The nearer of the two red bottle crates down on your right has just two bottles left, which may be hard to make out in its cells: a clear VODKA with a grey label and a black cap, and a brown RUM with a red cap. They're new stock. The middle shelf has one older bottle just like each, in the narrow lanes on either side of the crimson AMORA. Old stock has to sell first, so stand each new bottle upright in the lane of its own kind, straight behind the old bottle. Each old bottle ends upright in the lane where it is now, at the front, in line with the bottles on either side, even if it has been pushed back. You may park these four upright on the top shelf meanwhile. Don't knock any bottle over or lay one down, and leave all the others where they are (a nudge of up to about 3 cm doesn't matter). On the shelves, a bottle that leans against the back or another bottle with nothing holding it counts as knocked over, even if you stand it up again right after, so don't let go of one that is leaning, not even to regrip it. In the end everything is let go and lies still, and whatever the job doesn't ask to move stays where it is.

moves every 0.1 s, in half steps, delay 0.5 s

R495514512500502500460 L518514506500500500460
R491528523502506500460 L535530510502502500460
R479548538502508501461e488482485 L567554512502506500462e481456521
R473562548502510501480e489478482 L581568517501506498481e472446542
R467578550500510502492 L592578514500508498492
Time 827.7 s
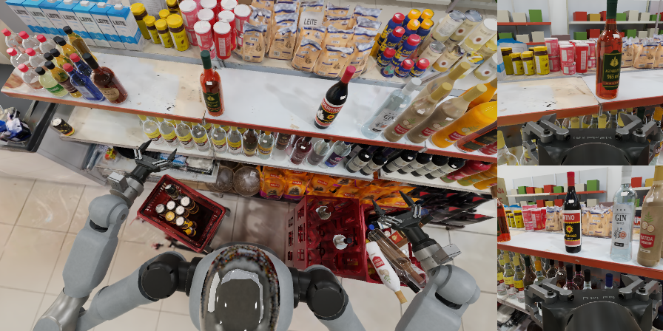C568 R613697305470525592595501531102e594715164 L421697354535527590593500463102e361704206

R466576552502510501500 L591576516500506498500
R464572555503510503500 L591576516500506498500
R464568555503510503500e512510514 L590574514500508498500
R464568555504510501500e519510518 L590574514500506498500
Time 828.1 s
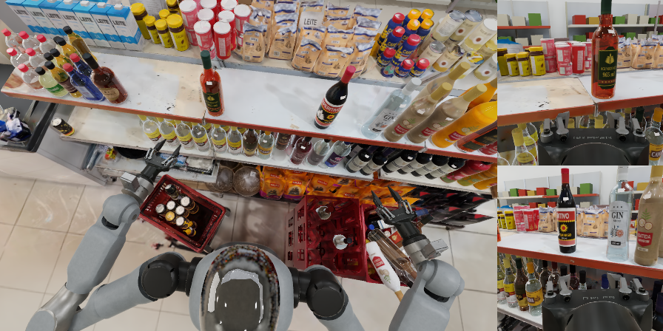C568 R612701310475523594597500526061e593715163 L426702357535524590593501463062e359700208

R464570555504510501500 L587572517501504498500
R462570555503510503500 L590570514500506500500
R463568557503510503500 L590568514500506500500
R465566558503508503500 L593560516
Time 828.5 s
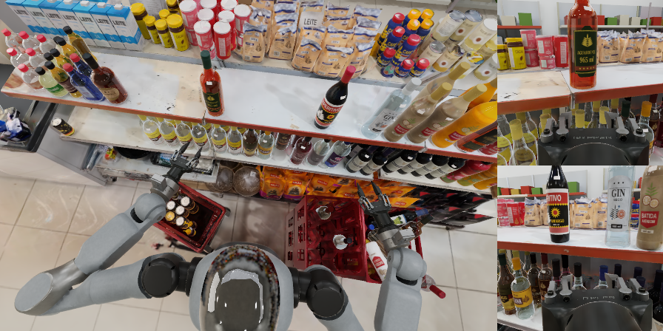C568 R607719322485521597599500515053e593717164 L447718361540522589591500459054e352691230

R468568560502508501500 L592562514500504500500
R471566563502510501500 L596556513502504500500
R469562566503510503500 L595552515504504499500e609502645
R471556571504508501500 L599544516e620500630
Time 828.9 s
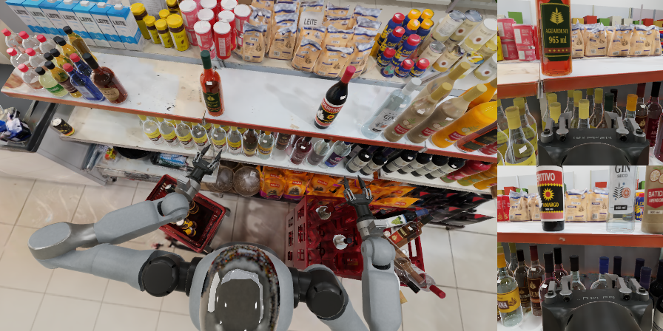C568 R602733334495519598600500505053e598720170 L466730365543519588590500456054e354685264

R472552575504508501500 L597544516502502501500
R476544574502508501500 L600542514504502499500
R478538574502508501500 L600538514
R484526560 L603532515504502499500e619520561
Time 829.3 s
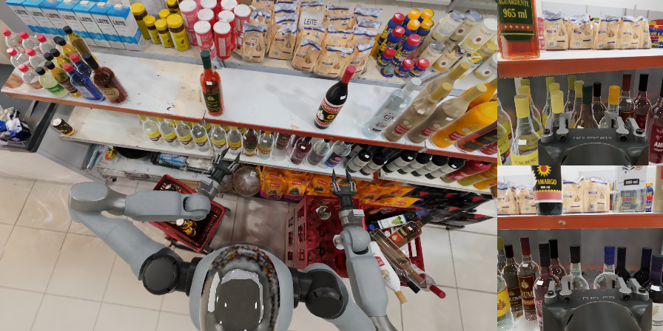C568 R597746346503516599600501497053e604728182 L486742368545518587589499454054e369686296

R489518544 L605528515e622514551
R497508521 L600526514504502499500
R500504506e487514505 L596524513
Re490510501 L573518510
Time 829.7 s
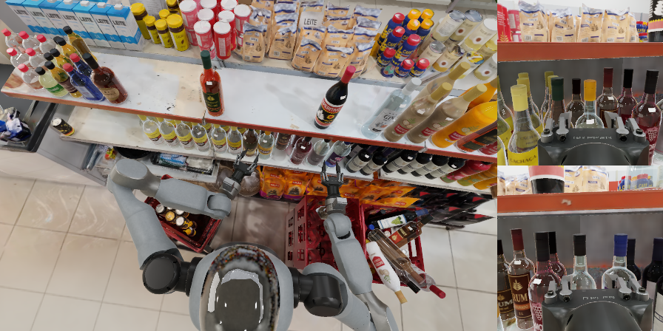C568 R592756361509514599600501491053e605740197 L507751370547516587588500452054e393690317

L554510509e565504510
L525506508e537494507
L509498504
hold
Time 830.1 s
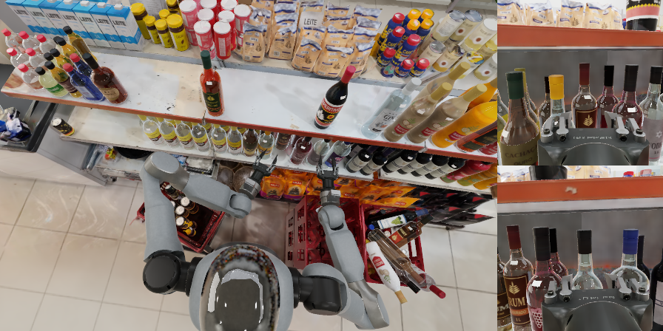C568 R590759368510514599599501490053e603747205 L528756371549514586587500451054e416696326

hold
hold
R501498510500502500500 L502492522
R501494520 L507484544502498500500
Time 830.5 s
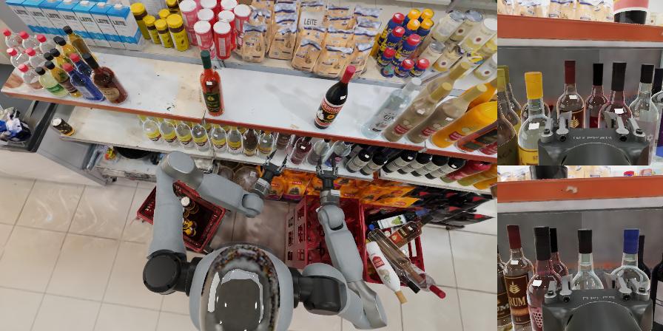C568 R590759368510514599599502489053e602748205 L538758372549513586587499451054e427698328

R497490536 L513472581504492499500
R497488546 L520472602502488500500
R500490558 L527480615502484500500
R502492565 L530496618502482500500e565506502
R503498561 L530508616502482500500e574514500
R504502555 L527508615502482500500
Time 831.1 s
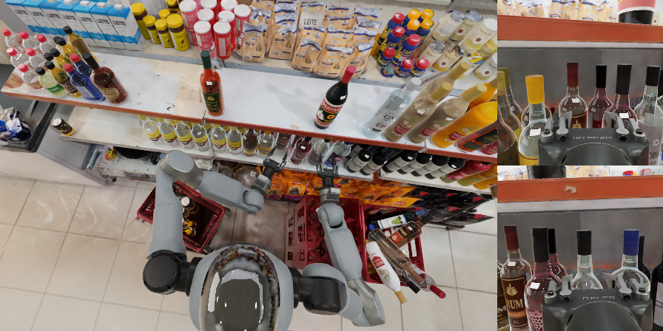C568 R591758371511514598599501488053e601749208 L539757379548514587588500452054e428697329

R502506541e485516539 L517508591502484500500
R502504531e485514529 L509504568502488500500
R500502515500500500460 L503504536500492500460
R500498506502500500460 L499500513500496500460e514496498
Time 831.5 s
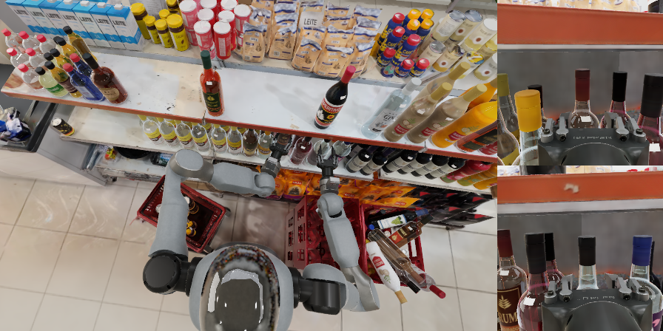C568 R592757382511514598599501488053e600753219 L545756400539514591592500461054e437697329

R496500501500500500460 L502502500500500500460
R496500501500500500470 L502502500500500500471
R496500501500500500469 L500502500500500500471
R496500501500500500469 L500502500500500500471
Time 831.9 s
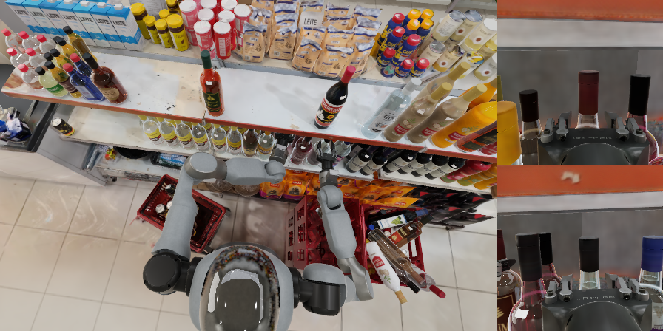C568 R592758389511514598599501488047e598756226 L549757416530513595595500470048e448701328

hold
hold
hold
hold
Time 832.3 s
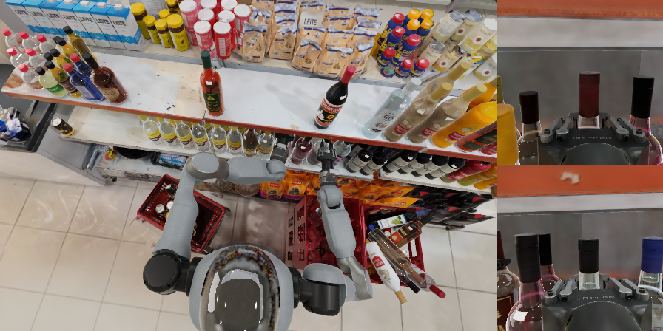C568 R592757390512513598599501488031e598756226 L549757417529512595596500471031e449701328

R498484500 L500484498
R500468500 L500468498
R499464490 L499466490500502500490
R503460481 L502462483502506500490
R503460464506498499490 L503462464503510497490
R506462449508498498490 L504464450505512497490e475466506
R501462432508492498490 L502466427505516497490e469464506
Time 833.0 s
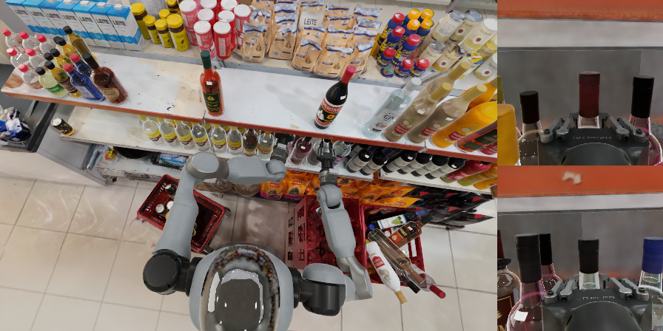C568 R592758390512515598599501488031e598756226 L549757417529513595596500471031e449700328

R496462419508484500490 L502464411505518497490
R495462415508480498490 L499466397505518495490
R495462417508478498490e520440408 L498468389505518495490
R496462429508480498490e510448425 L499470393503516497490
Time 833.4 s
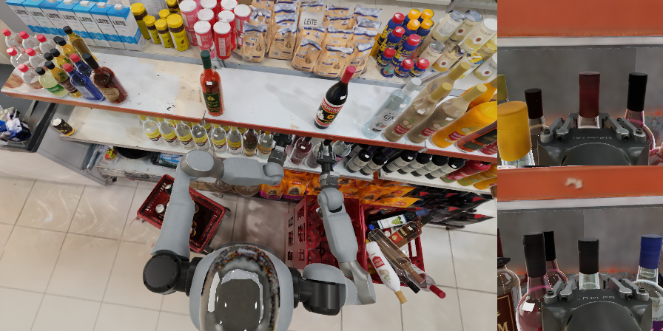C568 R591758384510517598599501489031e600753220 L547757410532516593595501467031e444697329

R498462443510484498490 L498470403503512497490e471502499
R499456465510488498490 L496468427505510495490e468510498
R500456477510492498490 L493472442502508493490
R500456492510496498490 L483472459503506495490
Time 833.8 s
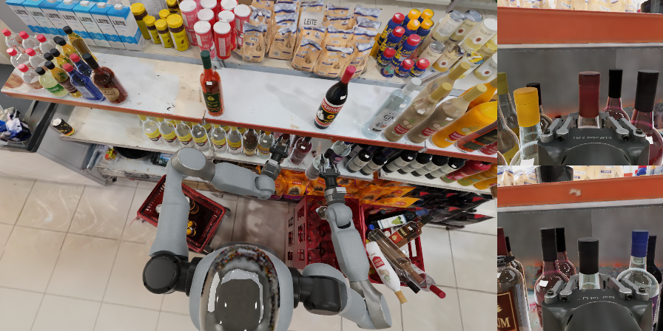C568 R589758367498517598600503502031e605744204 L544756391542515590591501458031e437692330

R501456504510498498490 L473474474503506497490
R500456508510500498490 L452472492503504497490
R500458508510500499490 L438468501505504495490e420486487
R498458509510500499490 L420468502505504495490e399484478
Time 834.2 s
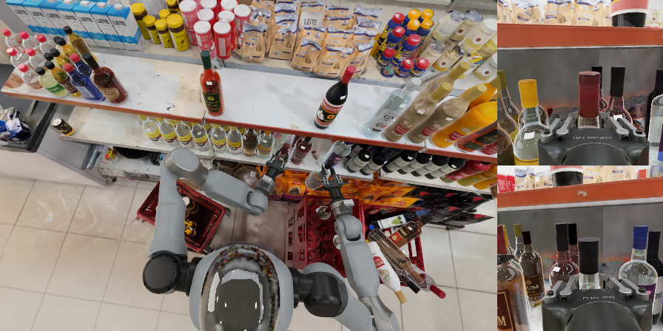C568 R588758355487518597599503513031e606736192 L541756373548515587587501452031e431692329

R500460508510498499490 L407474499503504497490
R501466506508500498490 L404476498503506497490
R501478504 L411468500505506495490
R499492502 L428466502505504495490e405482452
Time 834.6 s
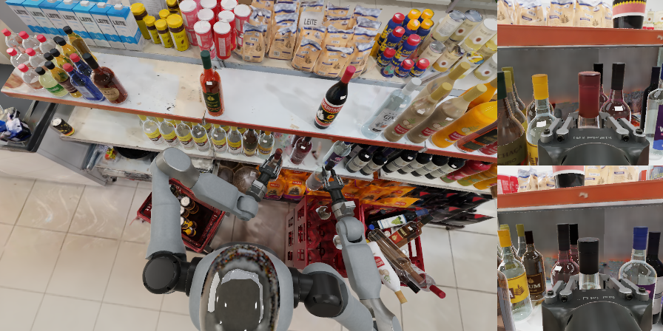C568 R588758354486518597599503514031e606735191 L532756368550516585586500449031e422691328

L443470502505504495490e417490451
L465470501505504495490
L478472502505502497490
L497466505507504496490
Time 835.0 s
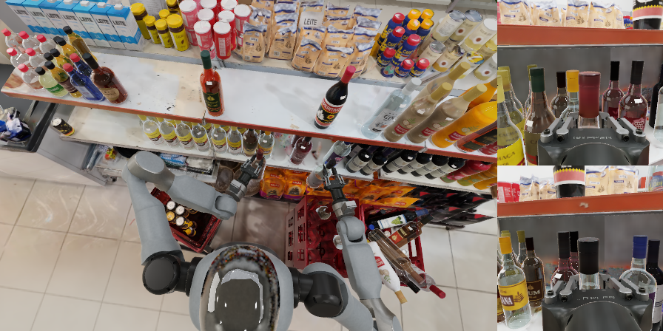C568 R588754355486515598599502514031e606735191 L511756368552516584585500447031e401687322

L509466504507504494490
L512466505505502495490
L512468505505502495490
L512468505505502495490
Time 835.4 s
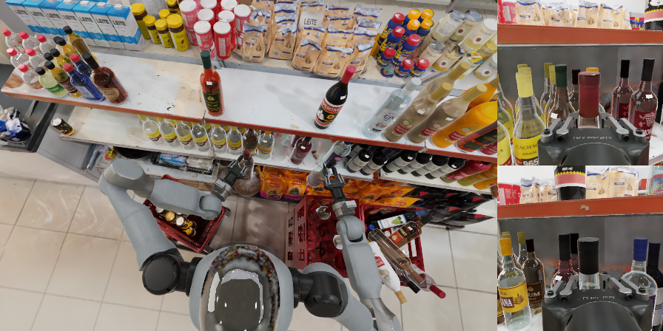C568 R588753355486514598599501514031e607735191 L497757367553517583584500446031e387685314

L512468505507502494490
L510472506505500497490
L505484505
L502494501
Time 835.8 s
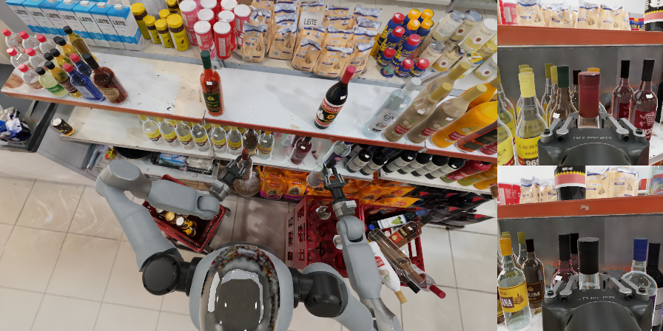C568 R588753355486514598599501514031e607735191 L496756367554516583584500446031e385685313

hold
hold
hold
R492482500
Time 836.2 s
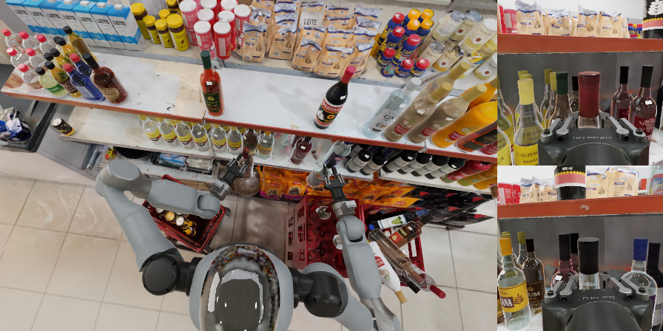C568 R588753355486514598599501514031e607735191 L497753368554513583584500445031e385684313

R486466502
R468430504
R460408506
R450388507504496501490
R448380507504496499490
R448380507
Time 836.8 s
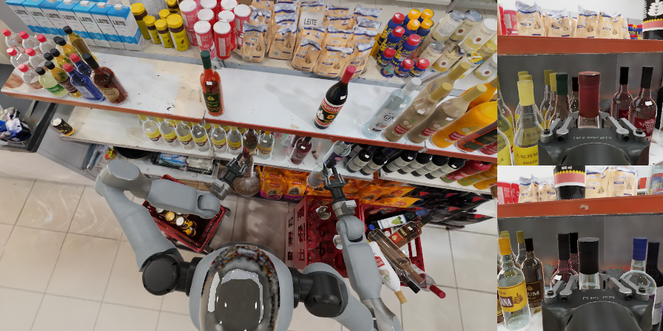C568 R587752355487515598599501513031e607735192 L498752368554513583584500445031e385684313

R450380507506496499490
R448380505506496499490
R452384506
R450384507e562446581
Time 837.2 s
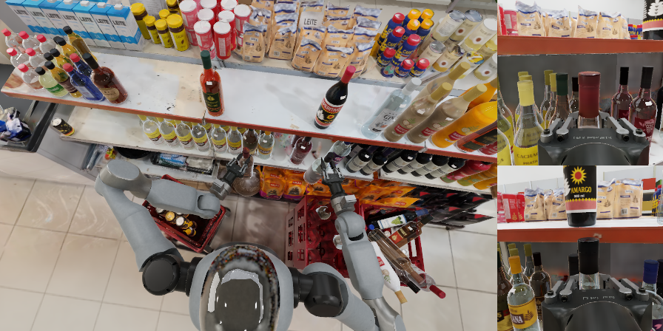C568 R580736356486516598599503514031e609734195 L498752368554513583584500445031e385684313

R448386505e573416585
R450388505503496495490
R456390507503498495490
R459386510505500495490e543402594
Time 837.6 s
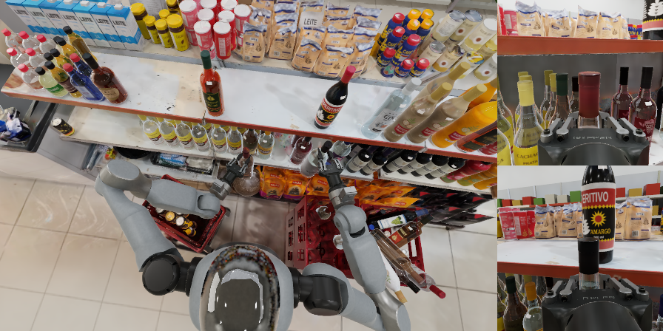C568 R570714358485515598599503515031e615733206 L498752368554513583584500445031e385684313

R459384510505500495490e522430612
R466382511
R465378515
R463390516506498500490e487446611
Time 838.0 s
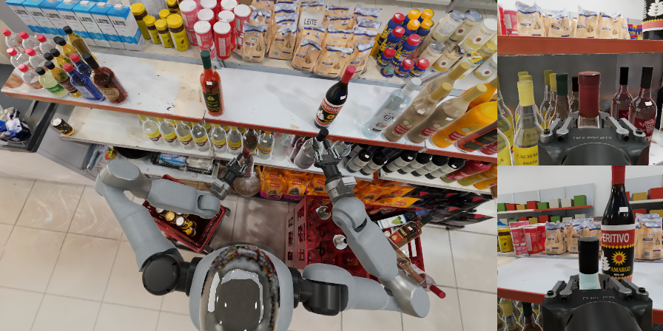C568 R560692359483515597599504517031e626721225 L498752368554513583584500445031e385684313

R469408516e491430579
R486432533
R489444546
R496470567500504498490e480468552
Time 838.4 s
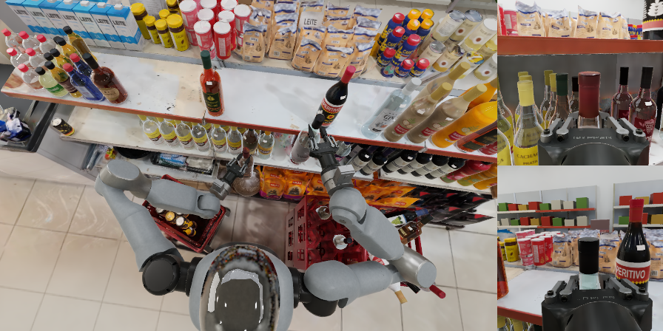C568 R550672360483516597599502517031e629710248 L498752368554513583584500445031e385684313

R502486582500506498490e481474546
R510496603500508500490
R508502613498508500490
R507508610498508499490
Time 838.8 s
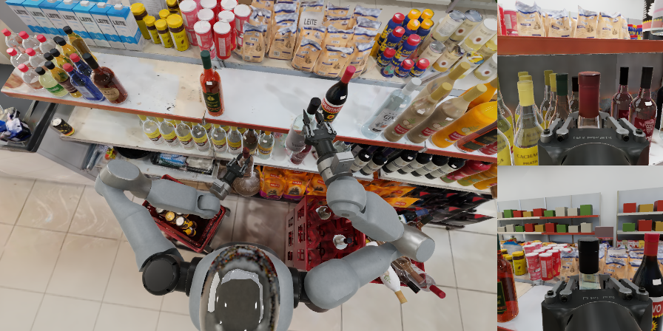C568 R543656363482514597598502518031e626700266 L498752368554513583584500445031e385684313

R507506599498508499490e479474538
R506502579500506498490e489464523
R508496564
R511502543
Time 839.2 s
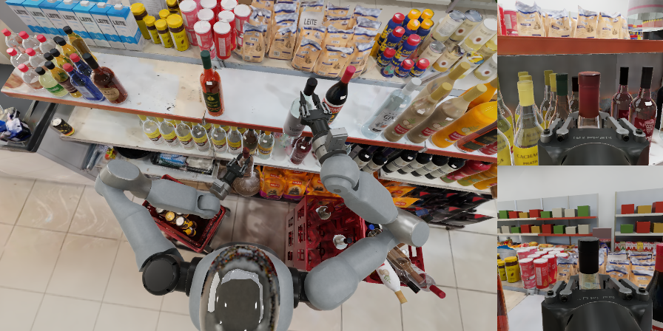C568 R542654380484514598599502516031e621696276 L498752368554513583584500445031e385684313

R509510527500504500490
R505518513e513472486
R506526509e519468479
R511512503501502496535
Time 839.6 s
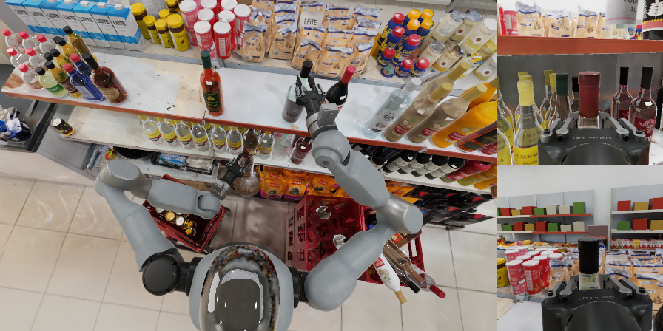C568 R541656397487515598599502513031e617693284 L498752368554513583584500445031e385684313

R510510506499502496535
R508514506497502497530
R504526509493502498512
R504528509493502498500
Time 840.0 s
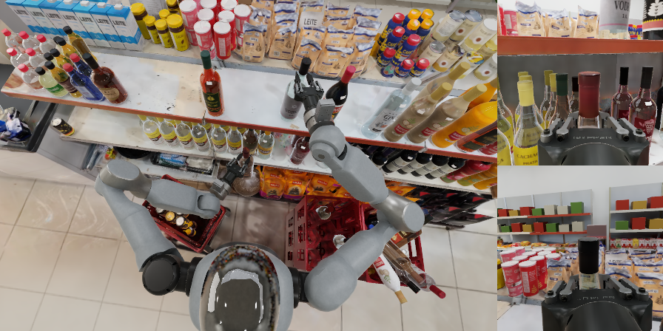C568 R541658401488515598599503512031e617691284 L498752368554513583584500445031e385684313

R500522506
R501516504
R500510502
R500506502
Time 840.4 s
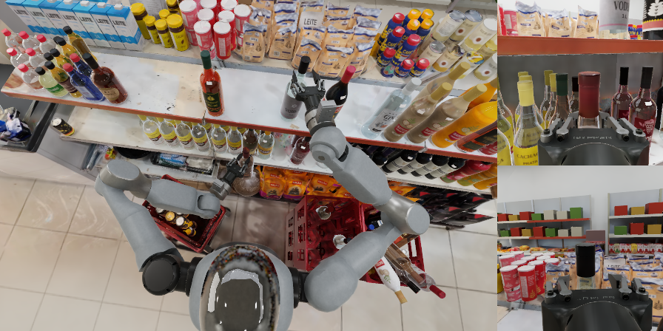C568 R542656401489512599599502511064e618689282 L498752368554513583584500445031e385684313

hold
hold
hold
hold
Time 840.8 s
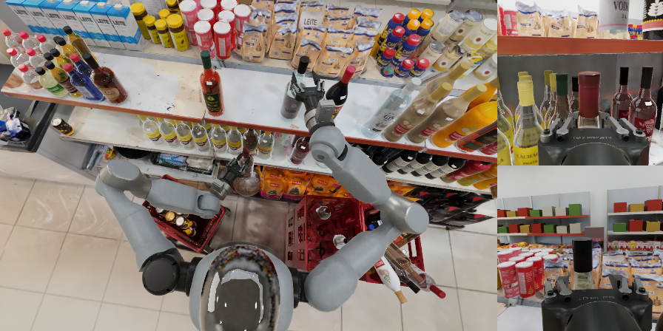C568 R542658401489514598599502510065e618689283 L498752368554513583584500445031e385684313

R503498479
R504494458
R507484422
R509480399e541472434
R516482386e548472413
R525492386503498497500
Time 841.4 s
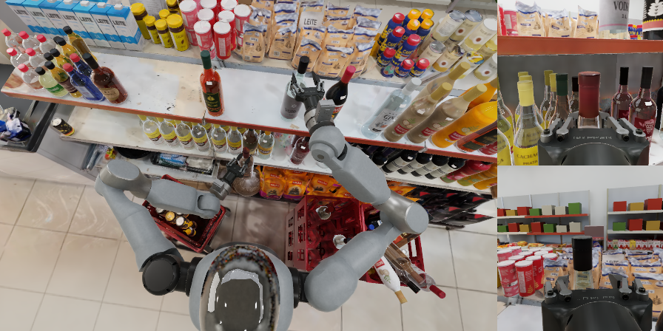C568 R542659402490515598599502510065e618689283 L498752368554513583584500445031e385684313

R537526402500496498487
R551546419498496499487
R563576440493498498491
R568584452493498498500
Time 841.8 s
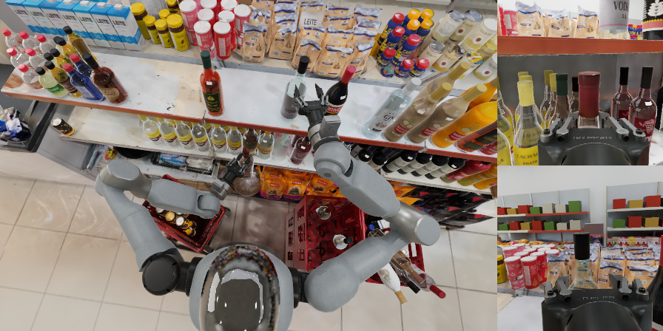C568 R544658385489516598599503510065e624687272 L498752368554513583584500445031e385684313

R570590457493498498500
R570594459491500498500
R570596457491500498500
R570594457491498498500
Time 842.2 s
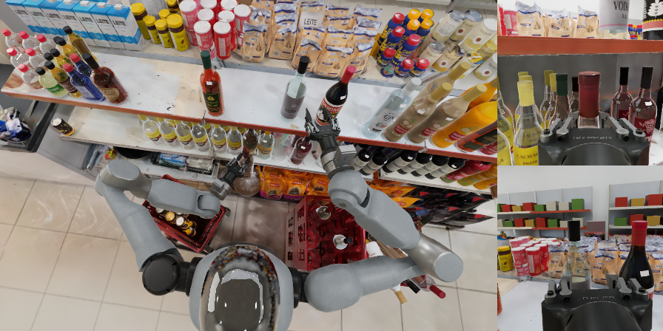C568 R552665367486518598599502513054e632687248 L498752368554513583584500445031e385684313

R570596457489498499500
R570596459491500498500e457436406
R572596459491502498500e458430426
R569600456489500499500
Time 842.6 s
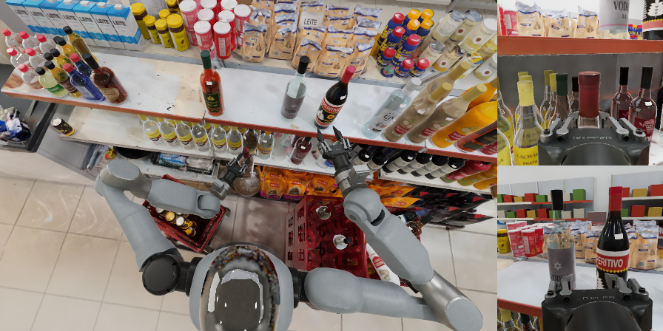C568 R565682358484522596599501516053e633685217 L498752368554513583584500445031e385684313

R565598456490500501500
R565600456492502500500
R561600456491502498500
R558600452489502499500e488458501
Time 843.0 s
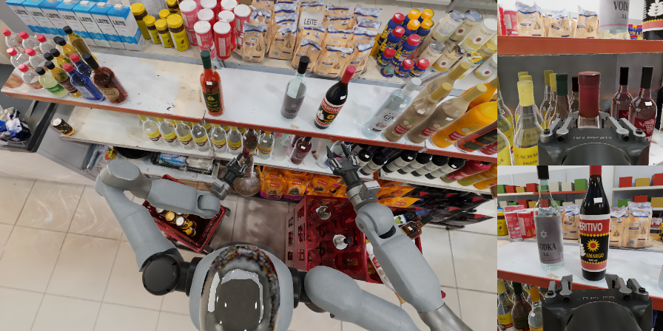C568 R578700350482526595598501519053e626675195 L498752368554513583584500445031e385684313

R556598453492504500500e495460512
R556604451491504498500
R549606450492504500500
R545602451492504500500
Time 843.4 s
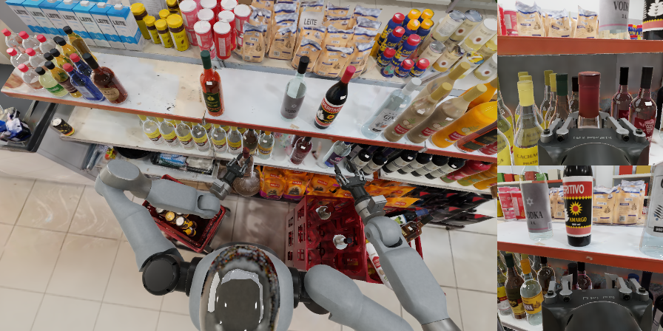C568 R590720342481531593598501520053e620666188 L498752368554513583584500445031e385684313

R540604448492504500500
R540602448494506500500e521500542
R536606447492506500500e524506547
R532608446492506500500
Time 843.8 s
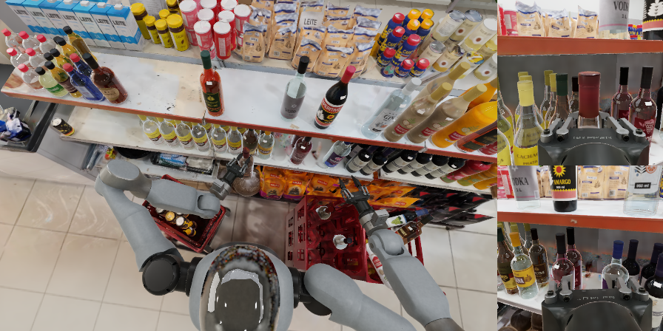C568 R600739332483536592598501518053e619660190 L498752368554513583584500445031e385684313

R532606446494508500500
R527608446494508500500
R523606445492508500500
R521606443492508500500
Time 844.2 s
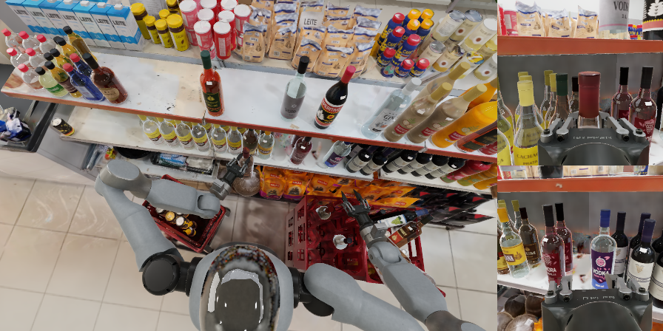C568 R609759322486539591599502514053e623661196 L498752368554513583584500445031e385684313

R518608448493508498500
R514612451491508498500
R509614463488508501500
R512608481487506499500
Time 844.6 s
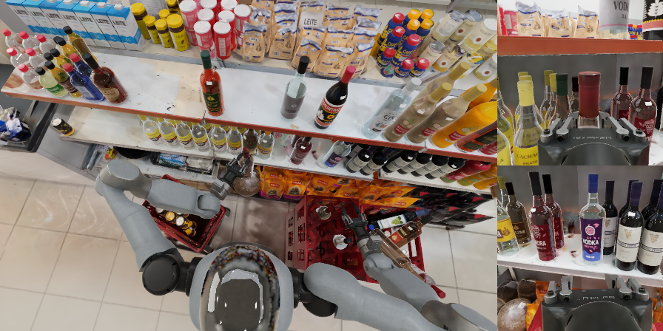C568 R615780312491543590600502509053e628668205 L498752368554513583584500445031e385684313

R508608498485504500500
R506612507482502501500
R501600510482500501500
R500582516483498498500
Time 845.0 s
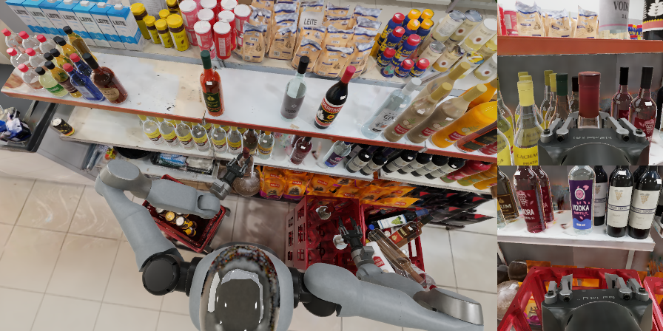C568 R618803301498549587600502501053e632679215 L498752368554513583584500445031e385684313

R499542513491498498500
R498510509e499508494
Re500502485
R504498501
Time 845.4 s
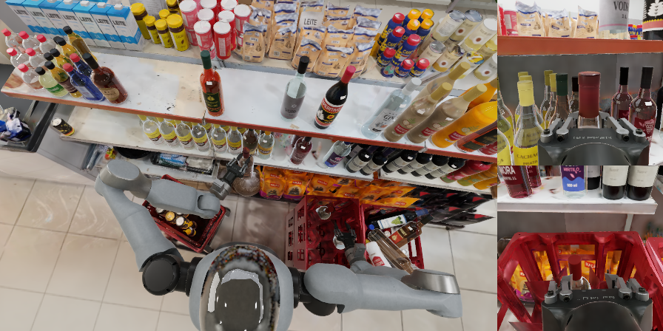C568 R620826300501561580600502497053e634692227 L498752368554513583584500445031e385684313

hold
hold
hold
hold
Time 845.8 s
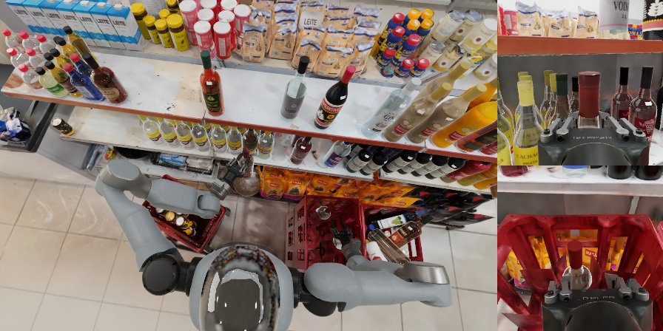C568 R620834302500565576600501498053e634697232 L498752368554513583584500445031e385684313

hold
hold
hold
R492512510
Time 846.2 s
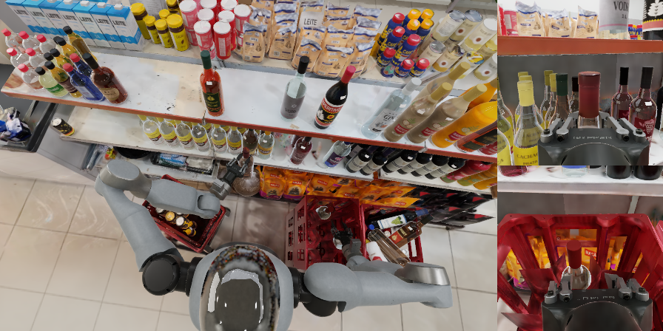C568 R620834302501565576600501498053e634697231 L498752368554513583584500445031e385684313

R485524522500502500500
R472542544
R465554556500502502500
R471560565e481568532
R480562567e479568522
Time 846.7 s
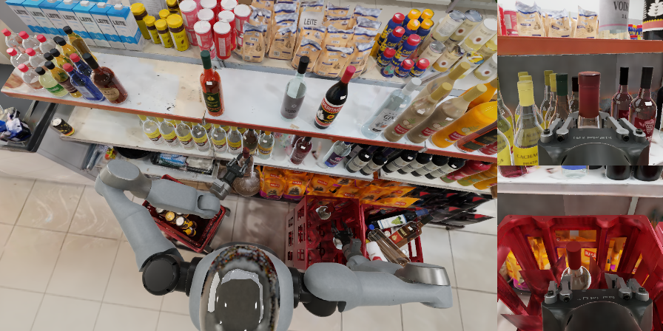C568 R620834302501565576600501498053e633698232 L498752368554513583584500445031e385684313

R497548552
R500536541
R503518520500502498460
R500506508500502500460
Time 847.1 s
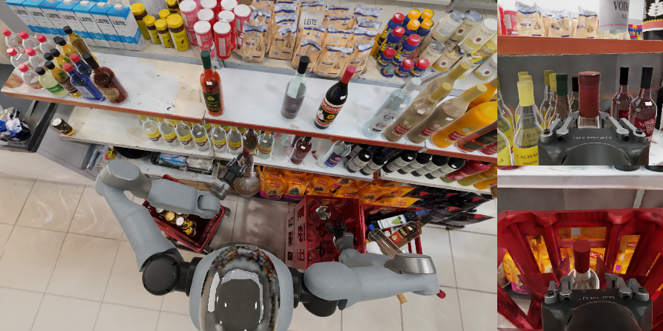C568 R615843311501565576600502497053e631706239 L498752368554513583584500445031e385684313

R496502501498500500460
R498502500500500500470
R498502499500500500471
R498502499500500500471
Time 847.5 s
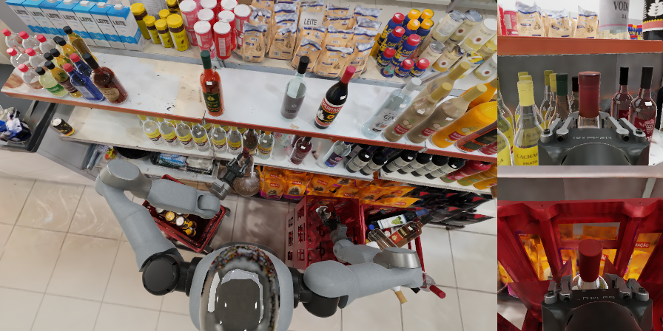C568 R614852321502565576600501496047e628716243 L498752368554513583584500445031e385684313

hold
hold
hold
hold
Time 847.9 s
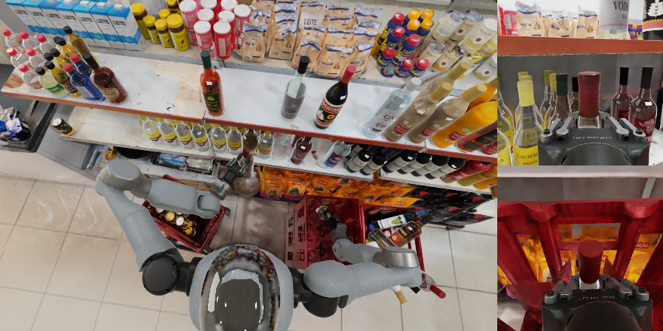C568 R614852321502565576600501496030e628716243 L498752368554513583584500445031e385684313

R496478501
R497454503
R499420511
R502394524e525430444
R500386525506502500490e521428437
R498386523507502502490
R495386522507500502490
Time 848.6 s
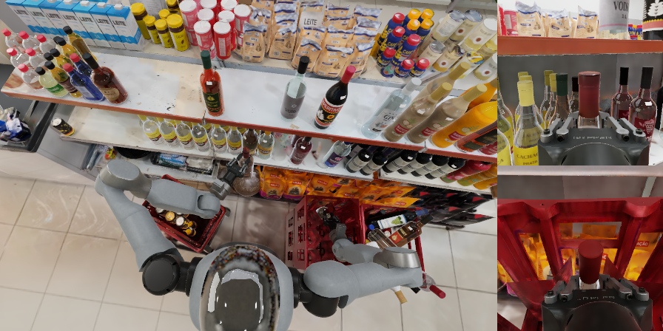C568 R613851319502567575600501496030e629714242 L498752368554513583584500445031e385684313

R496384526509500502490
R498382525509498502490
R497382528508494500490
R499370527508492500490
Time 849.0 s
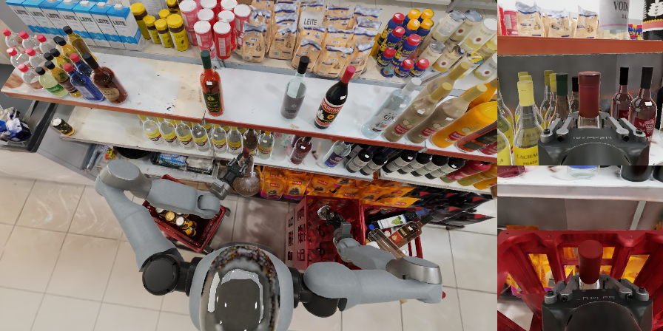C568 R614835319503568573600500496030e633702233 L498752368554513583584500445031e385684313

R499362527508490500490
R499354527510486499490
R499352527510484499490e473414443
R501350527510482499490e469412450
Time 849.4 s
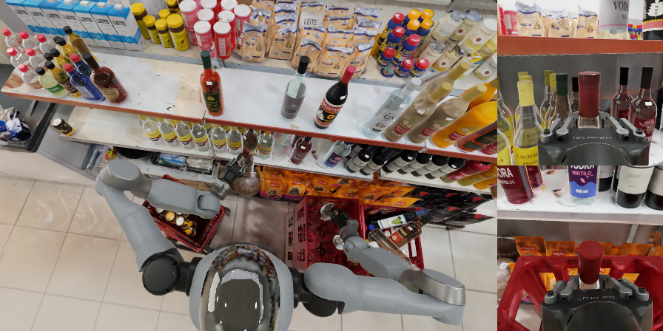C568 R613817318501568573600501497030e633688222 L498752368554513583584500445031e385684313

R500354523508480498490
R497370521508484498490
R496376526508488498490
R480392542510490499490
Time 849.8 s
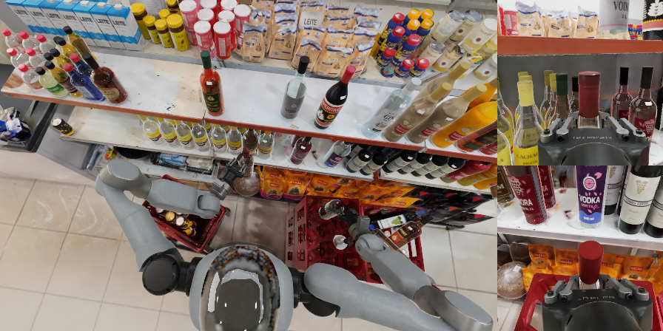C568 R613794319494568573600502506030e630673208 L498752368554513583584500445031e385684313

R467410550510492499490e490482494
R444438562508494500490e508502516
R429460568506496499490
R408474577506500500490
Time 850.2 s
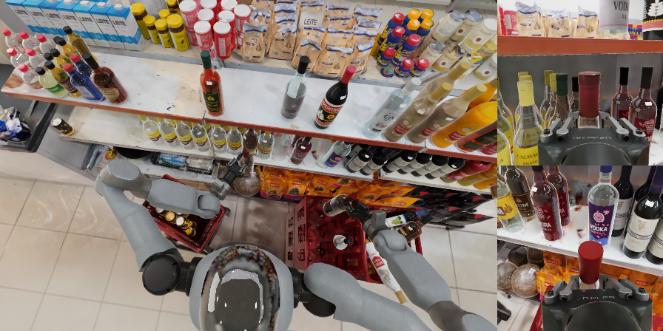C568 R612771319485568571598503518030e624659199 L498752368554513583584500445031e385684313

R393474583509502502490
R385470585509504502490
R385468583509506502490
R384466581511508501490
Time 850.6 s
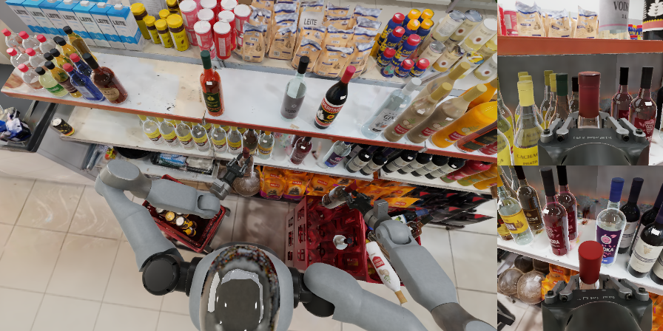C568 R605760327484568572598502521030e623658199 L498752368554513583584500445031e385684313

R382466578511510501490
R379464574509510502490
R376464571509512502490
R383462567511514503490e448656637
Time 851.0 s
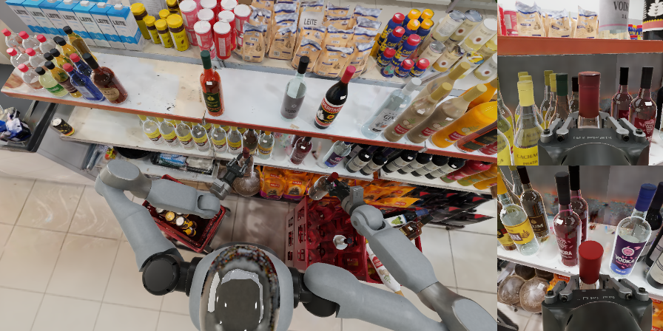C568 R587761340488569572599502515030e630674211 L498752368554513583584500445031e385684313

R390464561511514503490e428640632
R411472549509514504490
R426476542507510502490
R451472533507508502490
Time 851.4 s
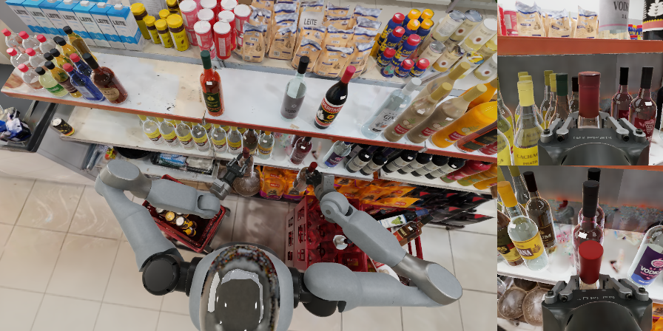C568 R566761352497569572600500505030e632700234 L498752368554513583584500445031e385684313

R466472527507506502490e477494557
R487474520506504500490e494480534
R498472517508502498490
R503472514508502500490
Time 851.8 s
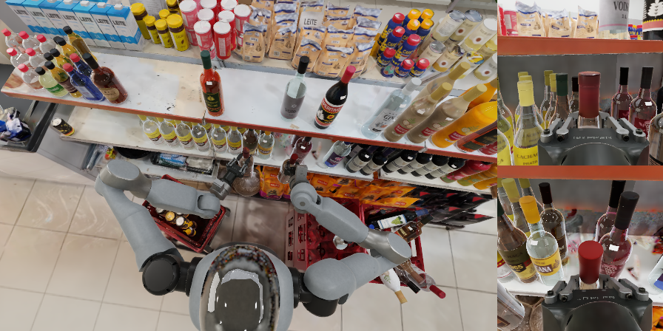C568 R547760361504568574600500494030e621724258 L498752368554513583584500445031e385684313

R501472512508500500490
R501472512508500500490
R503472512506500500490
R501478510
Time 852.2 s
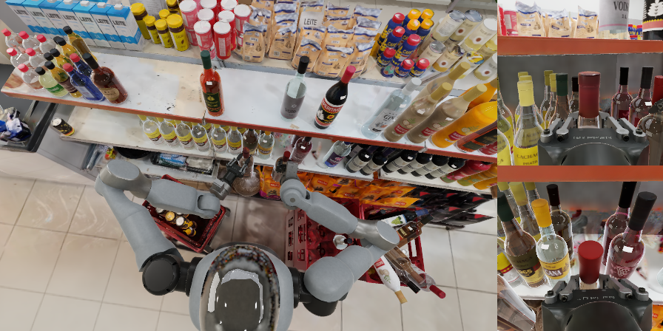C568 R541760364506568573600501491030e615727267 L498752368554513583584500445031e385684313

R500486506
R500492502
R500496502
R500496502
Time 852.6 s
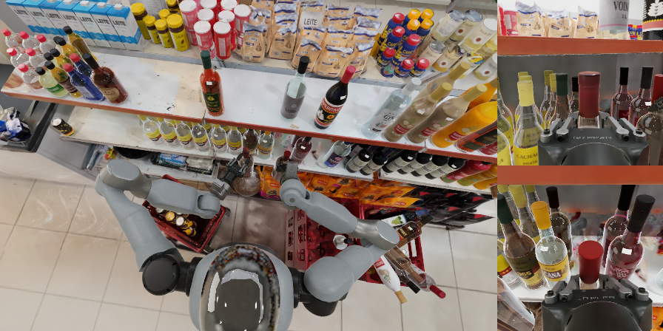C568 R541759364506567574600501491030e615726267 L498752368554513583584500445031e385684313

hold
hold
hold
hold
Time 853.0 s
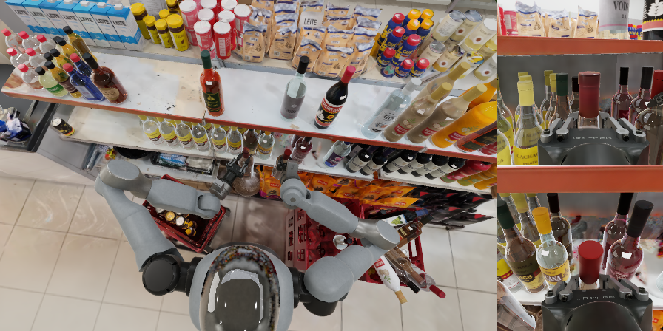C568 R541757365506566575600501491030e615726268 L498752368554513583584500445031e385684313

hold
R501502512
R504502524
R505504544
R507504558e496476532
R512506578e492472541
R516508589498502499490
R514512581
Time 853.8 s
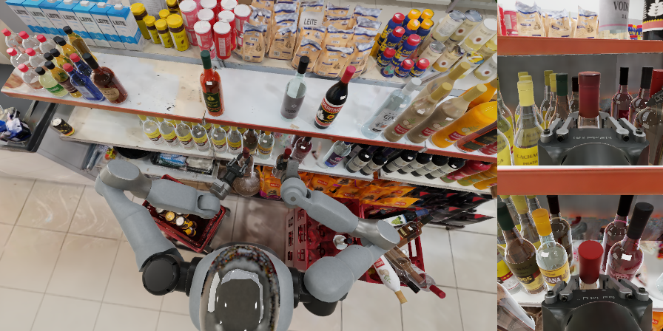C568 R541757367506566575600501491030e615725268 L498752368554513583584500445031e385684313

R512510571
R507512550e493478529
R507514535e498472523
R504520517
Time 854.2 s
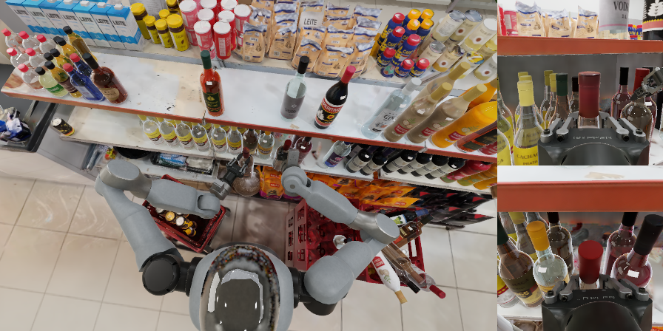C568 R542758380505566575600502492030e614722274 L498752368554513583584500445031e385684313

R503528505
R498522499498500500520
R497514497496500501520
R497510497498500500516
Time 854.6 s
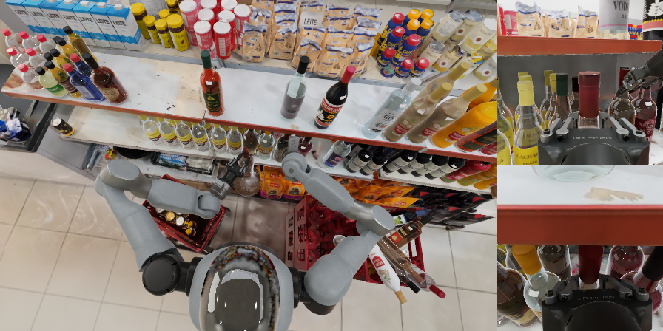C568 R544759392506566575600501491030e611720280 L498752368554513583584500445031e385684313

R497528488
R496534484492500500500
R496536484492500500500
R499526490
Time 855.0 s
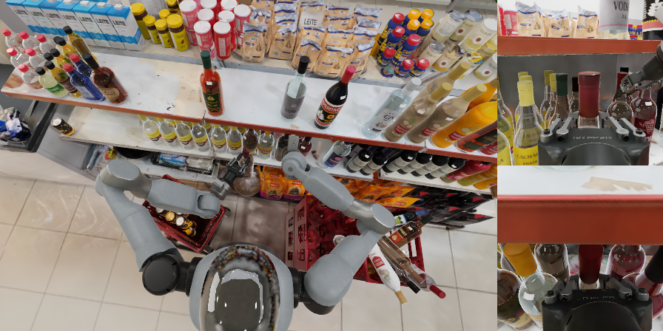C568 R545760395506565575600501491038e611719281 L498752368554513583584500445031e385684313

R501514496508500500500
R502504501522500498500
R501508498528500497500
R497508497530500496500
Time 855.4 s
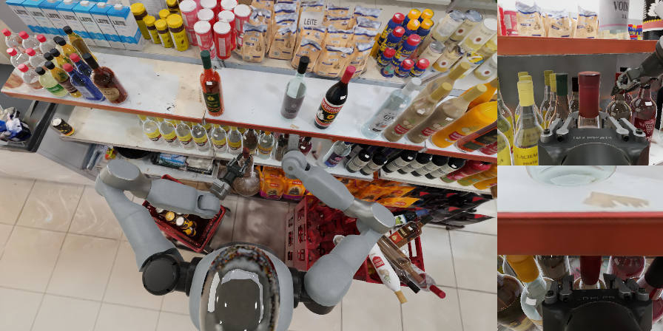C568 R545760395506565575600501491048e611719281 L498752368554513583584500445031e385684313

R497508497530500496500
R500508498530500496500
R501508498530502496500
R504512499530502496500
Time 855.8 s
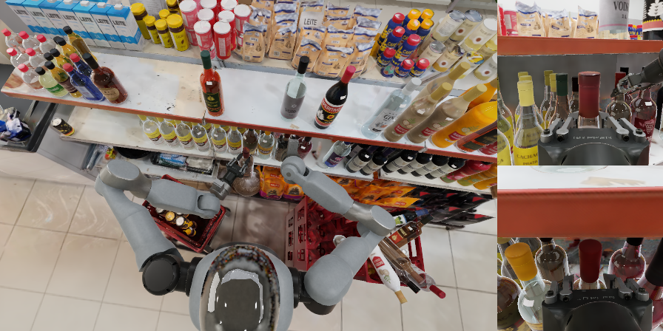C568 R545760396507556583600501490048e611721278 L498752368554513583584500445031e385684313

R500512500528500497500
R502512500524502498500
R502512500512502499460e489524490
R500514498500500500460e494514491
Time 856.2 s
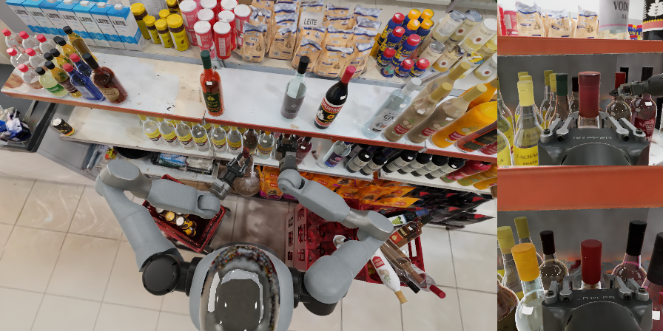C568 R545758397509533594600501490048e612726274 L498752368554513583584500445031e385684313

R502504500498500500463
R500502500498500500471
R500502500500500500471
R500502500500500500471
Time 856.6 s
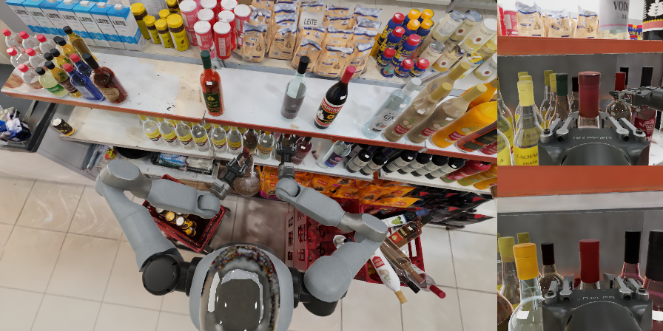C568 R545758397510513599599501490042e610730272 L498752368554513583584500445031e385684313

R500486500
R500468500
R501466512
R503462526
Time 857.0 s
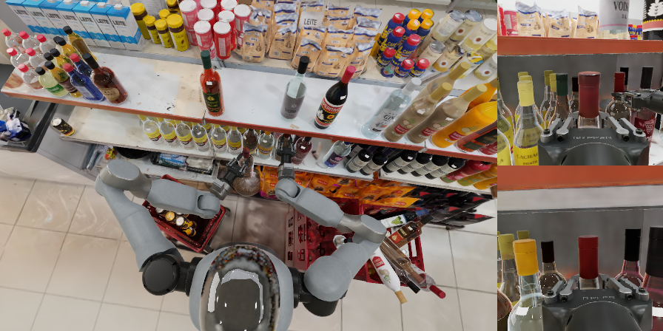C568 R545759397510513599599501490029e610732271 L498752368554513583584500445031e385684313

R509464553506502500490
R512466571506502500490
R516468589506502500490e470512528
R518470596508502500490e464516530
R522472585509502502490
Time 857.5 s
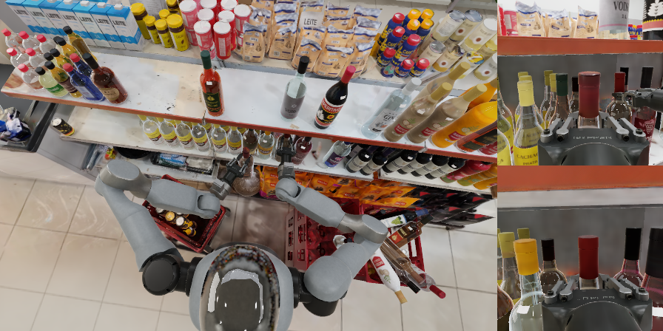C568 R545759397509516598600500490029e610731271 L498752368554513583584500445031e385684313

R518472572506502500490
R515480550504504501490
R509486535
R505498519
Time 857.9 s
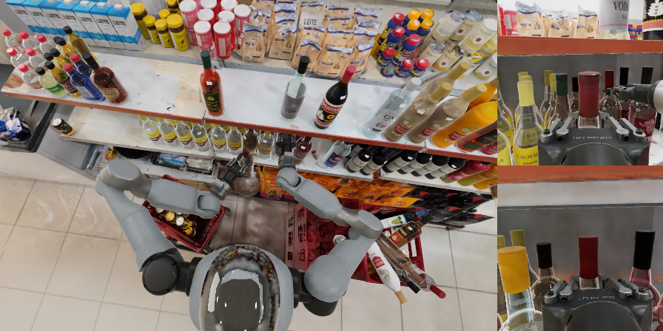C568 R546759410509517598600500491029e606732276 L498752368554513583584500445031e385684313

R504508509
R503506503502500500524e492514494
R502506501502500500524e495512495
R502506500500500500520
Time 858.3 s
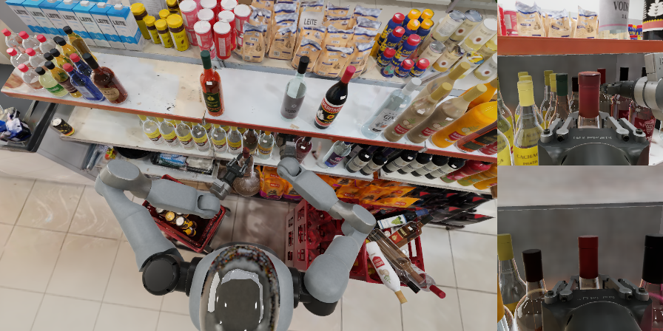C568 R548759422510516598599501490029e601733281 L498752368554513583584500445031e385684313

R500500500500500500506
hold
hold
hold
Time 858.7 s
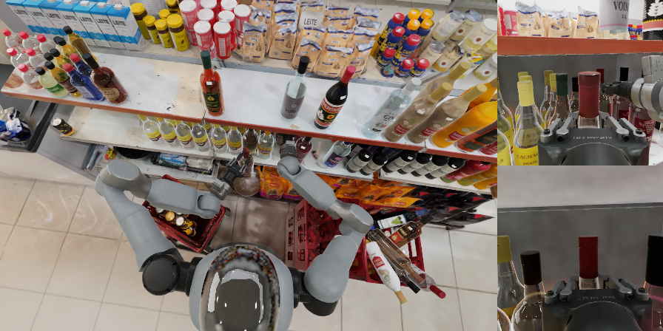C568 R549759424510513599599501490039e600734281 L498752368554513583584500445031e385684313

hold
hold
hold
hold
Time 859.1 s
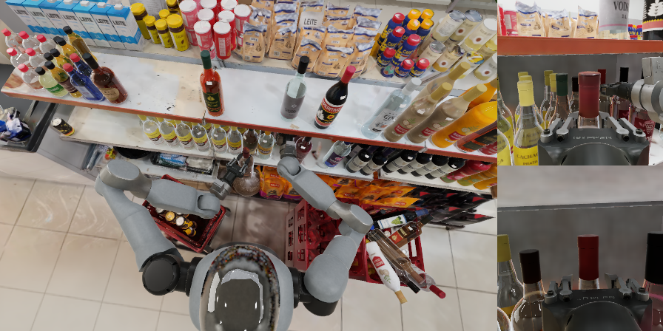C568 R549760424510513599599502490052e600735280 L498752368554513583584500445031e385684313

R497500480
R493500458
R487504423
R483506399
R477506386e529524429
R476504382e524528426 Le492508494
R479504384499494502500 Le492510494
R480500390498488500500
R492502388498482500500
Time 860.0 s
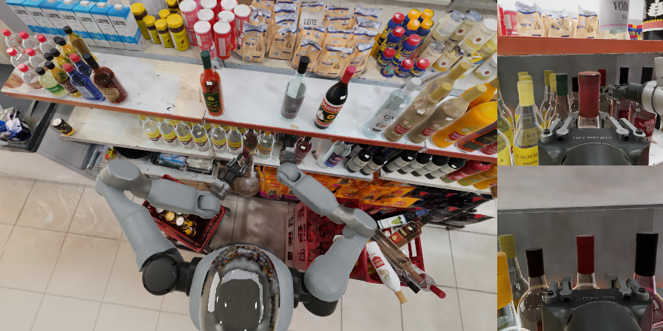C568 R548759413511513599599501489052e603735275 L498752368554513583584500445031e385684313

R499506385498476500500e563460397
R531510393494478500500e568434388
R558512403489482499500
R585510427487484497500
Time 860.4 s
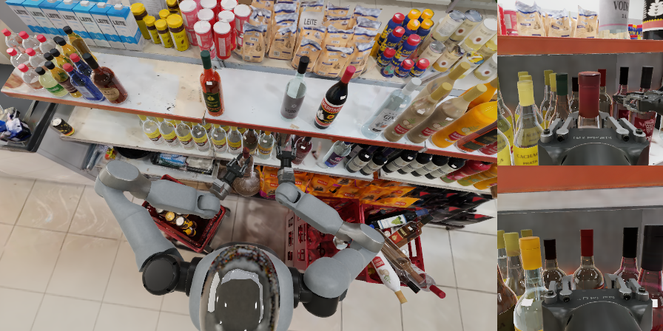C568 R544759390508513599600501492052e610737261 L498752368554513583584500445031e385685312

R599514442485486498500
R611512451486490495500
R609516449486492493500
R605522444486496495500 L512500499
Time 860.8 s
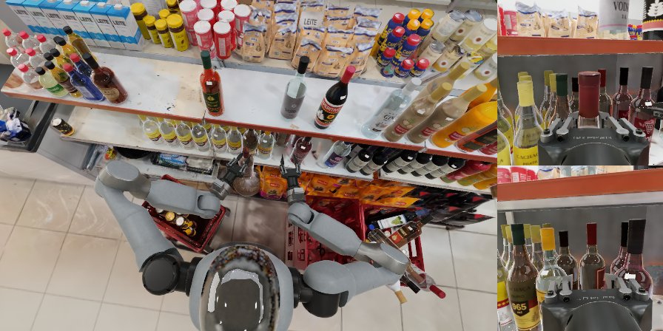C568 R546761368492516598600501508052e623726242 L498752368554513583584500445031e385685312

R602526439486500495500 L523500500
R593536427485504498500 L544500501
R587538422485506498500 L553502505
R577544414483510498500 L573502504500498500490
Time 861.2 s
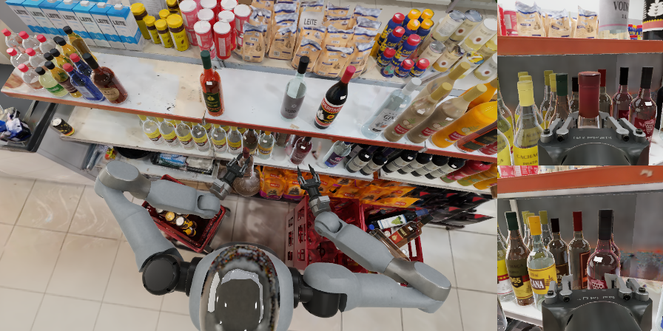C568 R565764356482527595598502518052e633700227 L498752368554513583584500445031e385685312

R572544409485514500500e491430506 L588502504500496500490
R554548404486518502500e494446516 L602500505500496500490
R547554399485520500500 L607500508
R535552396488522501500 L597500508500496500490
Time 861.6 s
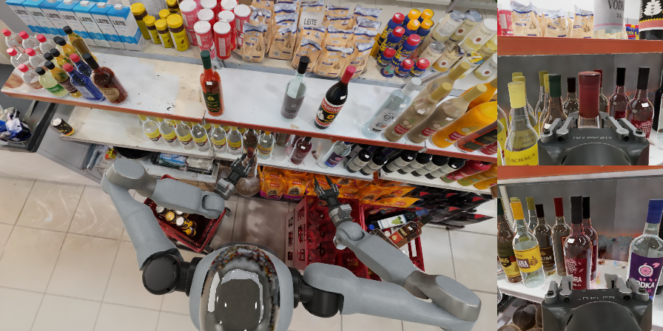C568 R584769343482536592598503518052e633680219 L504752368554513583584500445031e391687316

R533554395488524501500 L585500509e599502524
R529554394486526503500 L566502514e581494517
R529552396486526503500 L552498520502498501490
R529552396488526503500 L532498537502494501490
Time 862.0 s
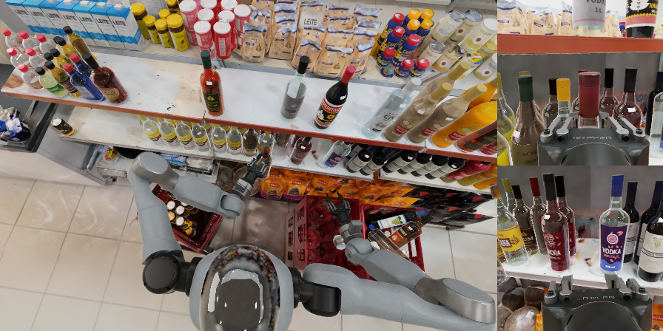C568 R598777325493544589600504506052e632668219 L523753368552514584585500447031e408692324

R531550397490526502500 L528498544502494501490
R534548398490528502500 L518502562500492502490
R538552391490530502500e481534410 L511502576500492500490
R538556391490530502500e476536405 L508498587502492500490
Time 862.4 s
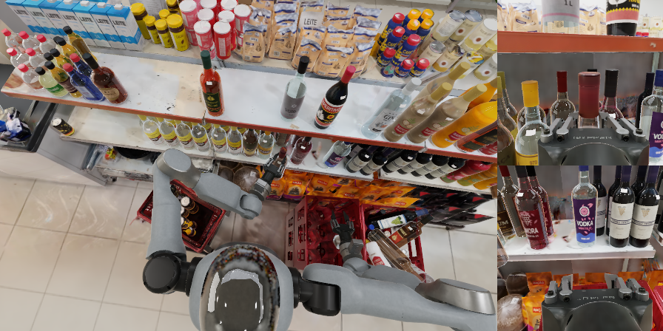C568 R606787304509551585599504487052e631667219 L540753369551514585586499448031e426694329

R540562391490532502500e473540410 L506498589502490501490e525490502
R538574406492528502500 L505500575502492501490e528488503
R537582427492522502500 L506494563504494501490
R535594458496516499500e474580447 L501502543
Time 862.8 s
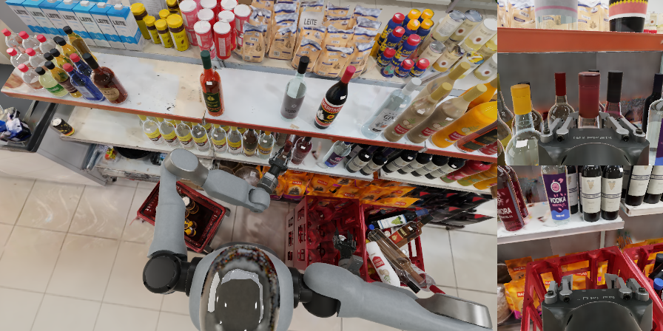C568 R611796287521557579596504472052e631671211 L545754376549515586587499451031e431695329

R529604476498512499500e449598414 L499510527
R524600496500508500500 L501522512
R521588511 L501526506
R515550511e453558452 L497516505500500500524
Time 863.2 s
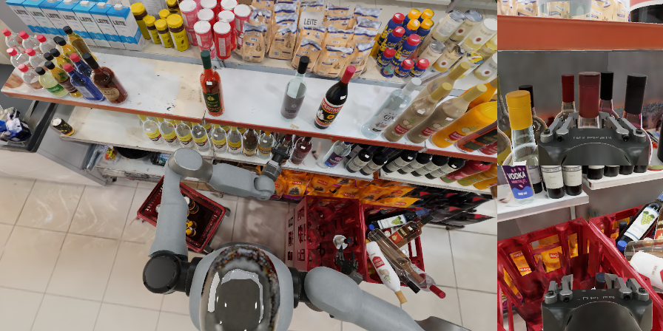C568 R620810264536564568587503451052e625681194 L547754393544515589590499456031e435695329

R509516502e466522465 L495510503500498500524
R508498498 L492512502499498502520e506494500
R504498499 L489526499495498505506e506494500
L491526498497500505500
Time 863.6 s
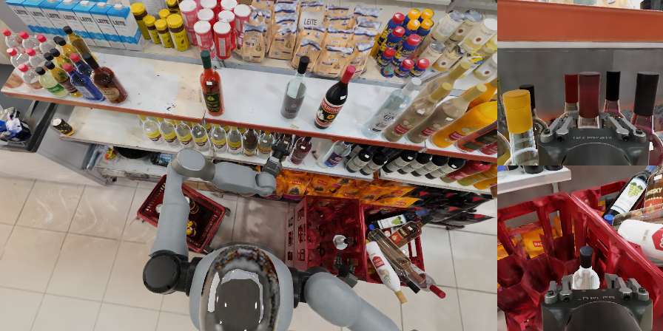C568 R624830259540565564584502445052e618697183 L547756397543514589590500457031e437696329

L493528496497500505500
L493522498
L496512499
L496508501
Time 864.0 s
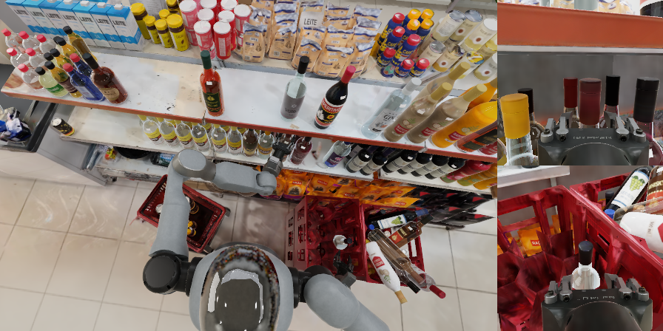C568 R625834260541565564583502445052e613704178 L548754398543511590590498457052e438696329

L498504500
hold
hold
hold
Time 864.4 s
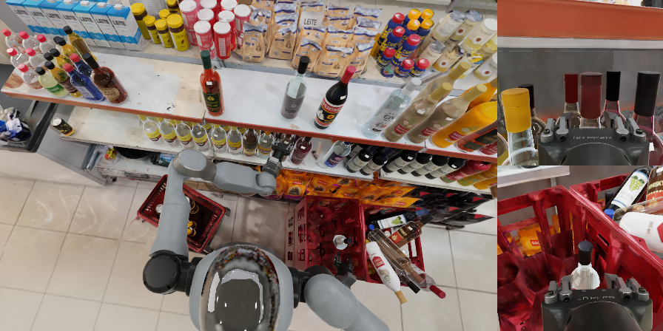C568 R625834260541565564583502445052e613704178 L548757398543513589590499457053e438696329

R504508509500502500500 L491498482
R508516516500506500500 L485496465
R514528531500510500500e453554469 L470490438
R516536539500512500500e435572463 L457486420
R527538549502516500500 L438490421498506500500
R531542556502512500500 L424492429498510500500
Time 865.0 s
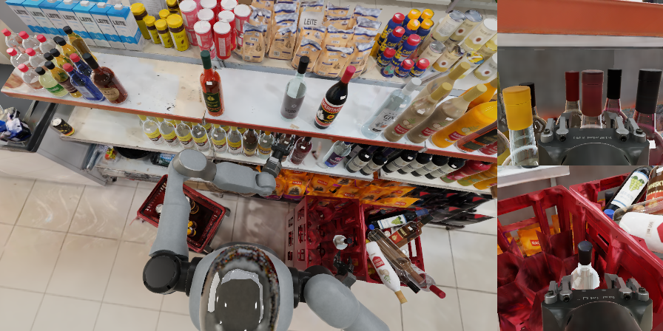C568 R626835260541565564583502445052e612705177 L547757397542513590590500457053e438696329

R530544552502508500500e447580503 L407492451500512498500e393484484
R529544542e437578497 L409494459500514498500e382488474
R530532529 L424498476500508500500
R527520526 L451496479500506498500
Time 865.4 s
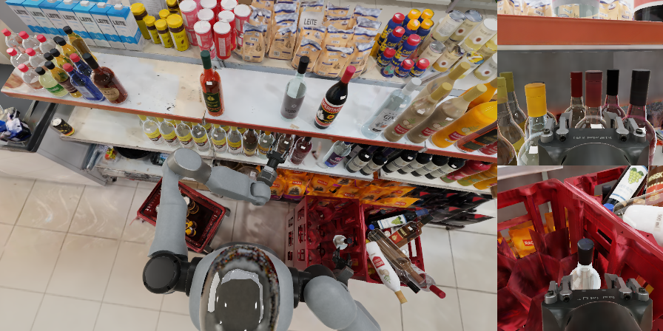C568 R628841265545566560579501439052e604715173 L539755385543513589590500457053e431693329

R512510515500500500460e476526502 L479494489
R501506506500500502460e476516494 L491498496
R502500500502502501460 L502496500
R500500502500500500469 L500496500
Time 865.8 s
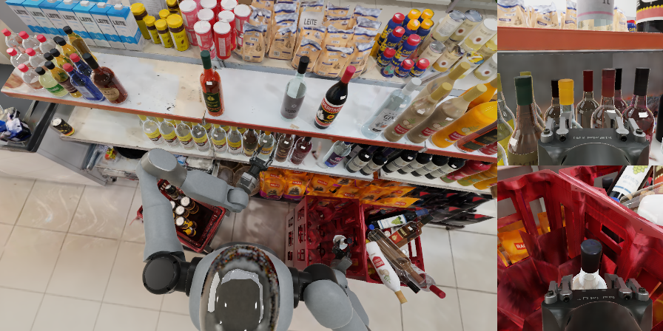C568 R634850274548565558577501436052e596729174 L521754377550513586587501450053e413689326

R500500502500500500469 L500496500
R500500502500500500469 L500496502
hold
hold
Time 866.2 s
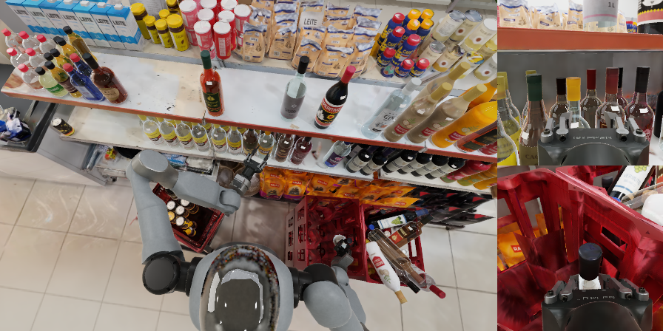C568 R636852277548565559576501436031e592733174 L517754375551513585586500448053e407688324

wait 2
R499478502
R497456503
R498424509e492464467
R502396524505498497490e493456463
R505384528507498496490
R503386526508494498490
R502386524508492498490
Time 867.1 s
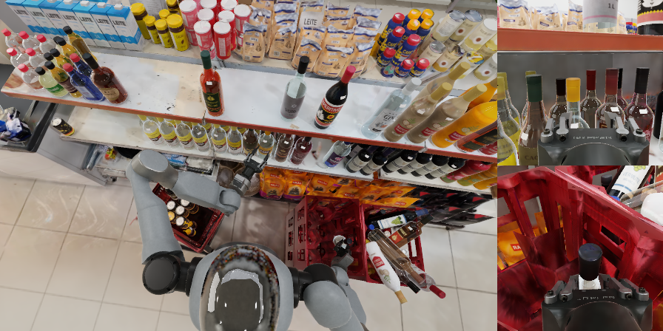C568 R635851275548567557576501435031e592732173 L517754375551513585585500448053e407688324

R504386524507492496490
R502388524505490497490
R500388525505490497490
R500380525507486496490
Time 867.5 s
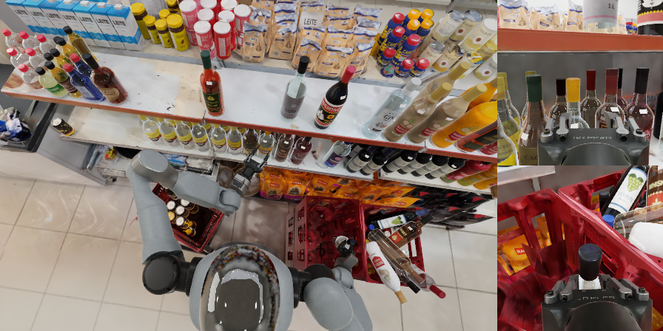C568 R634836275547568556576501436031e592722167 L517754375552512585585500448053e407688324

R498374525507484496490
R498368523505480497490
R497364521505478497490
R499362519505478497490
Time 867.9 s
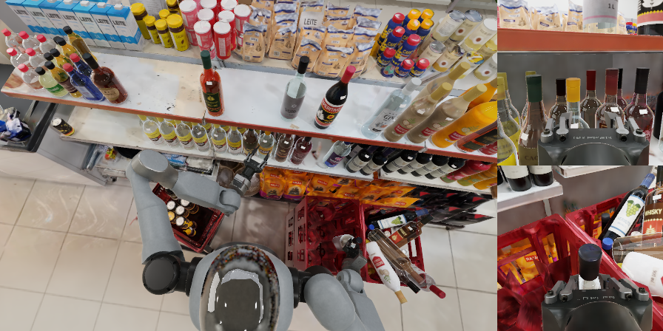C568 R634817275544568559579501439031e595707162 L517754375552512585585500448053e407688324

R501362518507478496490
R501370518507480494490e470406495
R501378518505480495490e473412501
R491398531503480495490
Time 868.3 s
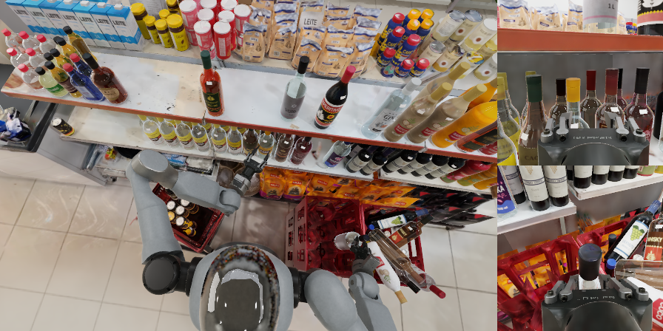C568 R633796276536568564586502449031e593689158 L517754375552512585586500448053e407688324

R486412541505484495490
R473432563505486497490
R462446578505488497490
R449464598505488497490e565506537
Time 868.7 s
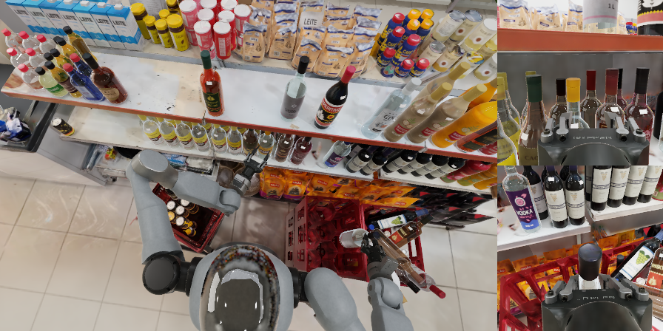C568 R632773278526567569593503462031e587672155 L517754375551512585586500448053e407688324

R442474612506488499490e588516552
R435482616506486499490
R435482616506488499490
R438478619508490498490
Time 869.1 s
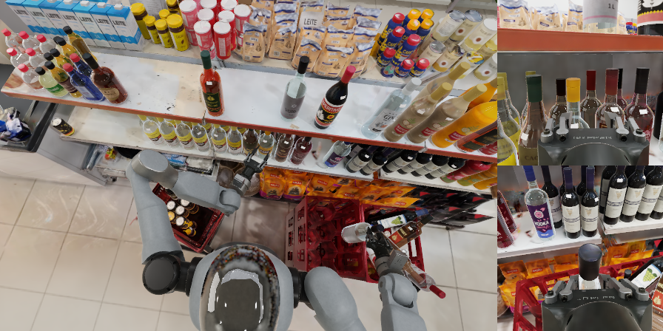C568 R629760285520567571596502471031e587666157 L517754375551512585586500448053e407688324

R436476620508488498490e594530602
R436476620508488500490e587526614
R439478617506490499490
R443478616506492499490
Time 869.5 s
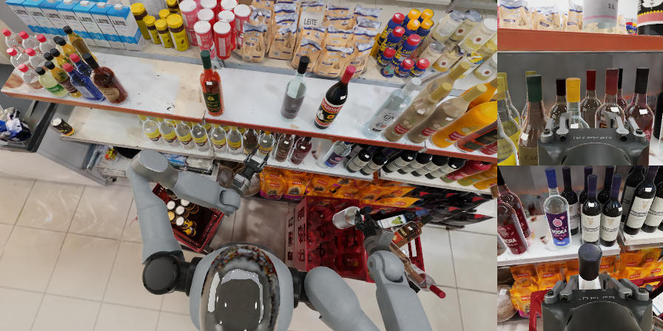C568 R619759303516568572597501476031e603670167 L517754375551512585586500448053e407688324

R441474618508490498490
R445472615510490499490
R451472607510492499490
R462474592508494498490
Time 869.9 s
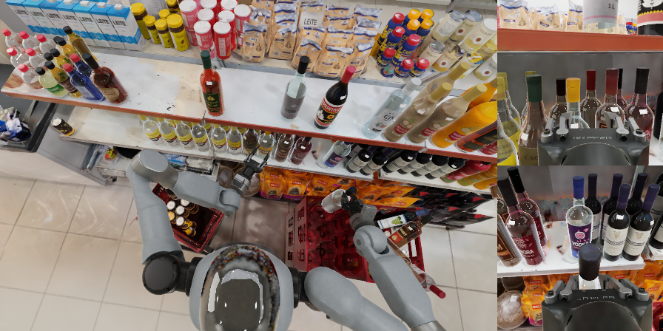C568 R607759324512568572598502482031e622677188 L517754375551512585586500448053e407688324

R467470581508496498490
R477470562508498500490
R483470548508496500490
R494472533508498500490
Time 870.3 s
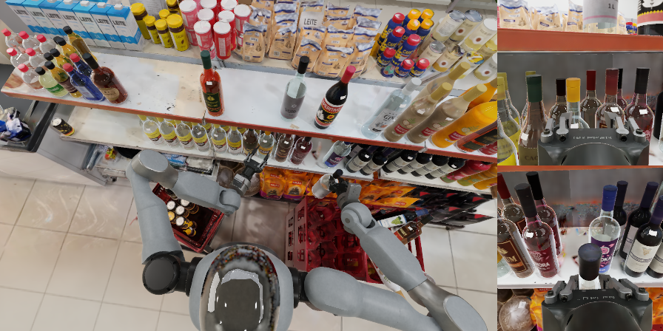C568 R595760344508568573599502488031e632684212 L517754375551512585586500448053e407688324

R500470523508500500490
R499470519508500500490
R499470519508500500490
R499468519508500500490
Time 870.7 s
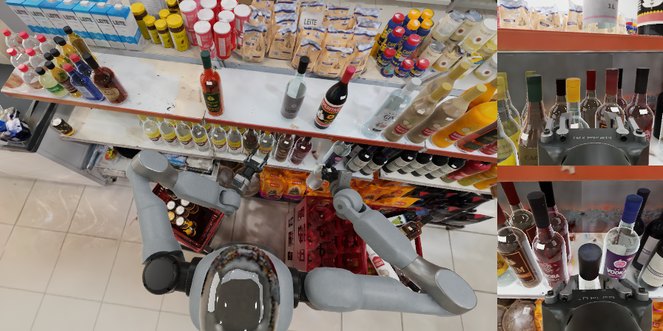C568 R589760355506568573600501490031e634687226 L517754375551512585586500448053e407688324

R499468519508500500490
R500476515508500498490
R498488507
R498496500
hold
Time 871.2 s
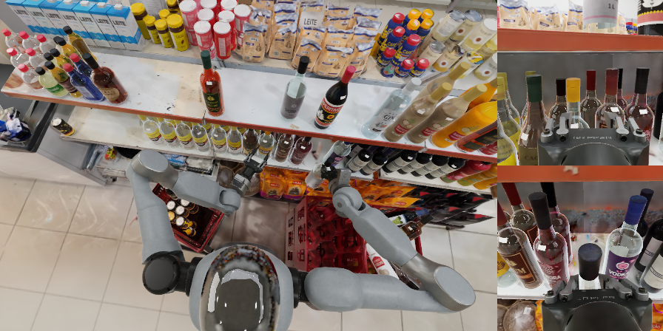C568 R589760356506568573600502491031e634687228 L517754375551512585586500448053e407688324

hold
hold
hold
R503500512
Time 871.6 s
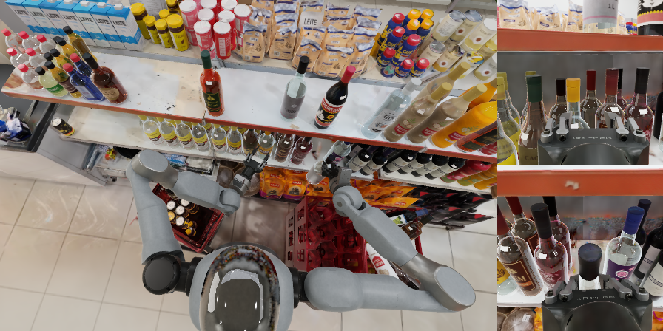C568 R589756358506566575600501491031e634687228 L517754375551512585586500448053e407688324

R504502524
R508502546
R510502562498500500490
R512502579
R517502591
R517502584
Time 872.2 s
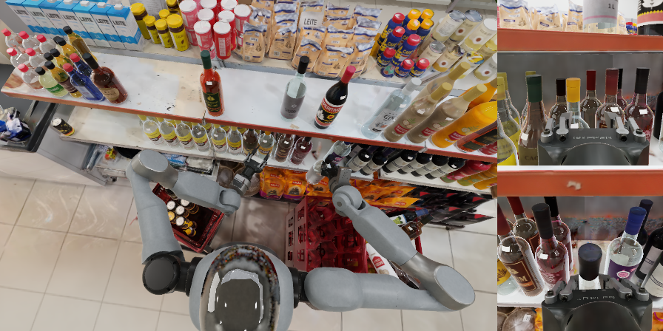C568 R589757360506566575600501491031e634688230 L517754375551512585586500448053e407688324

R516502572498502500490
R511504553e490518542
R507506537e493518529
R507518519
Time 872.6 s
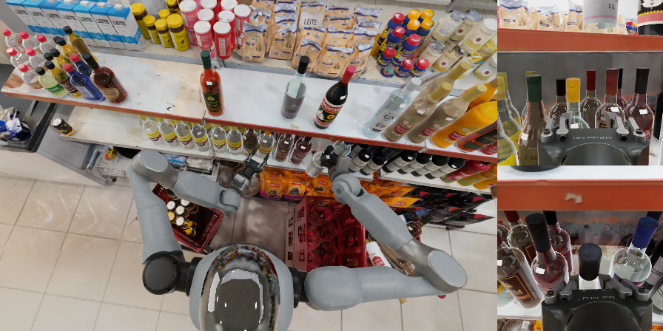C568 R590758372505566575600501492031e634690241 L517754375551512585586500448053e407688324

R505532503
R503524497498500500518
R501514498498500500518
R501512496496500499515
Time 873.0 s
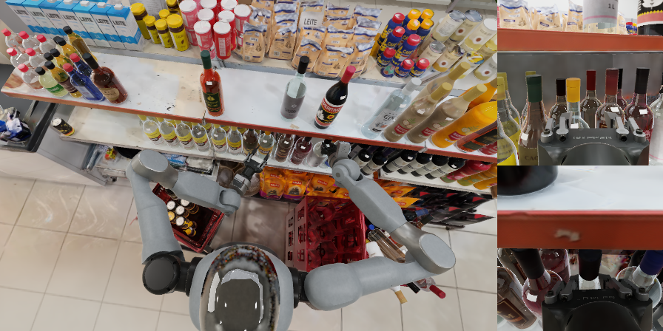C568 R592758386506566574600501491031e632692251 L517754375551512585586500448053e407688324

R502532483491500498505
R500534484492500500500
R499536482492500500500
R500528485494500500500
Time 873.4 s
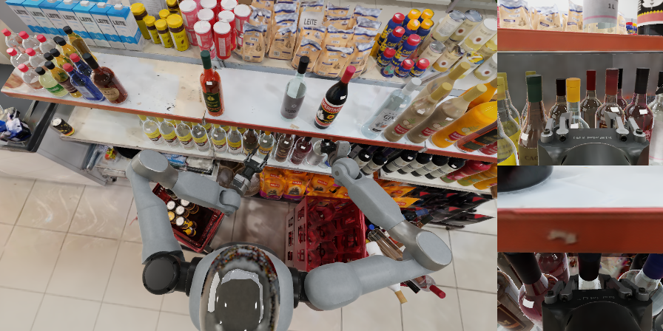C568 R592759388505565576600502491038e631693253 L517754375551512585586500448053e407688324

R500516494508500498500
R502506500520502499500
R499510494526500497500
R499508496530500496500
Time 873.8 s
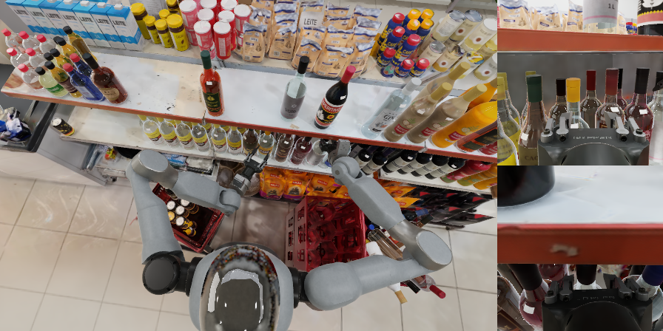C568 R592758389506565576600502491048e631693253 L517754375551512585586500448053e407688324

R497510497531500498500
R497510497531500498500
R499510496532502496500
R501512498532502496500
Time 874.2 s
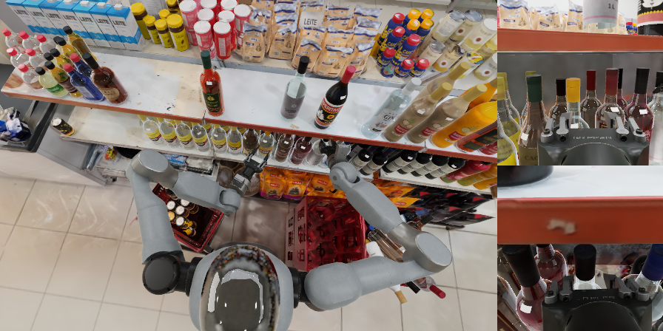C568 R593759389507556582600501490048e632695251 L517754375551512585586500448053e407688324

R498516499526500497500e491540506
R504514499524502498500e491540506
R504508501512502499460
R502512500500500500460
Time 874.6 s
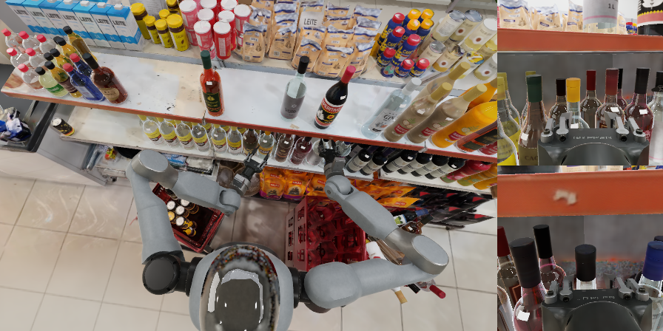C568 R593757390509533594600501490048e632698249 L517754375551512585586500448053e407688324

R502502500500500500463
R504502499500502500470
R504502499500502500469
R504502499500500500469
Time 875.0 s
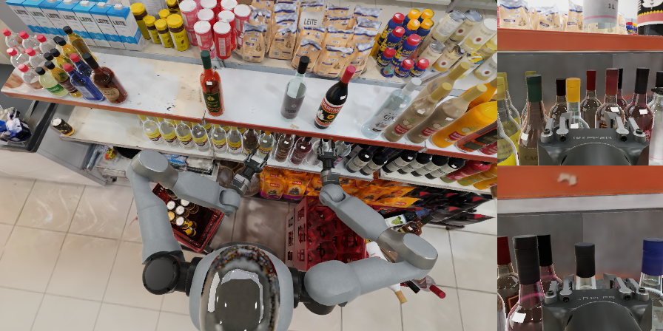C568 R593758390510513599599501490043e630704250 L517754375551512585586500448053e407688324

R502486500
R502468500
R503464514
R503462528
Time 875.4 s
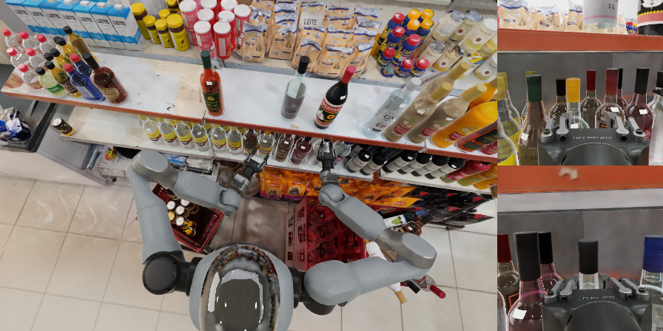C568 R592758390510513599600501490031e630705250 L517754375551512585586500448053e407688324

R506464554506500500490
R506464573508500500490
R508466589508500500490
R511468598506500500490e476536550
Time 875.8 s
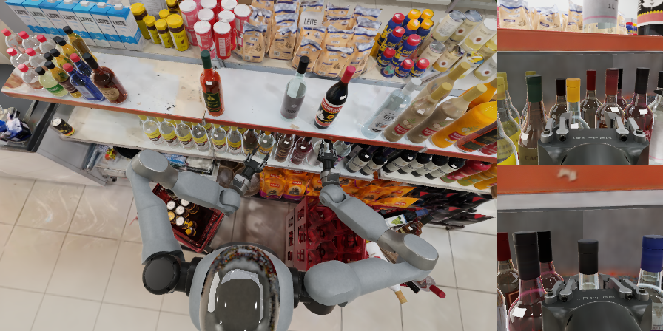C568 R593758390510516598600501490031e630704250 L517754375551512585586500448053e407688324

R512470588506500500490e474536544
R514472573508502500490
R508478549508502500490
R505484534506500500490
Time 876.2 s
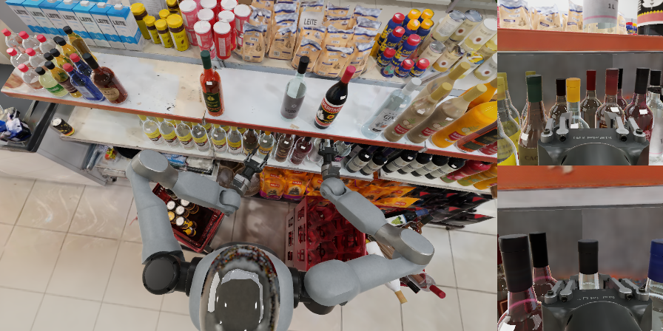C568 R594758399510517598599501490031e629706255 L517754375551512585586500448053e407688324

R501496518
R499506511
R497504505502500501522
R497504503500500500522
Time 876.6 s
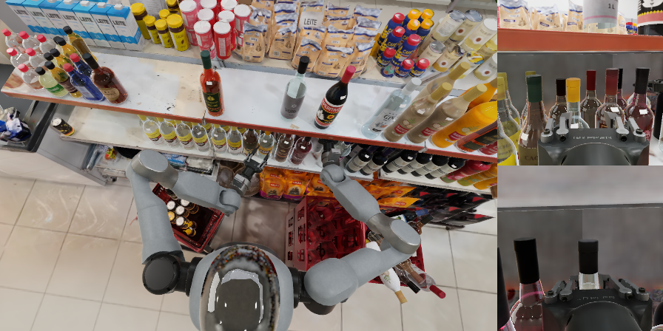C568 R596758413510516598599501490031e624711263 L517754375551512585586500448053e407688324

R496504501500500500519
R496502499500500500506
R496500499
R494500500
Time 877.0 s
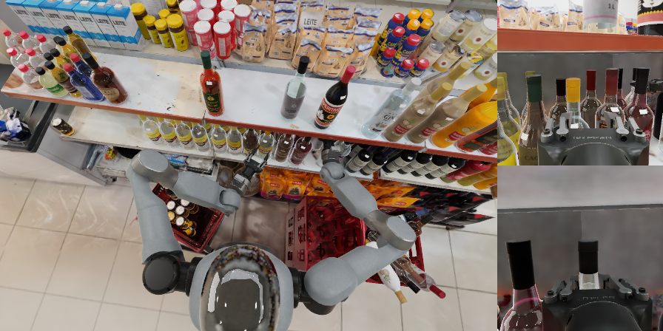C568 R597758417510513599599501490031e623713266 L517754375551512585586500448053e407688324

R496500501
hold
hold
hold
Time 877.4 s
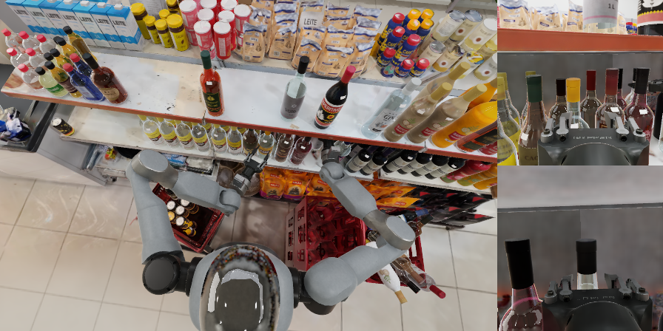C568 R597759417510513599599501489052e622713266 L517754375551512585586500448053e407688324

hold
R496500478
R493500456
R488502421
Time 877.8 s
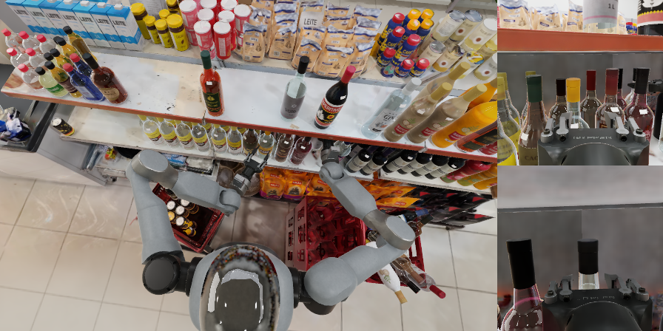C568 R597759417510513599599501490052e623713265 L517754375551512585586500448053e407688324

R484504397
R479506384
R479504384e524488415
R479504392498492500500e521482414
R483504399499488502500
R488500396500478502500
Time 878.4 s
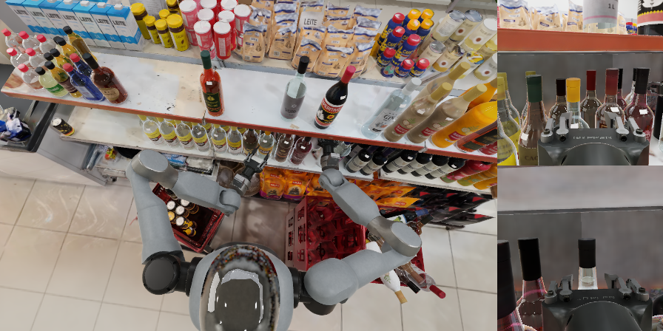C568 R596758406511512599599501489052e626711258 L517754375551512585586500448053e407688324

R481502387498470500500
R488490406498476499500
R480470431498482499500
R468436465500490500500
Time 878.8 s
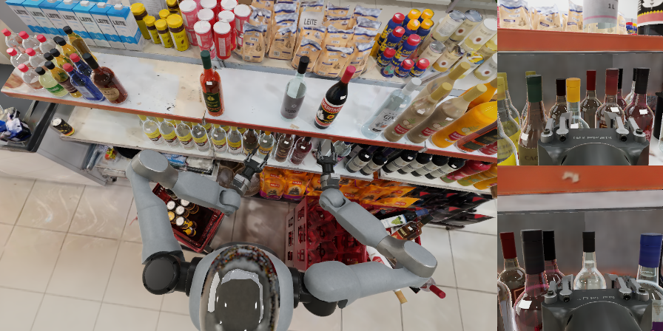C568 R591758384507513599600501493052e631706242 L517754375551512585586500448053e407688324

R464414489
R454388508502496501500
R453382510
R453378510
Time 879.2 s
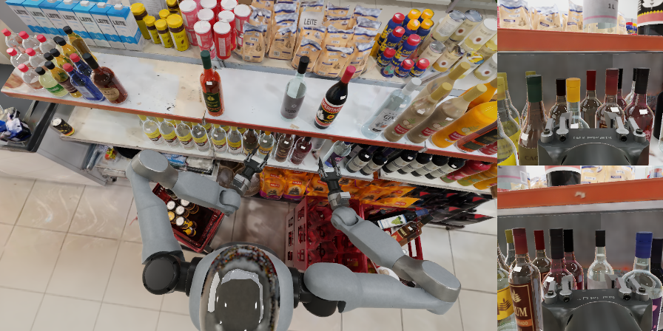C568 R587756364489513598599501511052e634694228 L517754375551512585586500448053e407688324

R451378508
R451378508
R451378508
R451378508504496499500
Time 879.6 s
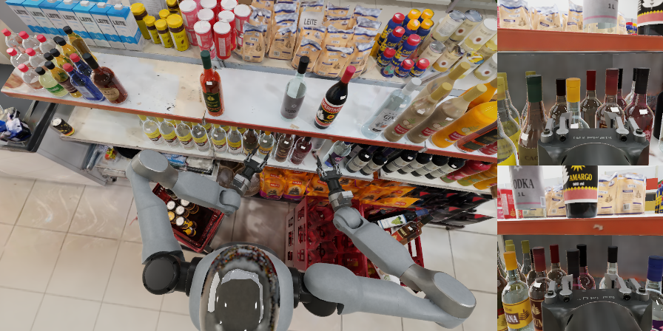C568 R581743362486515598599502514052e634687221 L517754375551512585586500448053e407688324

R449378509506496499500
R453376510506498500500
R449378509
R451376510e500556574
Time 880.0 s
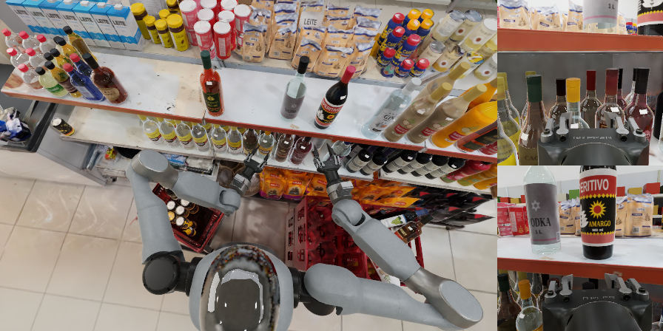C568 R571718364486515598599502514052e633685219 L517754375551512585586500448053e407688324

R451376508e494566597
R452380514e484562624
R452374521
R454384537504502501500
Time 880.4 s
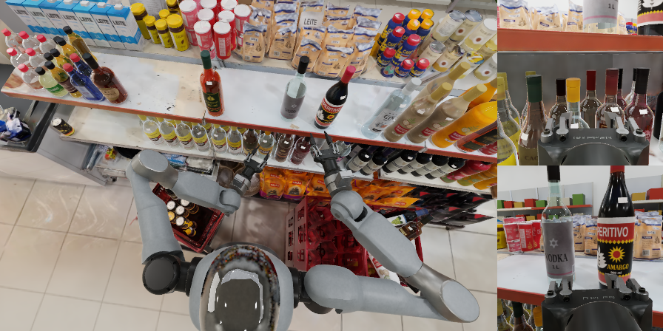C568 R562696366484515598599502515052e634689225 L517754375551512585586500448053e407688324

R457390548504504501500
R466428552502504501500e463464604
R480458552502506501500e475458564
R496486532
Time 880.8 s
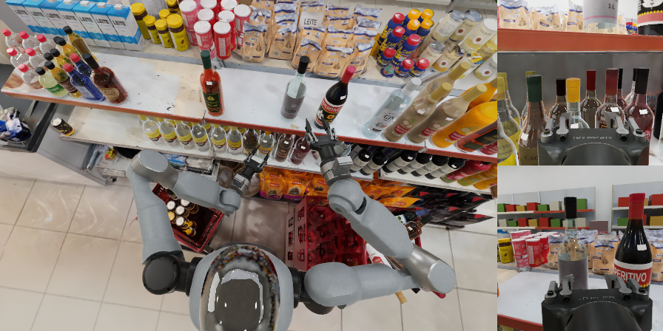C568 R552674368484515598599501516052e632698246 L517754375551512585586500448053e407688324

R498496509
hold
hold
R496500517
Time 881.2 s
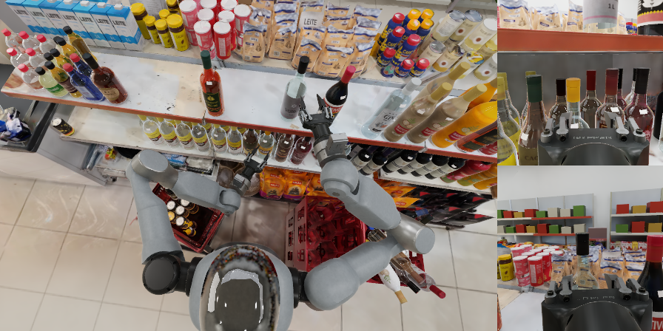C568 R545657377487513598599501513052e624697270 L517754375551512585586500448053e407688324

R492502533
R484508558e485478529
R481510577e480472536
R485512588
R487514588
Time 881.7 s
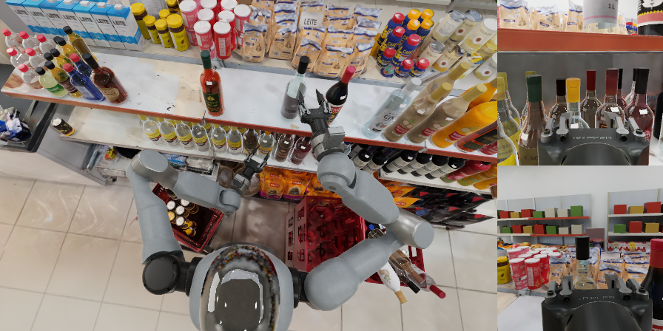C568 R544656380489513599599501511052e623694274 L517754375551512585586500448053e407688324

R493512570
R496508550e489470515
R498502525498502500460e499468502
R504498509500502498460
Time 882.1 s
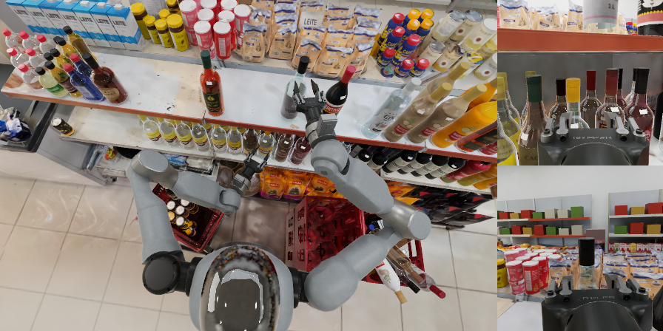C568 R541657393489512599599501511052e620691280 L517754375551512585586500448053e407688324

R502498501500500500460
R500500500500500500469
R500500500500500500469
R500500500500500500469
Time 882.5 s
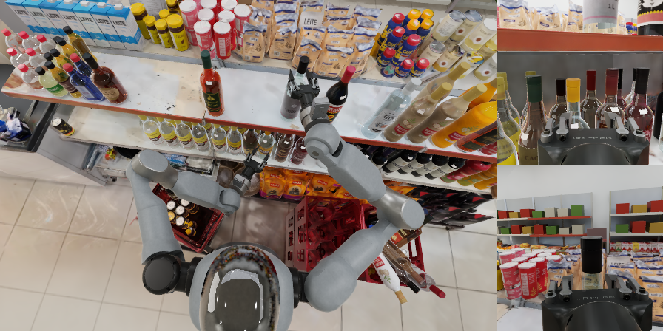C568 R539659405489513598599502511046e616690285 L517754375551512585586500448053e407688324

hold
hold
hold
hold
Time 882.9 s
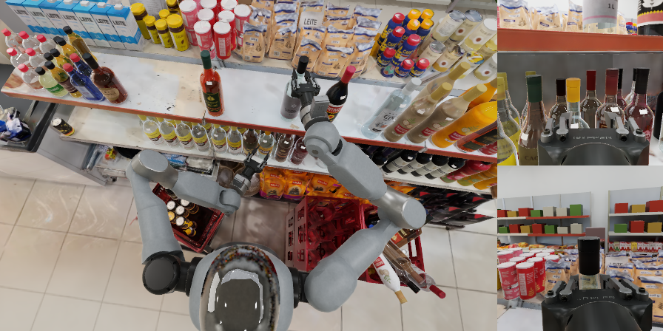C568 R539659406489513599599501511031e616688286 L517754375551512585586500448053e407688324

R500482500
R500466500
R501462487
R502458475e513462480
R502456452507498502490e526460464
R504456435508498500490
R505456414511498501490
R501456399511496501490
R497454385511494501490
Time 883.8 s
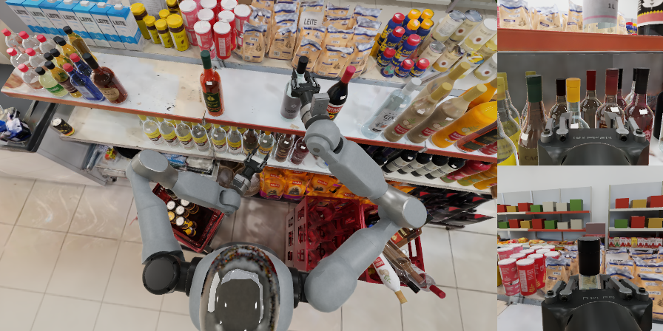C568 R539659405489517598599501511031e616686285 L517754375551512585586500448053e407688324

R500452380511496501490
R503450392511498501490
R503454406511498501490
R511470429511498501490e523492438
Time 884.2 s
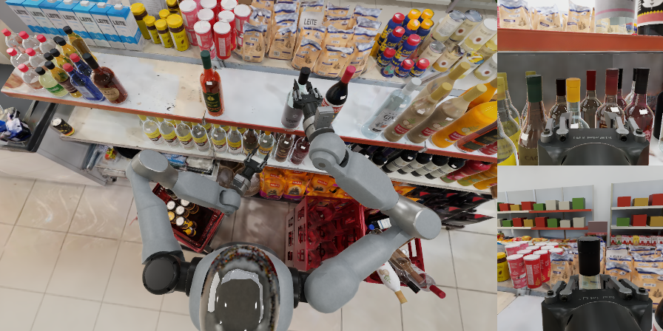C568 R539659391487518597599501513031e621682277 L517754375551512585586500448053e407688324

R519484446511500501490e521498437
R531510469508504500490
R533528483506504500490
R546556492506506500490
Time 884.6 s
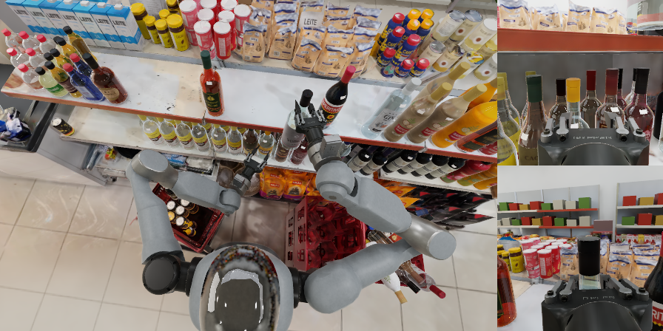C568 R538658372483519597599502517031e627682266 L517754375551512585586500448053e407688324

R554574494506508500490
R558588493504508501490
R556590492502508501490
R556590494502508500490
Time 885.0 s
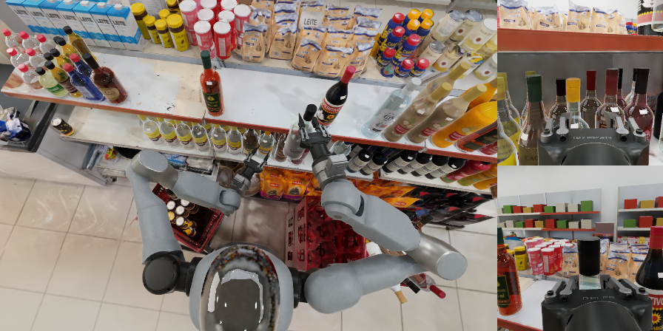C568 R541662360482516597598501518031e632683252 L517754375551512585586500448053e407688324

R557590496504506499490
R557588496504506501490
R556592494502508501490
R557592496504508499490
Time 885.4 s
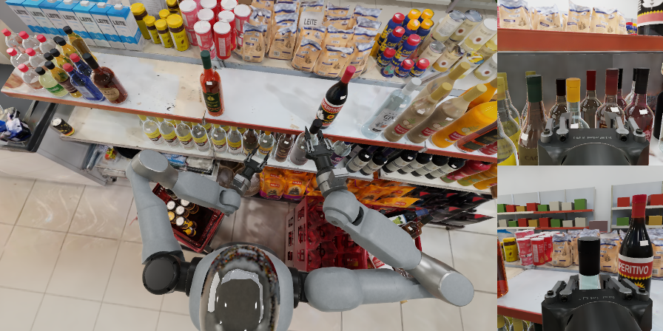C568 R551680359486515598599502514031e634687234 L517754375551512585586500448053e407688324

R555590496504506499490
R555590496502506500490
R553590497504506499490
R551586499504504499490
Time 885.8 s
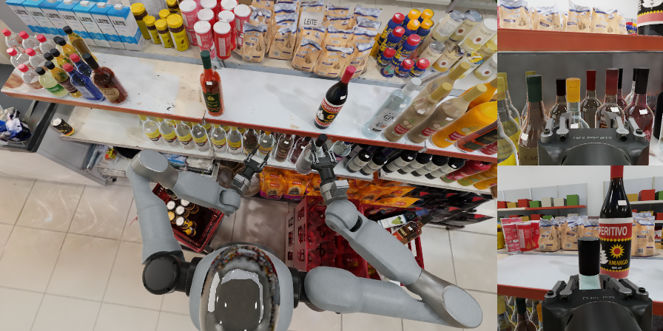C568 R562701358490515598599502510031e634686220 L517754375551512585586500448053e407688324

R549588500504504501490
R547580498506504500490
R543574499504504499490
R532550502
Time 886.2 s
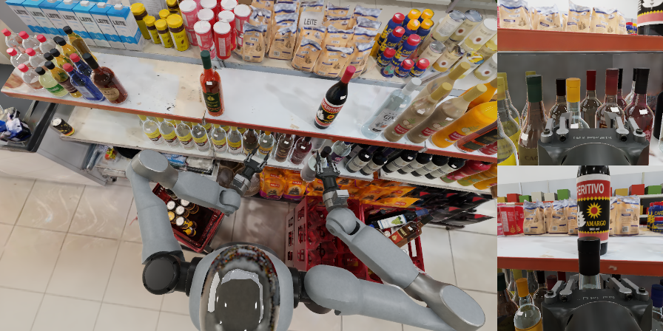C568 R573723356495516599600501505031e633684216 L517754375551512585586500448053e407688324

R520528505506502500490
R504496509508500500490
R494482510508498500490
R492472510508498500490
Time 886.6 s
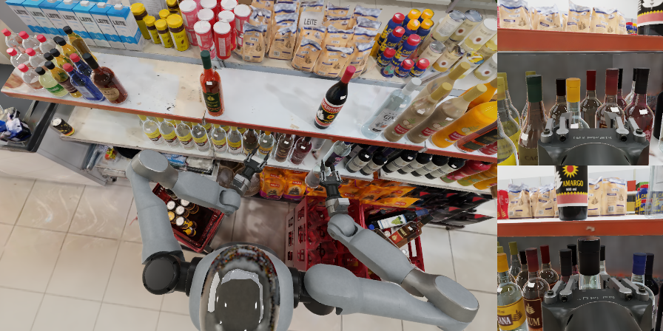C568 R584744355498516599600501501031e634685220 L517754375551512585586500448053e407688324

R492472508508498500490
R494472508506498500490
R492474508506498500490
R496476507506498500490
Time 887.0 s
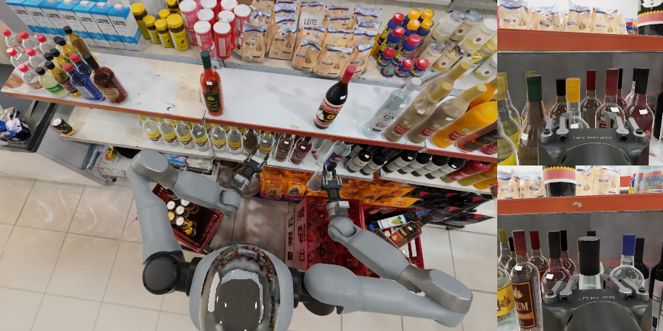C568 R589754354501517599600501499031e634688223 L517754375551512585586500448053e407688324

R498480507
R499488504
R500494502
hold
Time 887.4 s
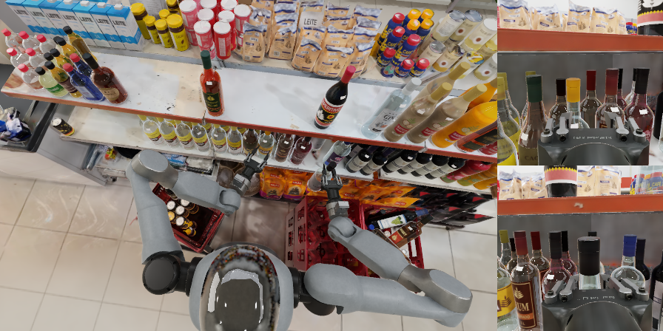C568 R588753354500516599600501500031e634688223 L517754375551512585586500448053e407688324

hold
hold
R501500512
R504500524500502500490
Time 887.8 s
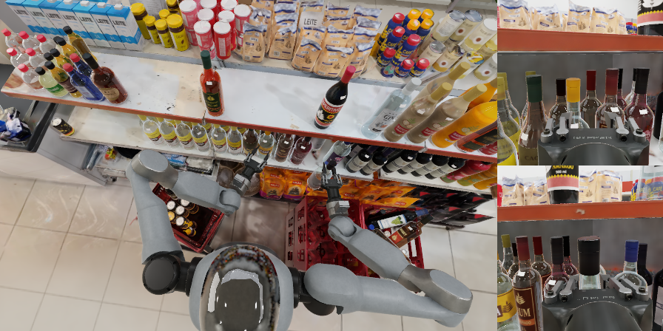C568 R588751355499514599600501500031e634688223 L517754375551512585586500448053e407688324

R508504546500504500490
R510508562502504500490
R513508583502506500490
R517508599502508500490
R518506603502508500490
R517504599502506500490e486554559
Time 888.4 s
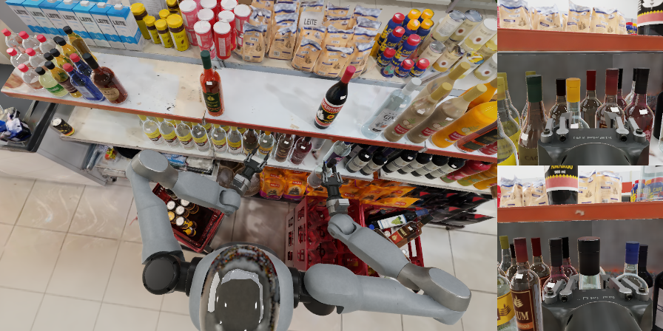C568 R588750357500514599600501500031e634688224 L517754375551512585586500448053e407688324

R516506580502506500490e485548545
R516508564502506500490
R510522541
R506524525
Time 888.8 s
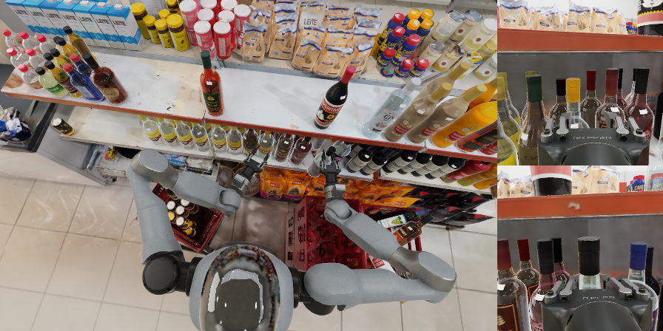C568 R590752375504513599600502496031e633697237 L517754375551512585586500448053e407688324

R505524513
R503528505
R500524500
R500518498
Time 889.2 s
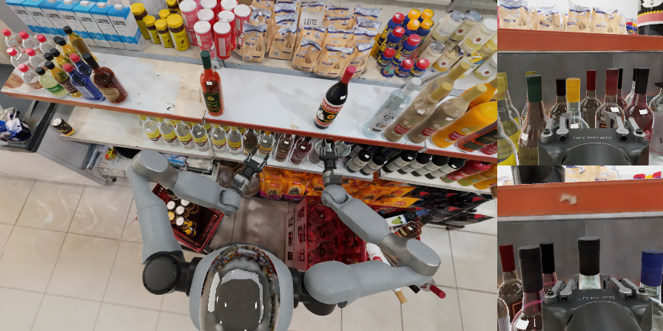C568 R592753390507511599600501492031e631705246 L517754375551512585586500448053e407688324

R500510498
R500508498
R500508498
R500508498
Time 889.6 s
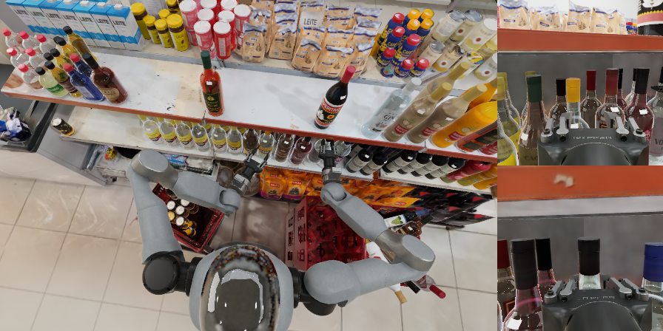C568 R593756393508511599600501492031e630707249 L517754375551512585586500448053e407688324

R500506498
R500504500
R500504500
R500504500498500500522
R500504498498500500522
R500506498498502500519
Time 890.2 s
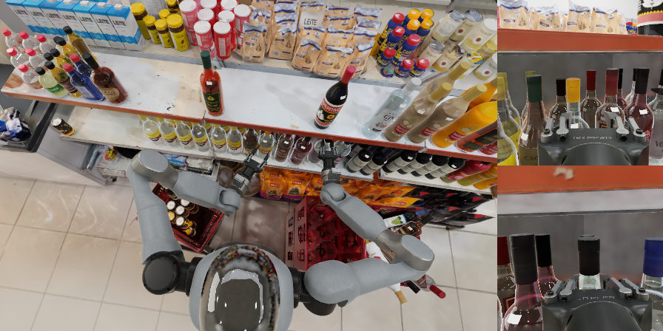C568 R593757392508511599600501492031e630708249 L517754375551512585586500448053e407688324

R502526493494502500506
R498524492
R501516496
R501508498
R499504480
R499500463
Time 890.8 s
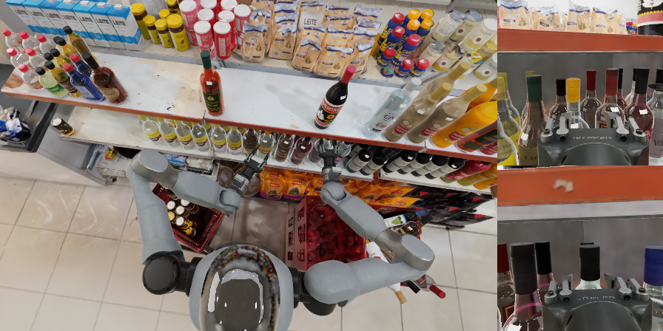C568 R593754393508509599600502491051e630707250 L517754375551512585586500448053e407688324

R493494434
R490488414
R487490402
R487490402
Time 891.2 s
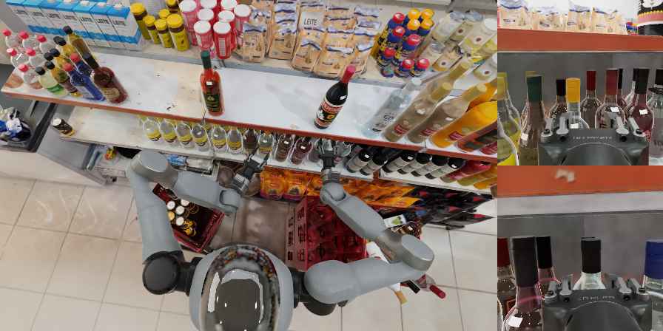C568 R593757392508511599600501491052e630707249 L517754375551512585586500448053e407688324

R489494424e507476447
R490496445e502484460
R497494474
R500496492
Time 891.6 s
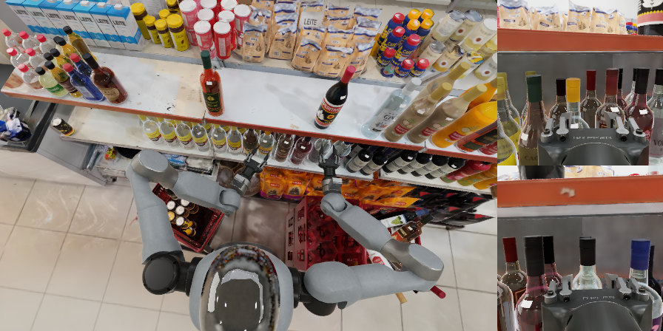C568 R592755378509511599600501491052e632703241 L517754375551512585586500448053e407688324

R500494500
R500496500
R502496501
R502496501
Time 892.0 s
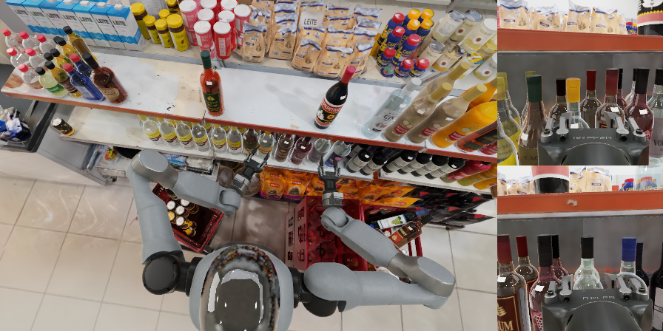C568 R590755365508512599600501491052e633698231 L517754375551512585586500448053e407688324

hold
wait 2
R503502518
R506504538
R508506570498500500500
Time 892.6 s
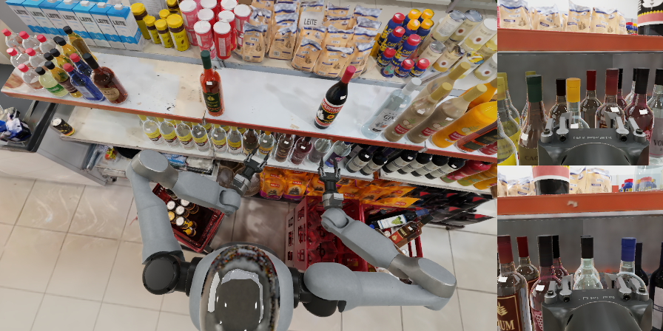C568 R590754364508512599600501491052e633698231 L517754375551512585586500448053e407688324

R509506593
R512504602
R514508602500502500500
R513506581e481548540
R507500560e484540527
R507506527500502500460
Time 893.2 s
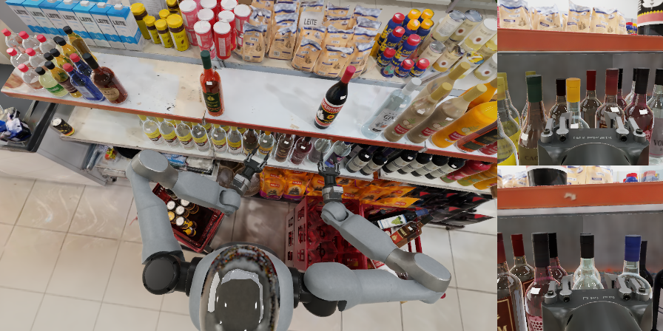C568 R591756371508513599600501491052e633701234 L517754375551512585586500448053e407688324

R502506508498500500460
R498502500498500500460
R498502500500500500469
R496502501500500500469
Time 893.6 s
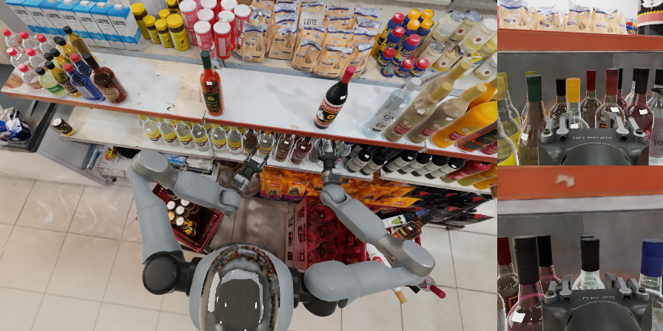C568 R593757391509513599600501491052e630710246 L517754375551512585586500448053e407688324

R496502501500500500469
R498492500
R498484500
R497484495
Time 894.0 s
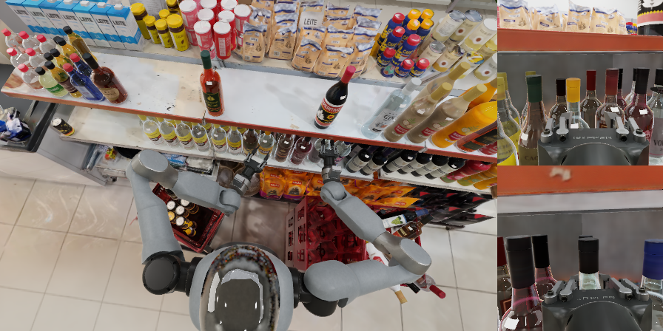C568 R594757394509513599600501490031e629712247 L517754375551512585586500448053e407688324

R496484491
R495484487
R495486487
R496492491
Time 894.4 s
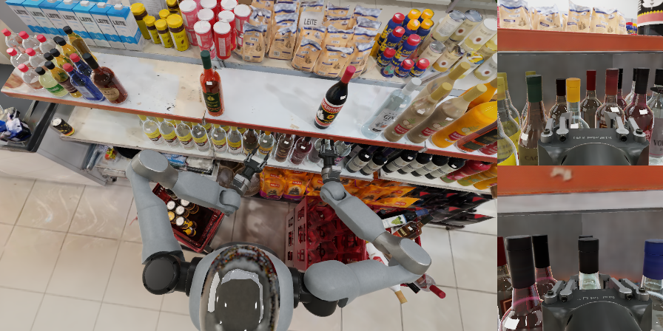C568 R594757394509514599600501490031e629712247 L517754375551512585586500448053e407688324

R497496495
R497502497
R498508499
R498508500
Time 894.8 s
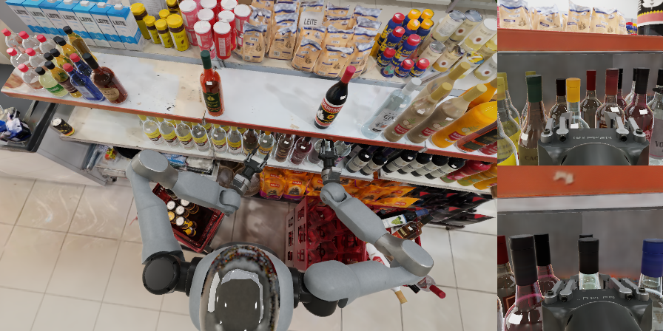C568 R594757391510515598600501490031e629711246 L517754375551512585586500448053e407688324

R498508499
R497506497
R497506497
R497506497
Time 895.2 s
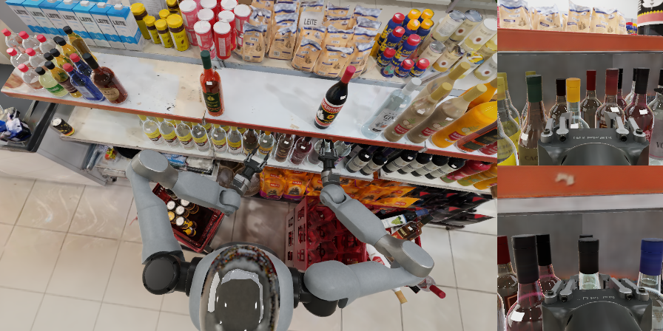C568 R593757390510513599600501490031e629711245 L517754375551512585586500448053e407688324

R497506497
R497506497
R498506499
R498506499
R498506499
R498506499
R498506499498498500522
R498506499498498500522
R500504498500500500519
R503488503502502500506
R503490505
R501490504
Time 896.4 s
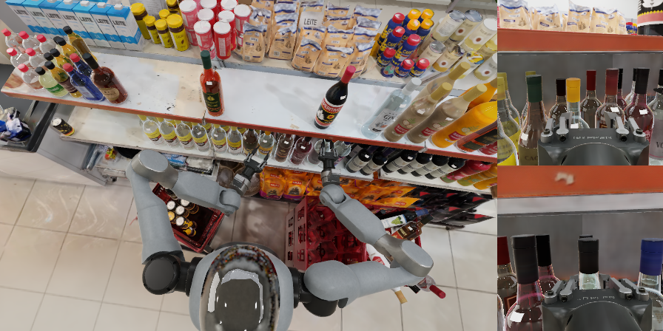C568 R593757390509513599600501490032e629711245 L517754375551512585586500448053e407688324

R503492503
R500492484
R499492465
R493494434
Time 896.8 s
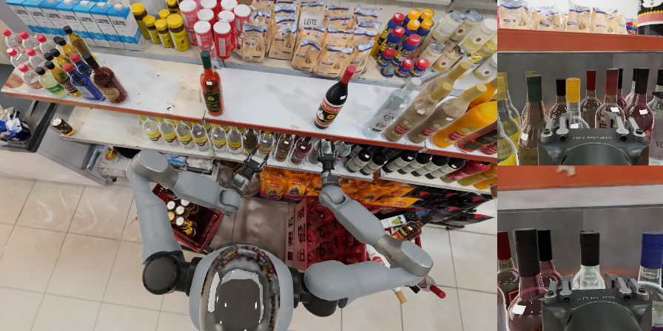C568 R593759389509514599600501491052e629711245 L517754375551512585586500448053e407688324

R489498410
R485498401
R485496401
R488498422
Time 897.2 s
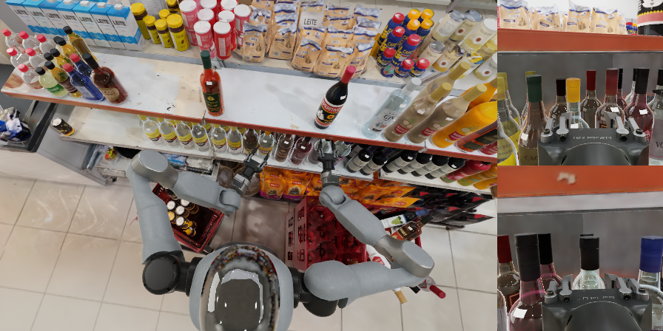C568 R593758389509513599600502490052e630711244 L517754375551512585586500448053e407688324

R491500442
R496502470
R499504488
R499504496
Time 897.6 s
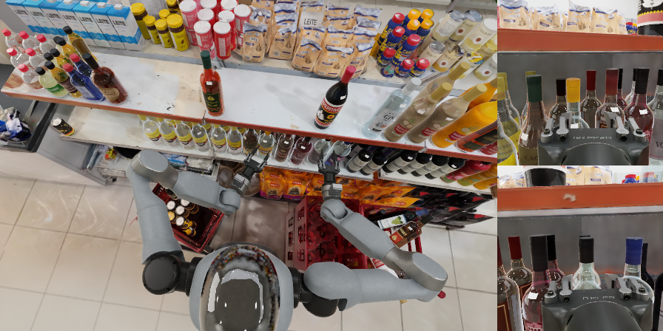C568 R591755371510513599600501490052e632703234 L517754375551512585586500448053e407688324

R499504496
R501504498
R500504498
hold
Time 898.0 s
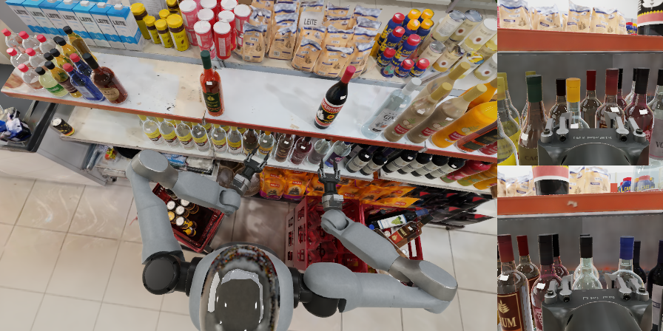C568 R590754362509513599600502491052e633697229 L517754375551512585586500448053e407688324

hold
hold
hold
hold
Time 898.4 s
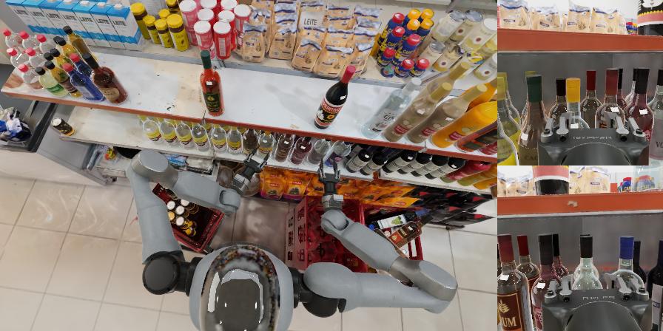C568 R590754362509513599600501491052e633697229 L517754375551512585586500448053e407688324

hold
hold
hold
hold
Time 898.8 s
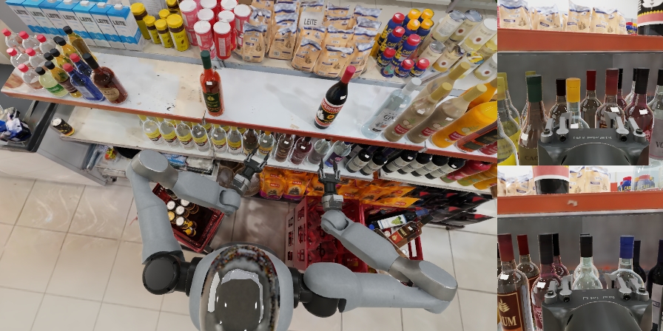C568 R590754362509513599600501490052e633697229 L517754375551512585586500448053e407688324

hold
hold
hold
hold
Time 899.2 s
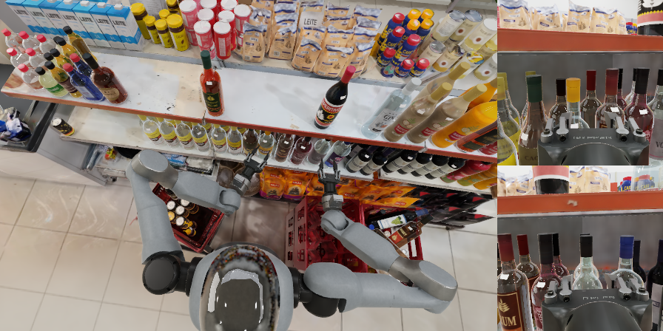C568 R590755362509513599600501490052e633697229 L517754375551512585586500448053e407688324

done
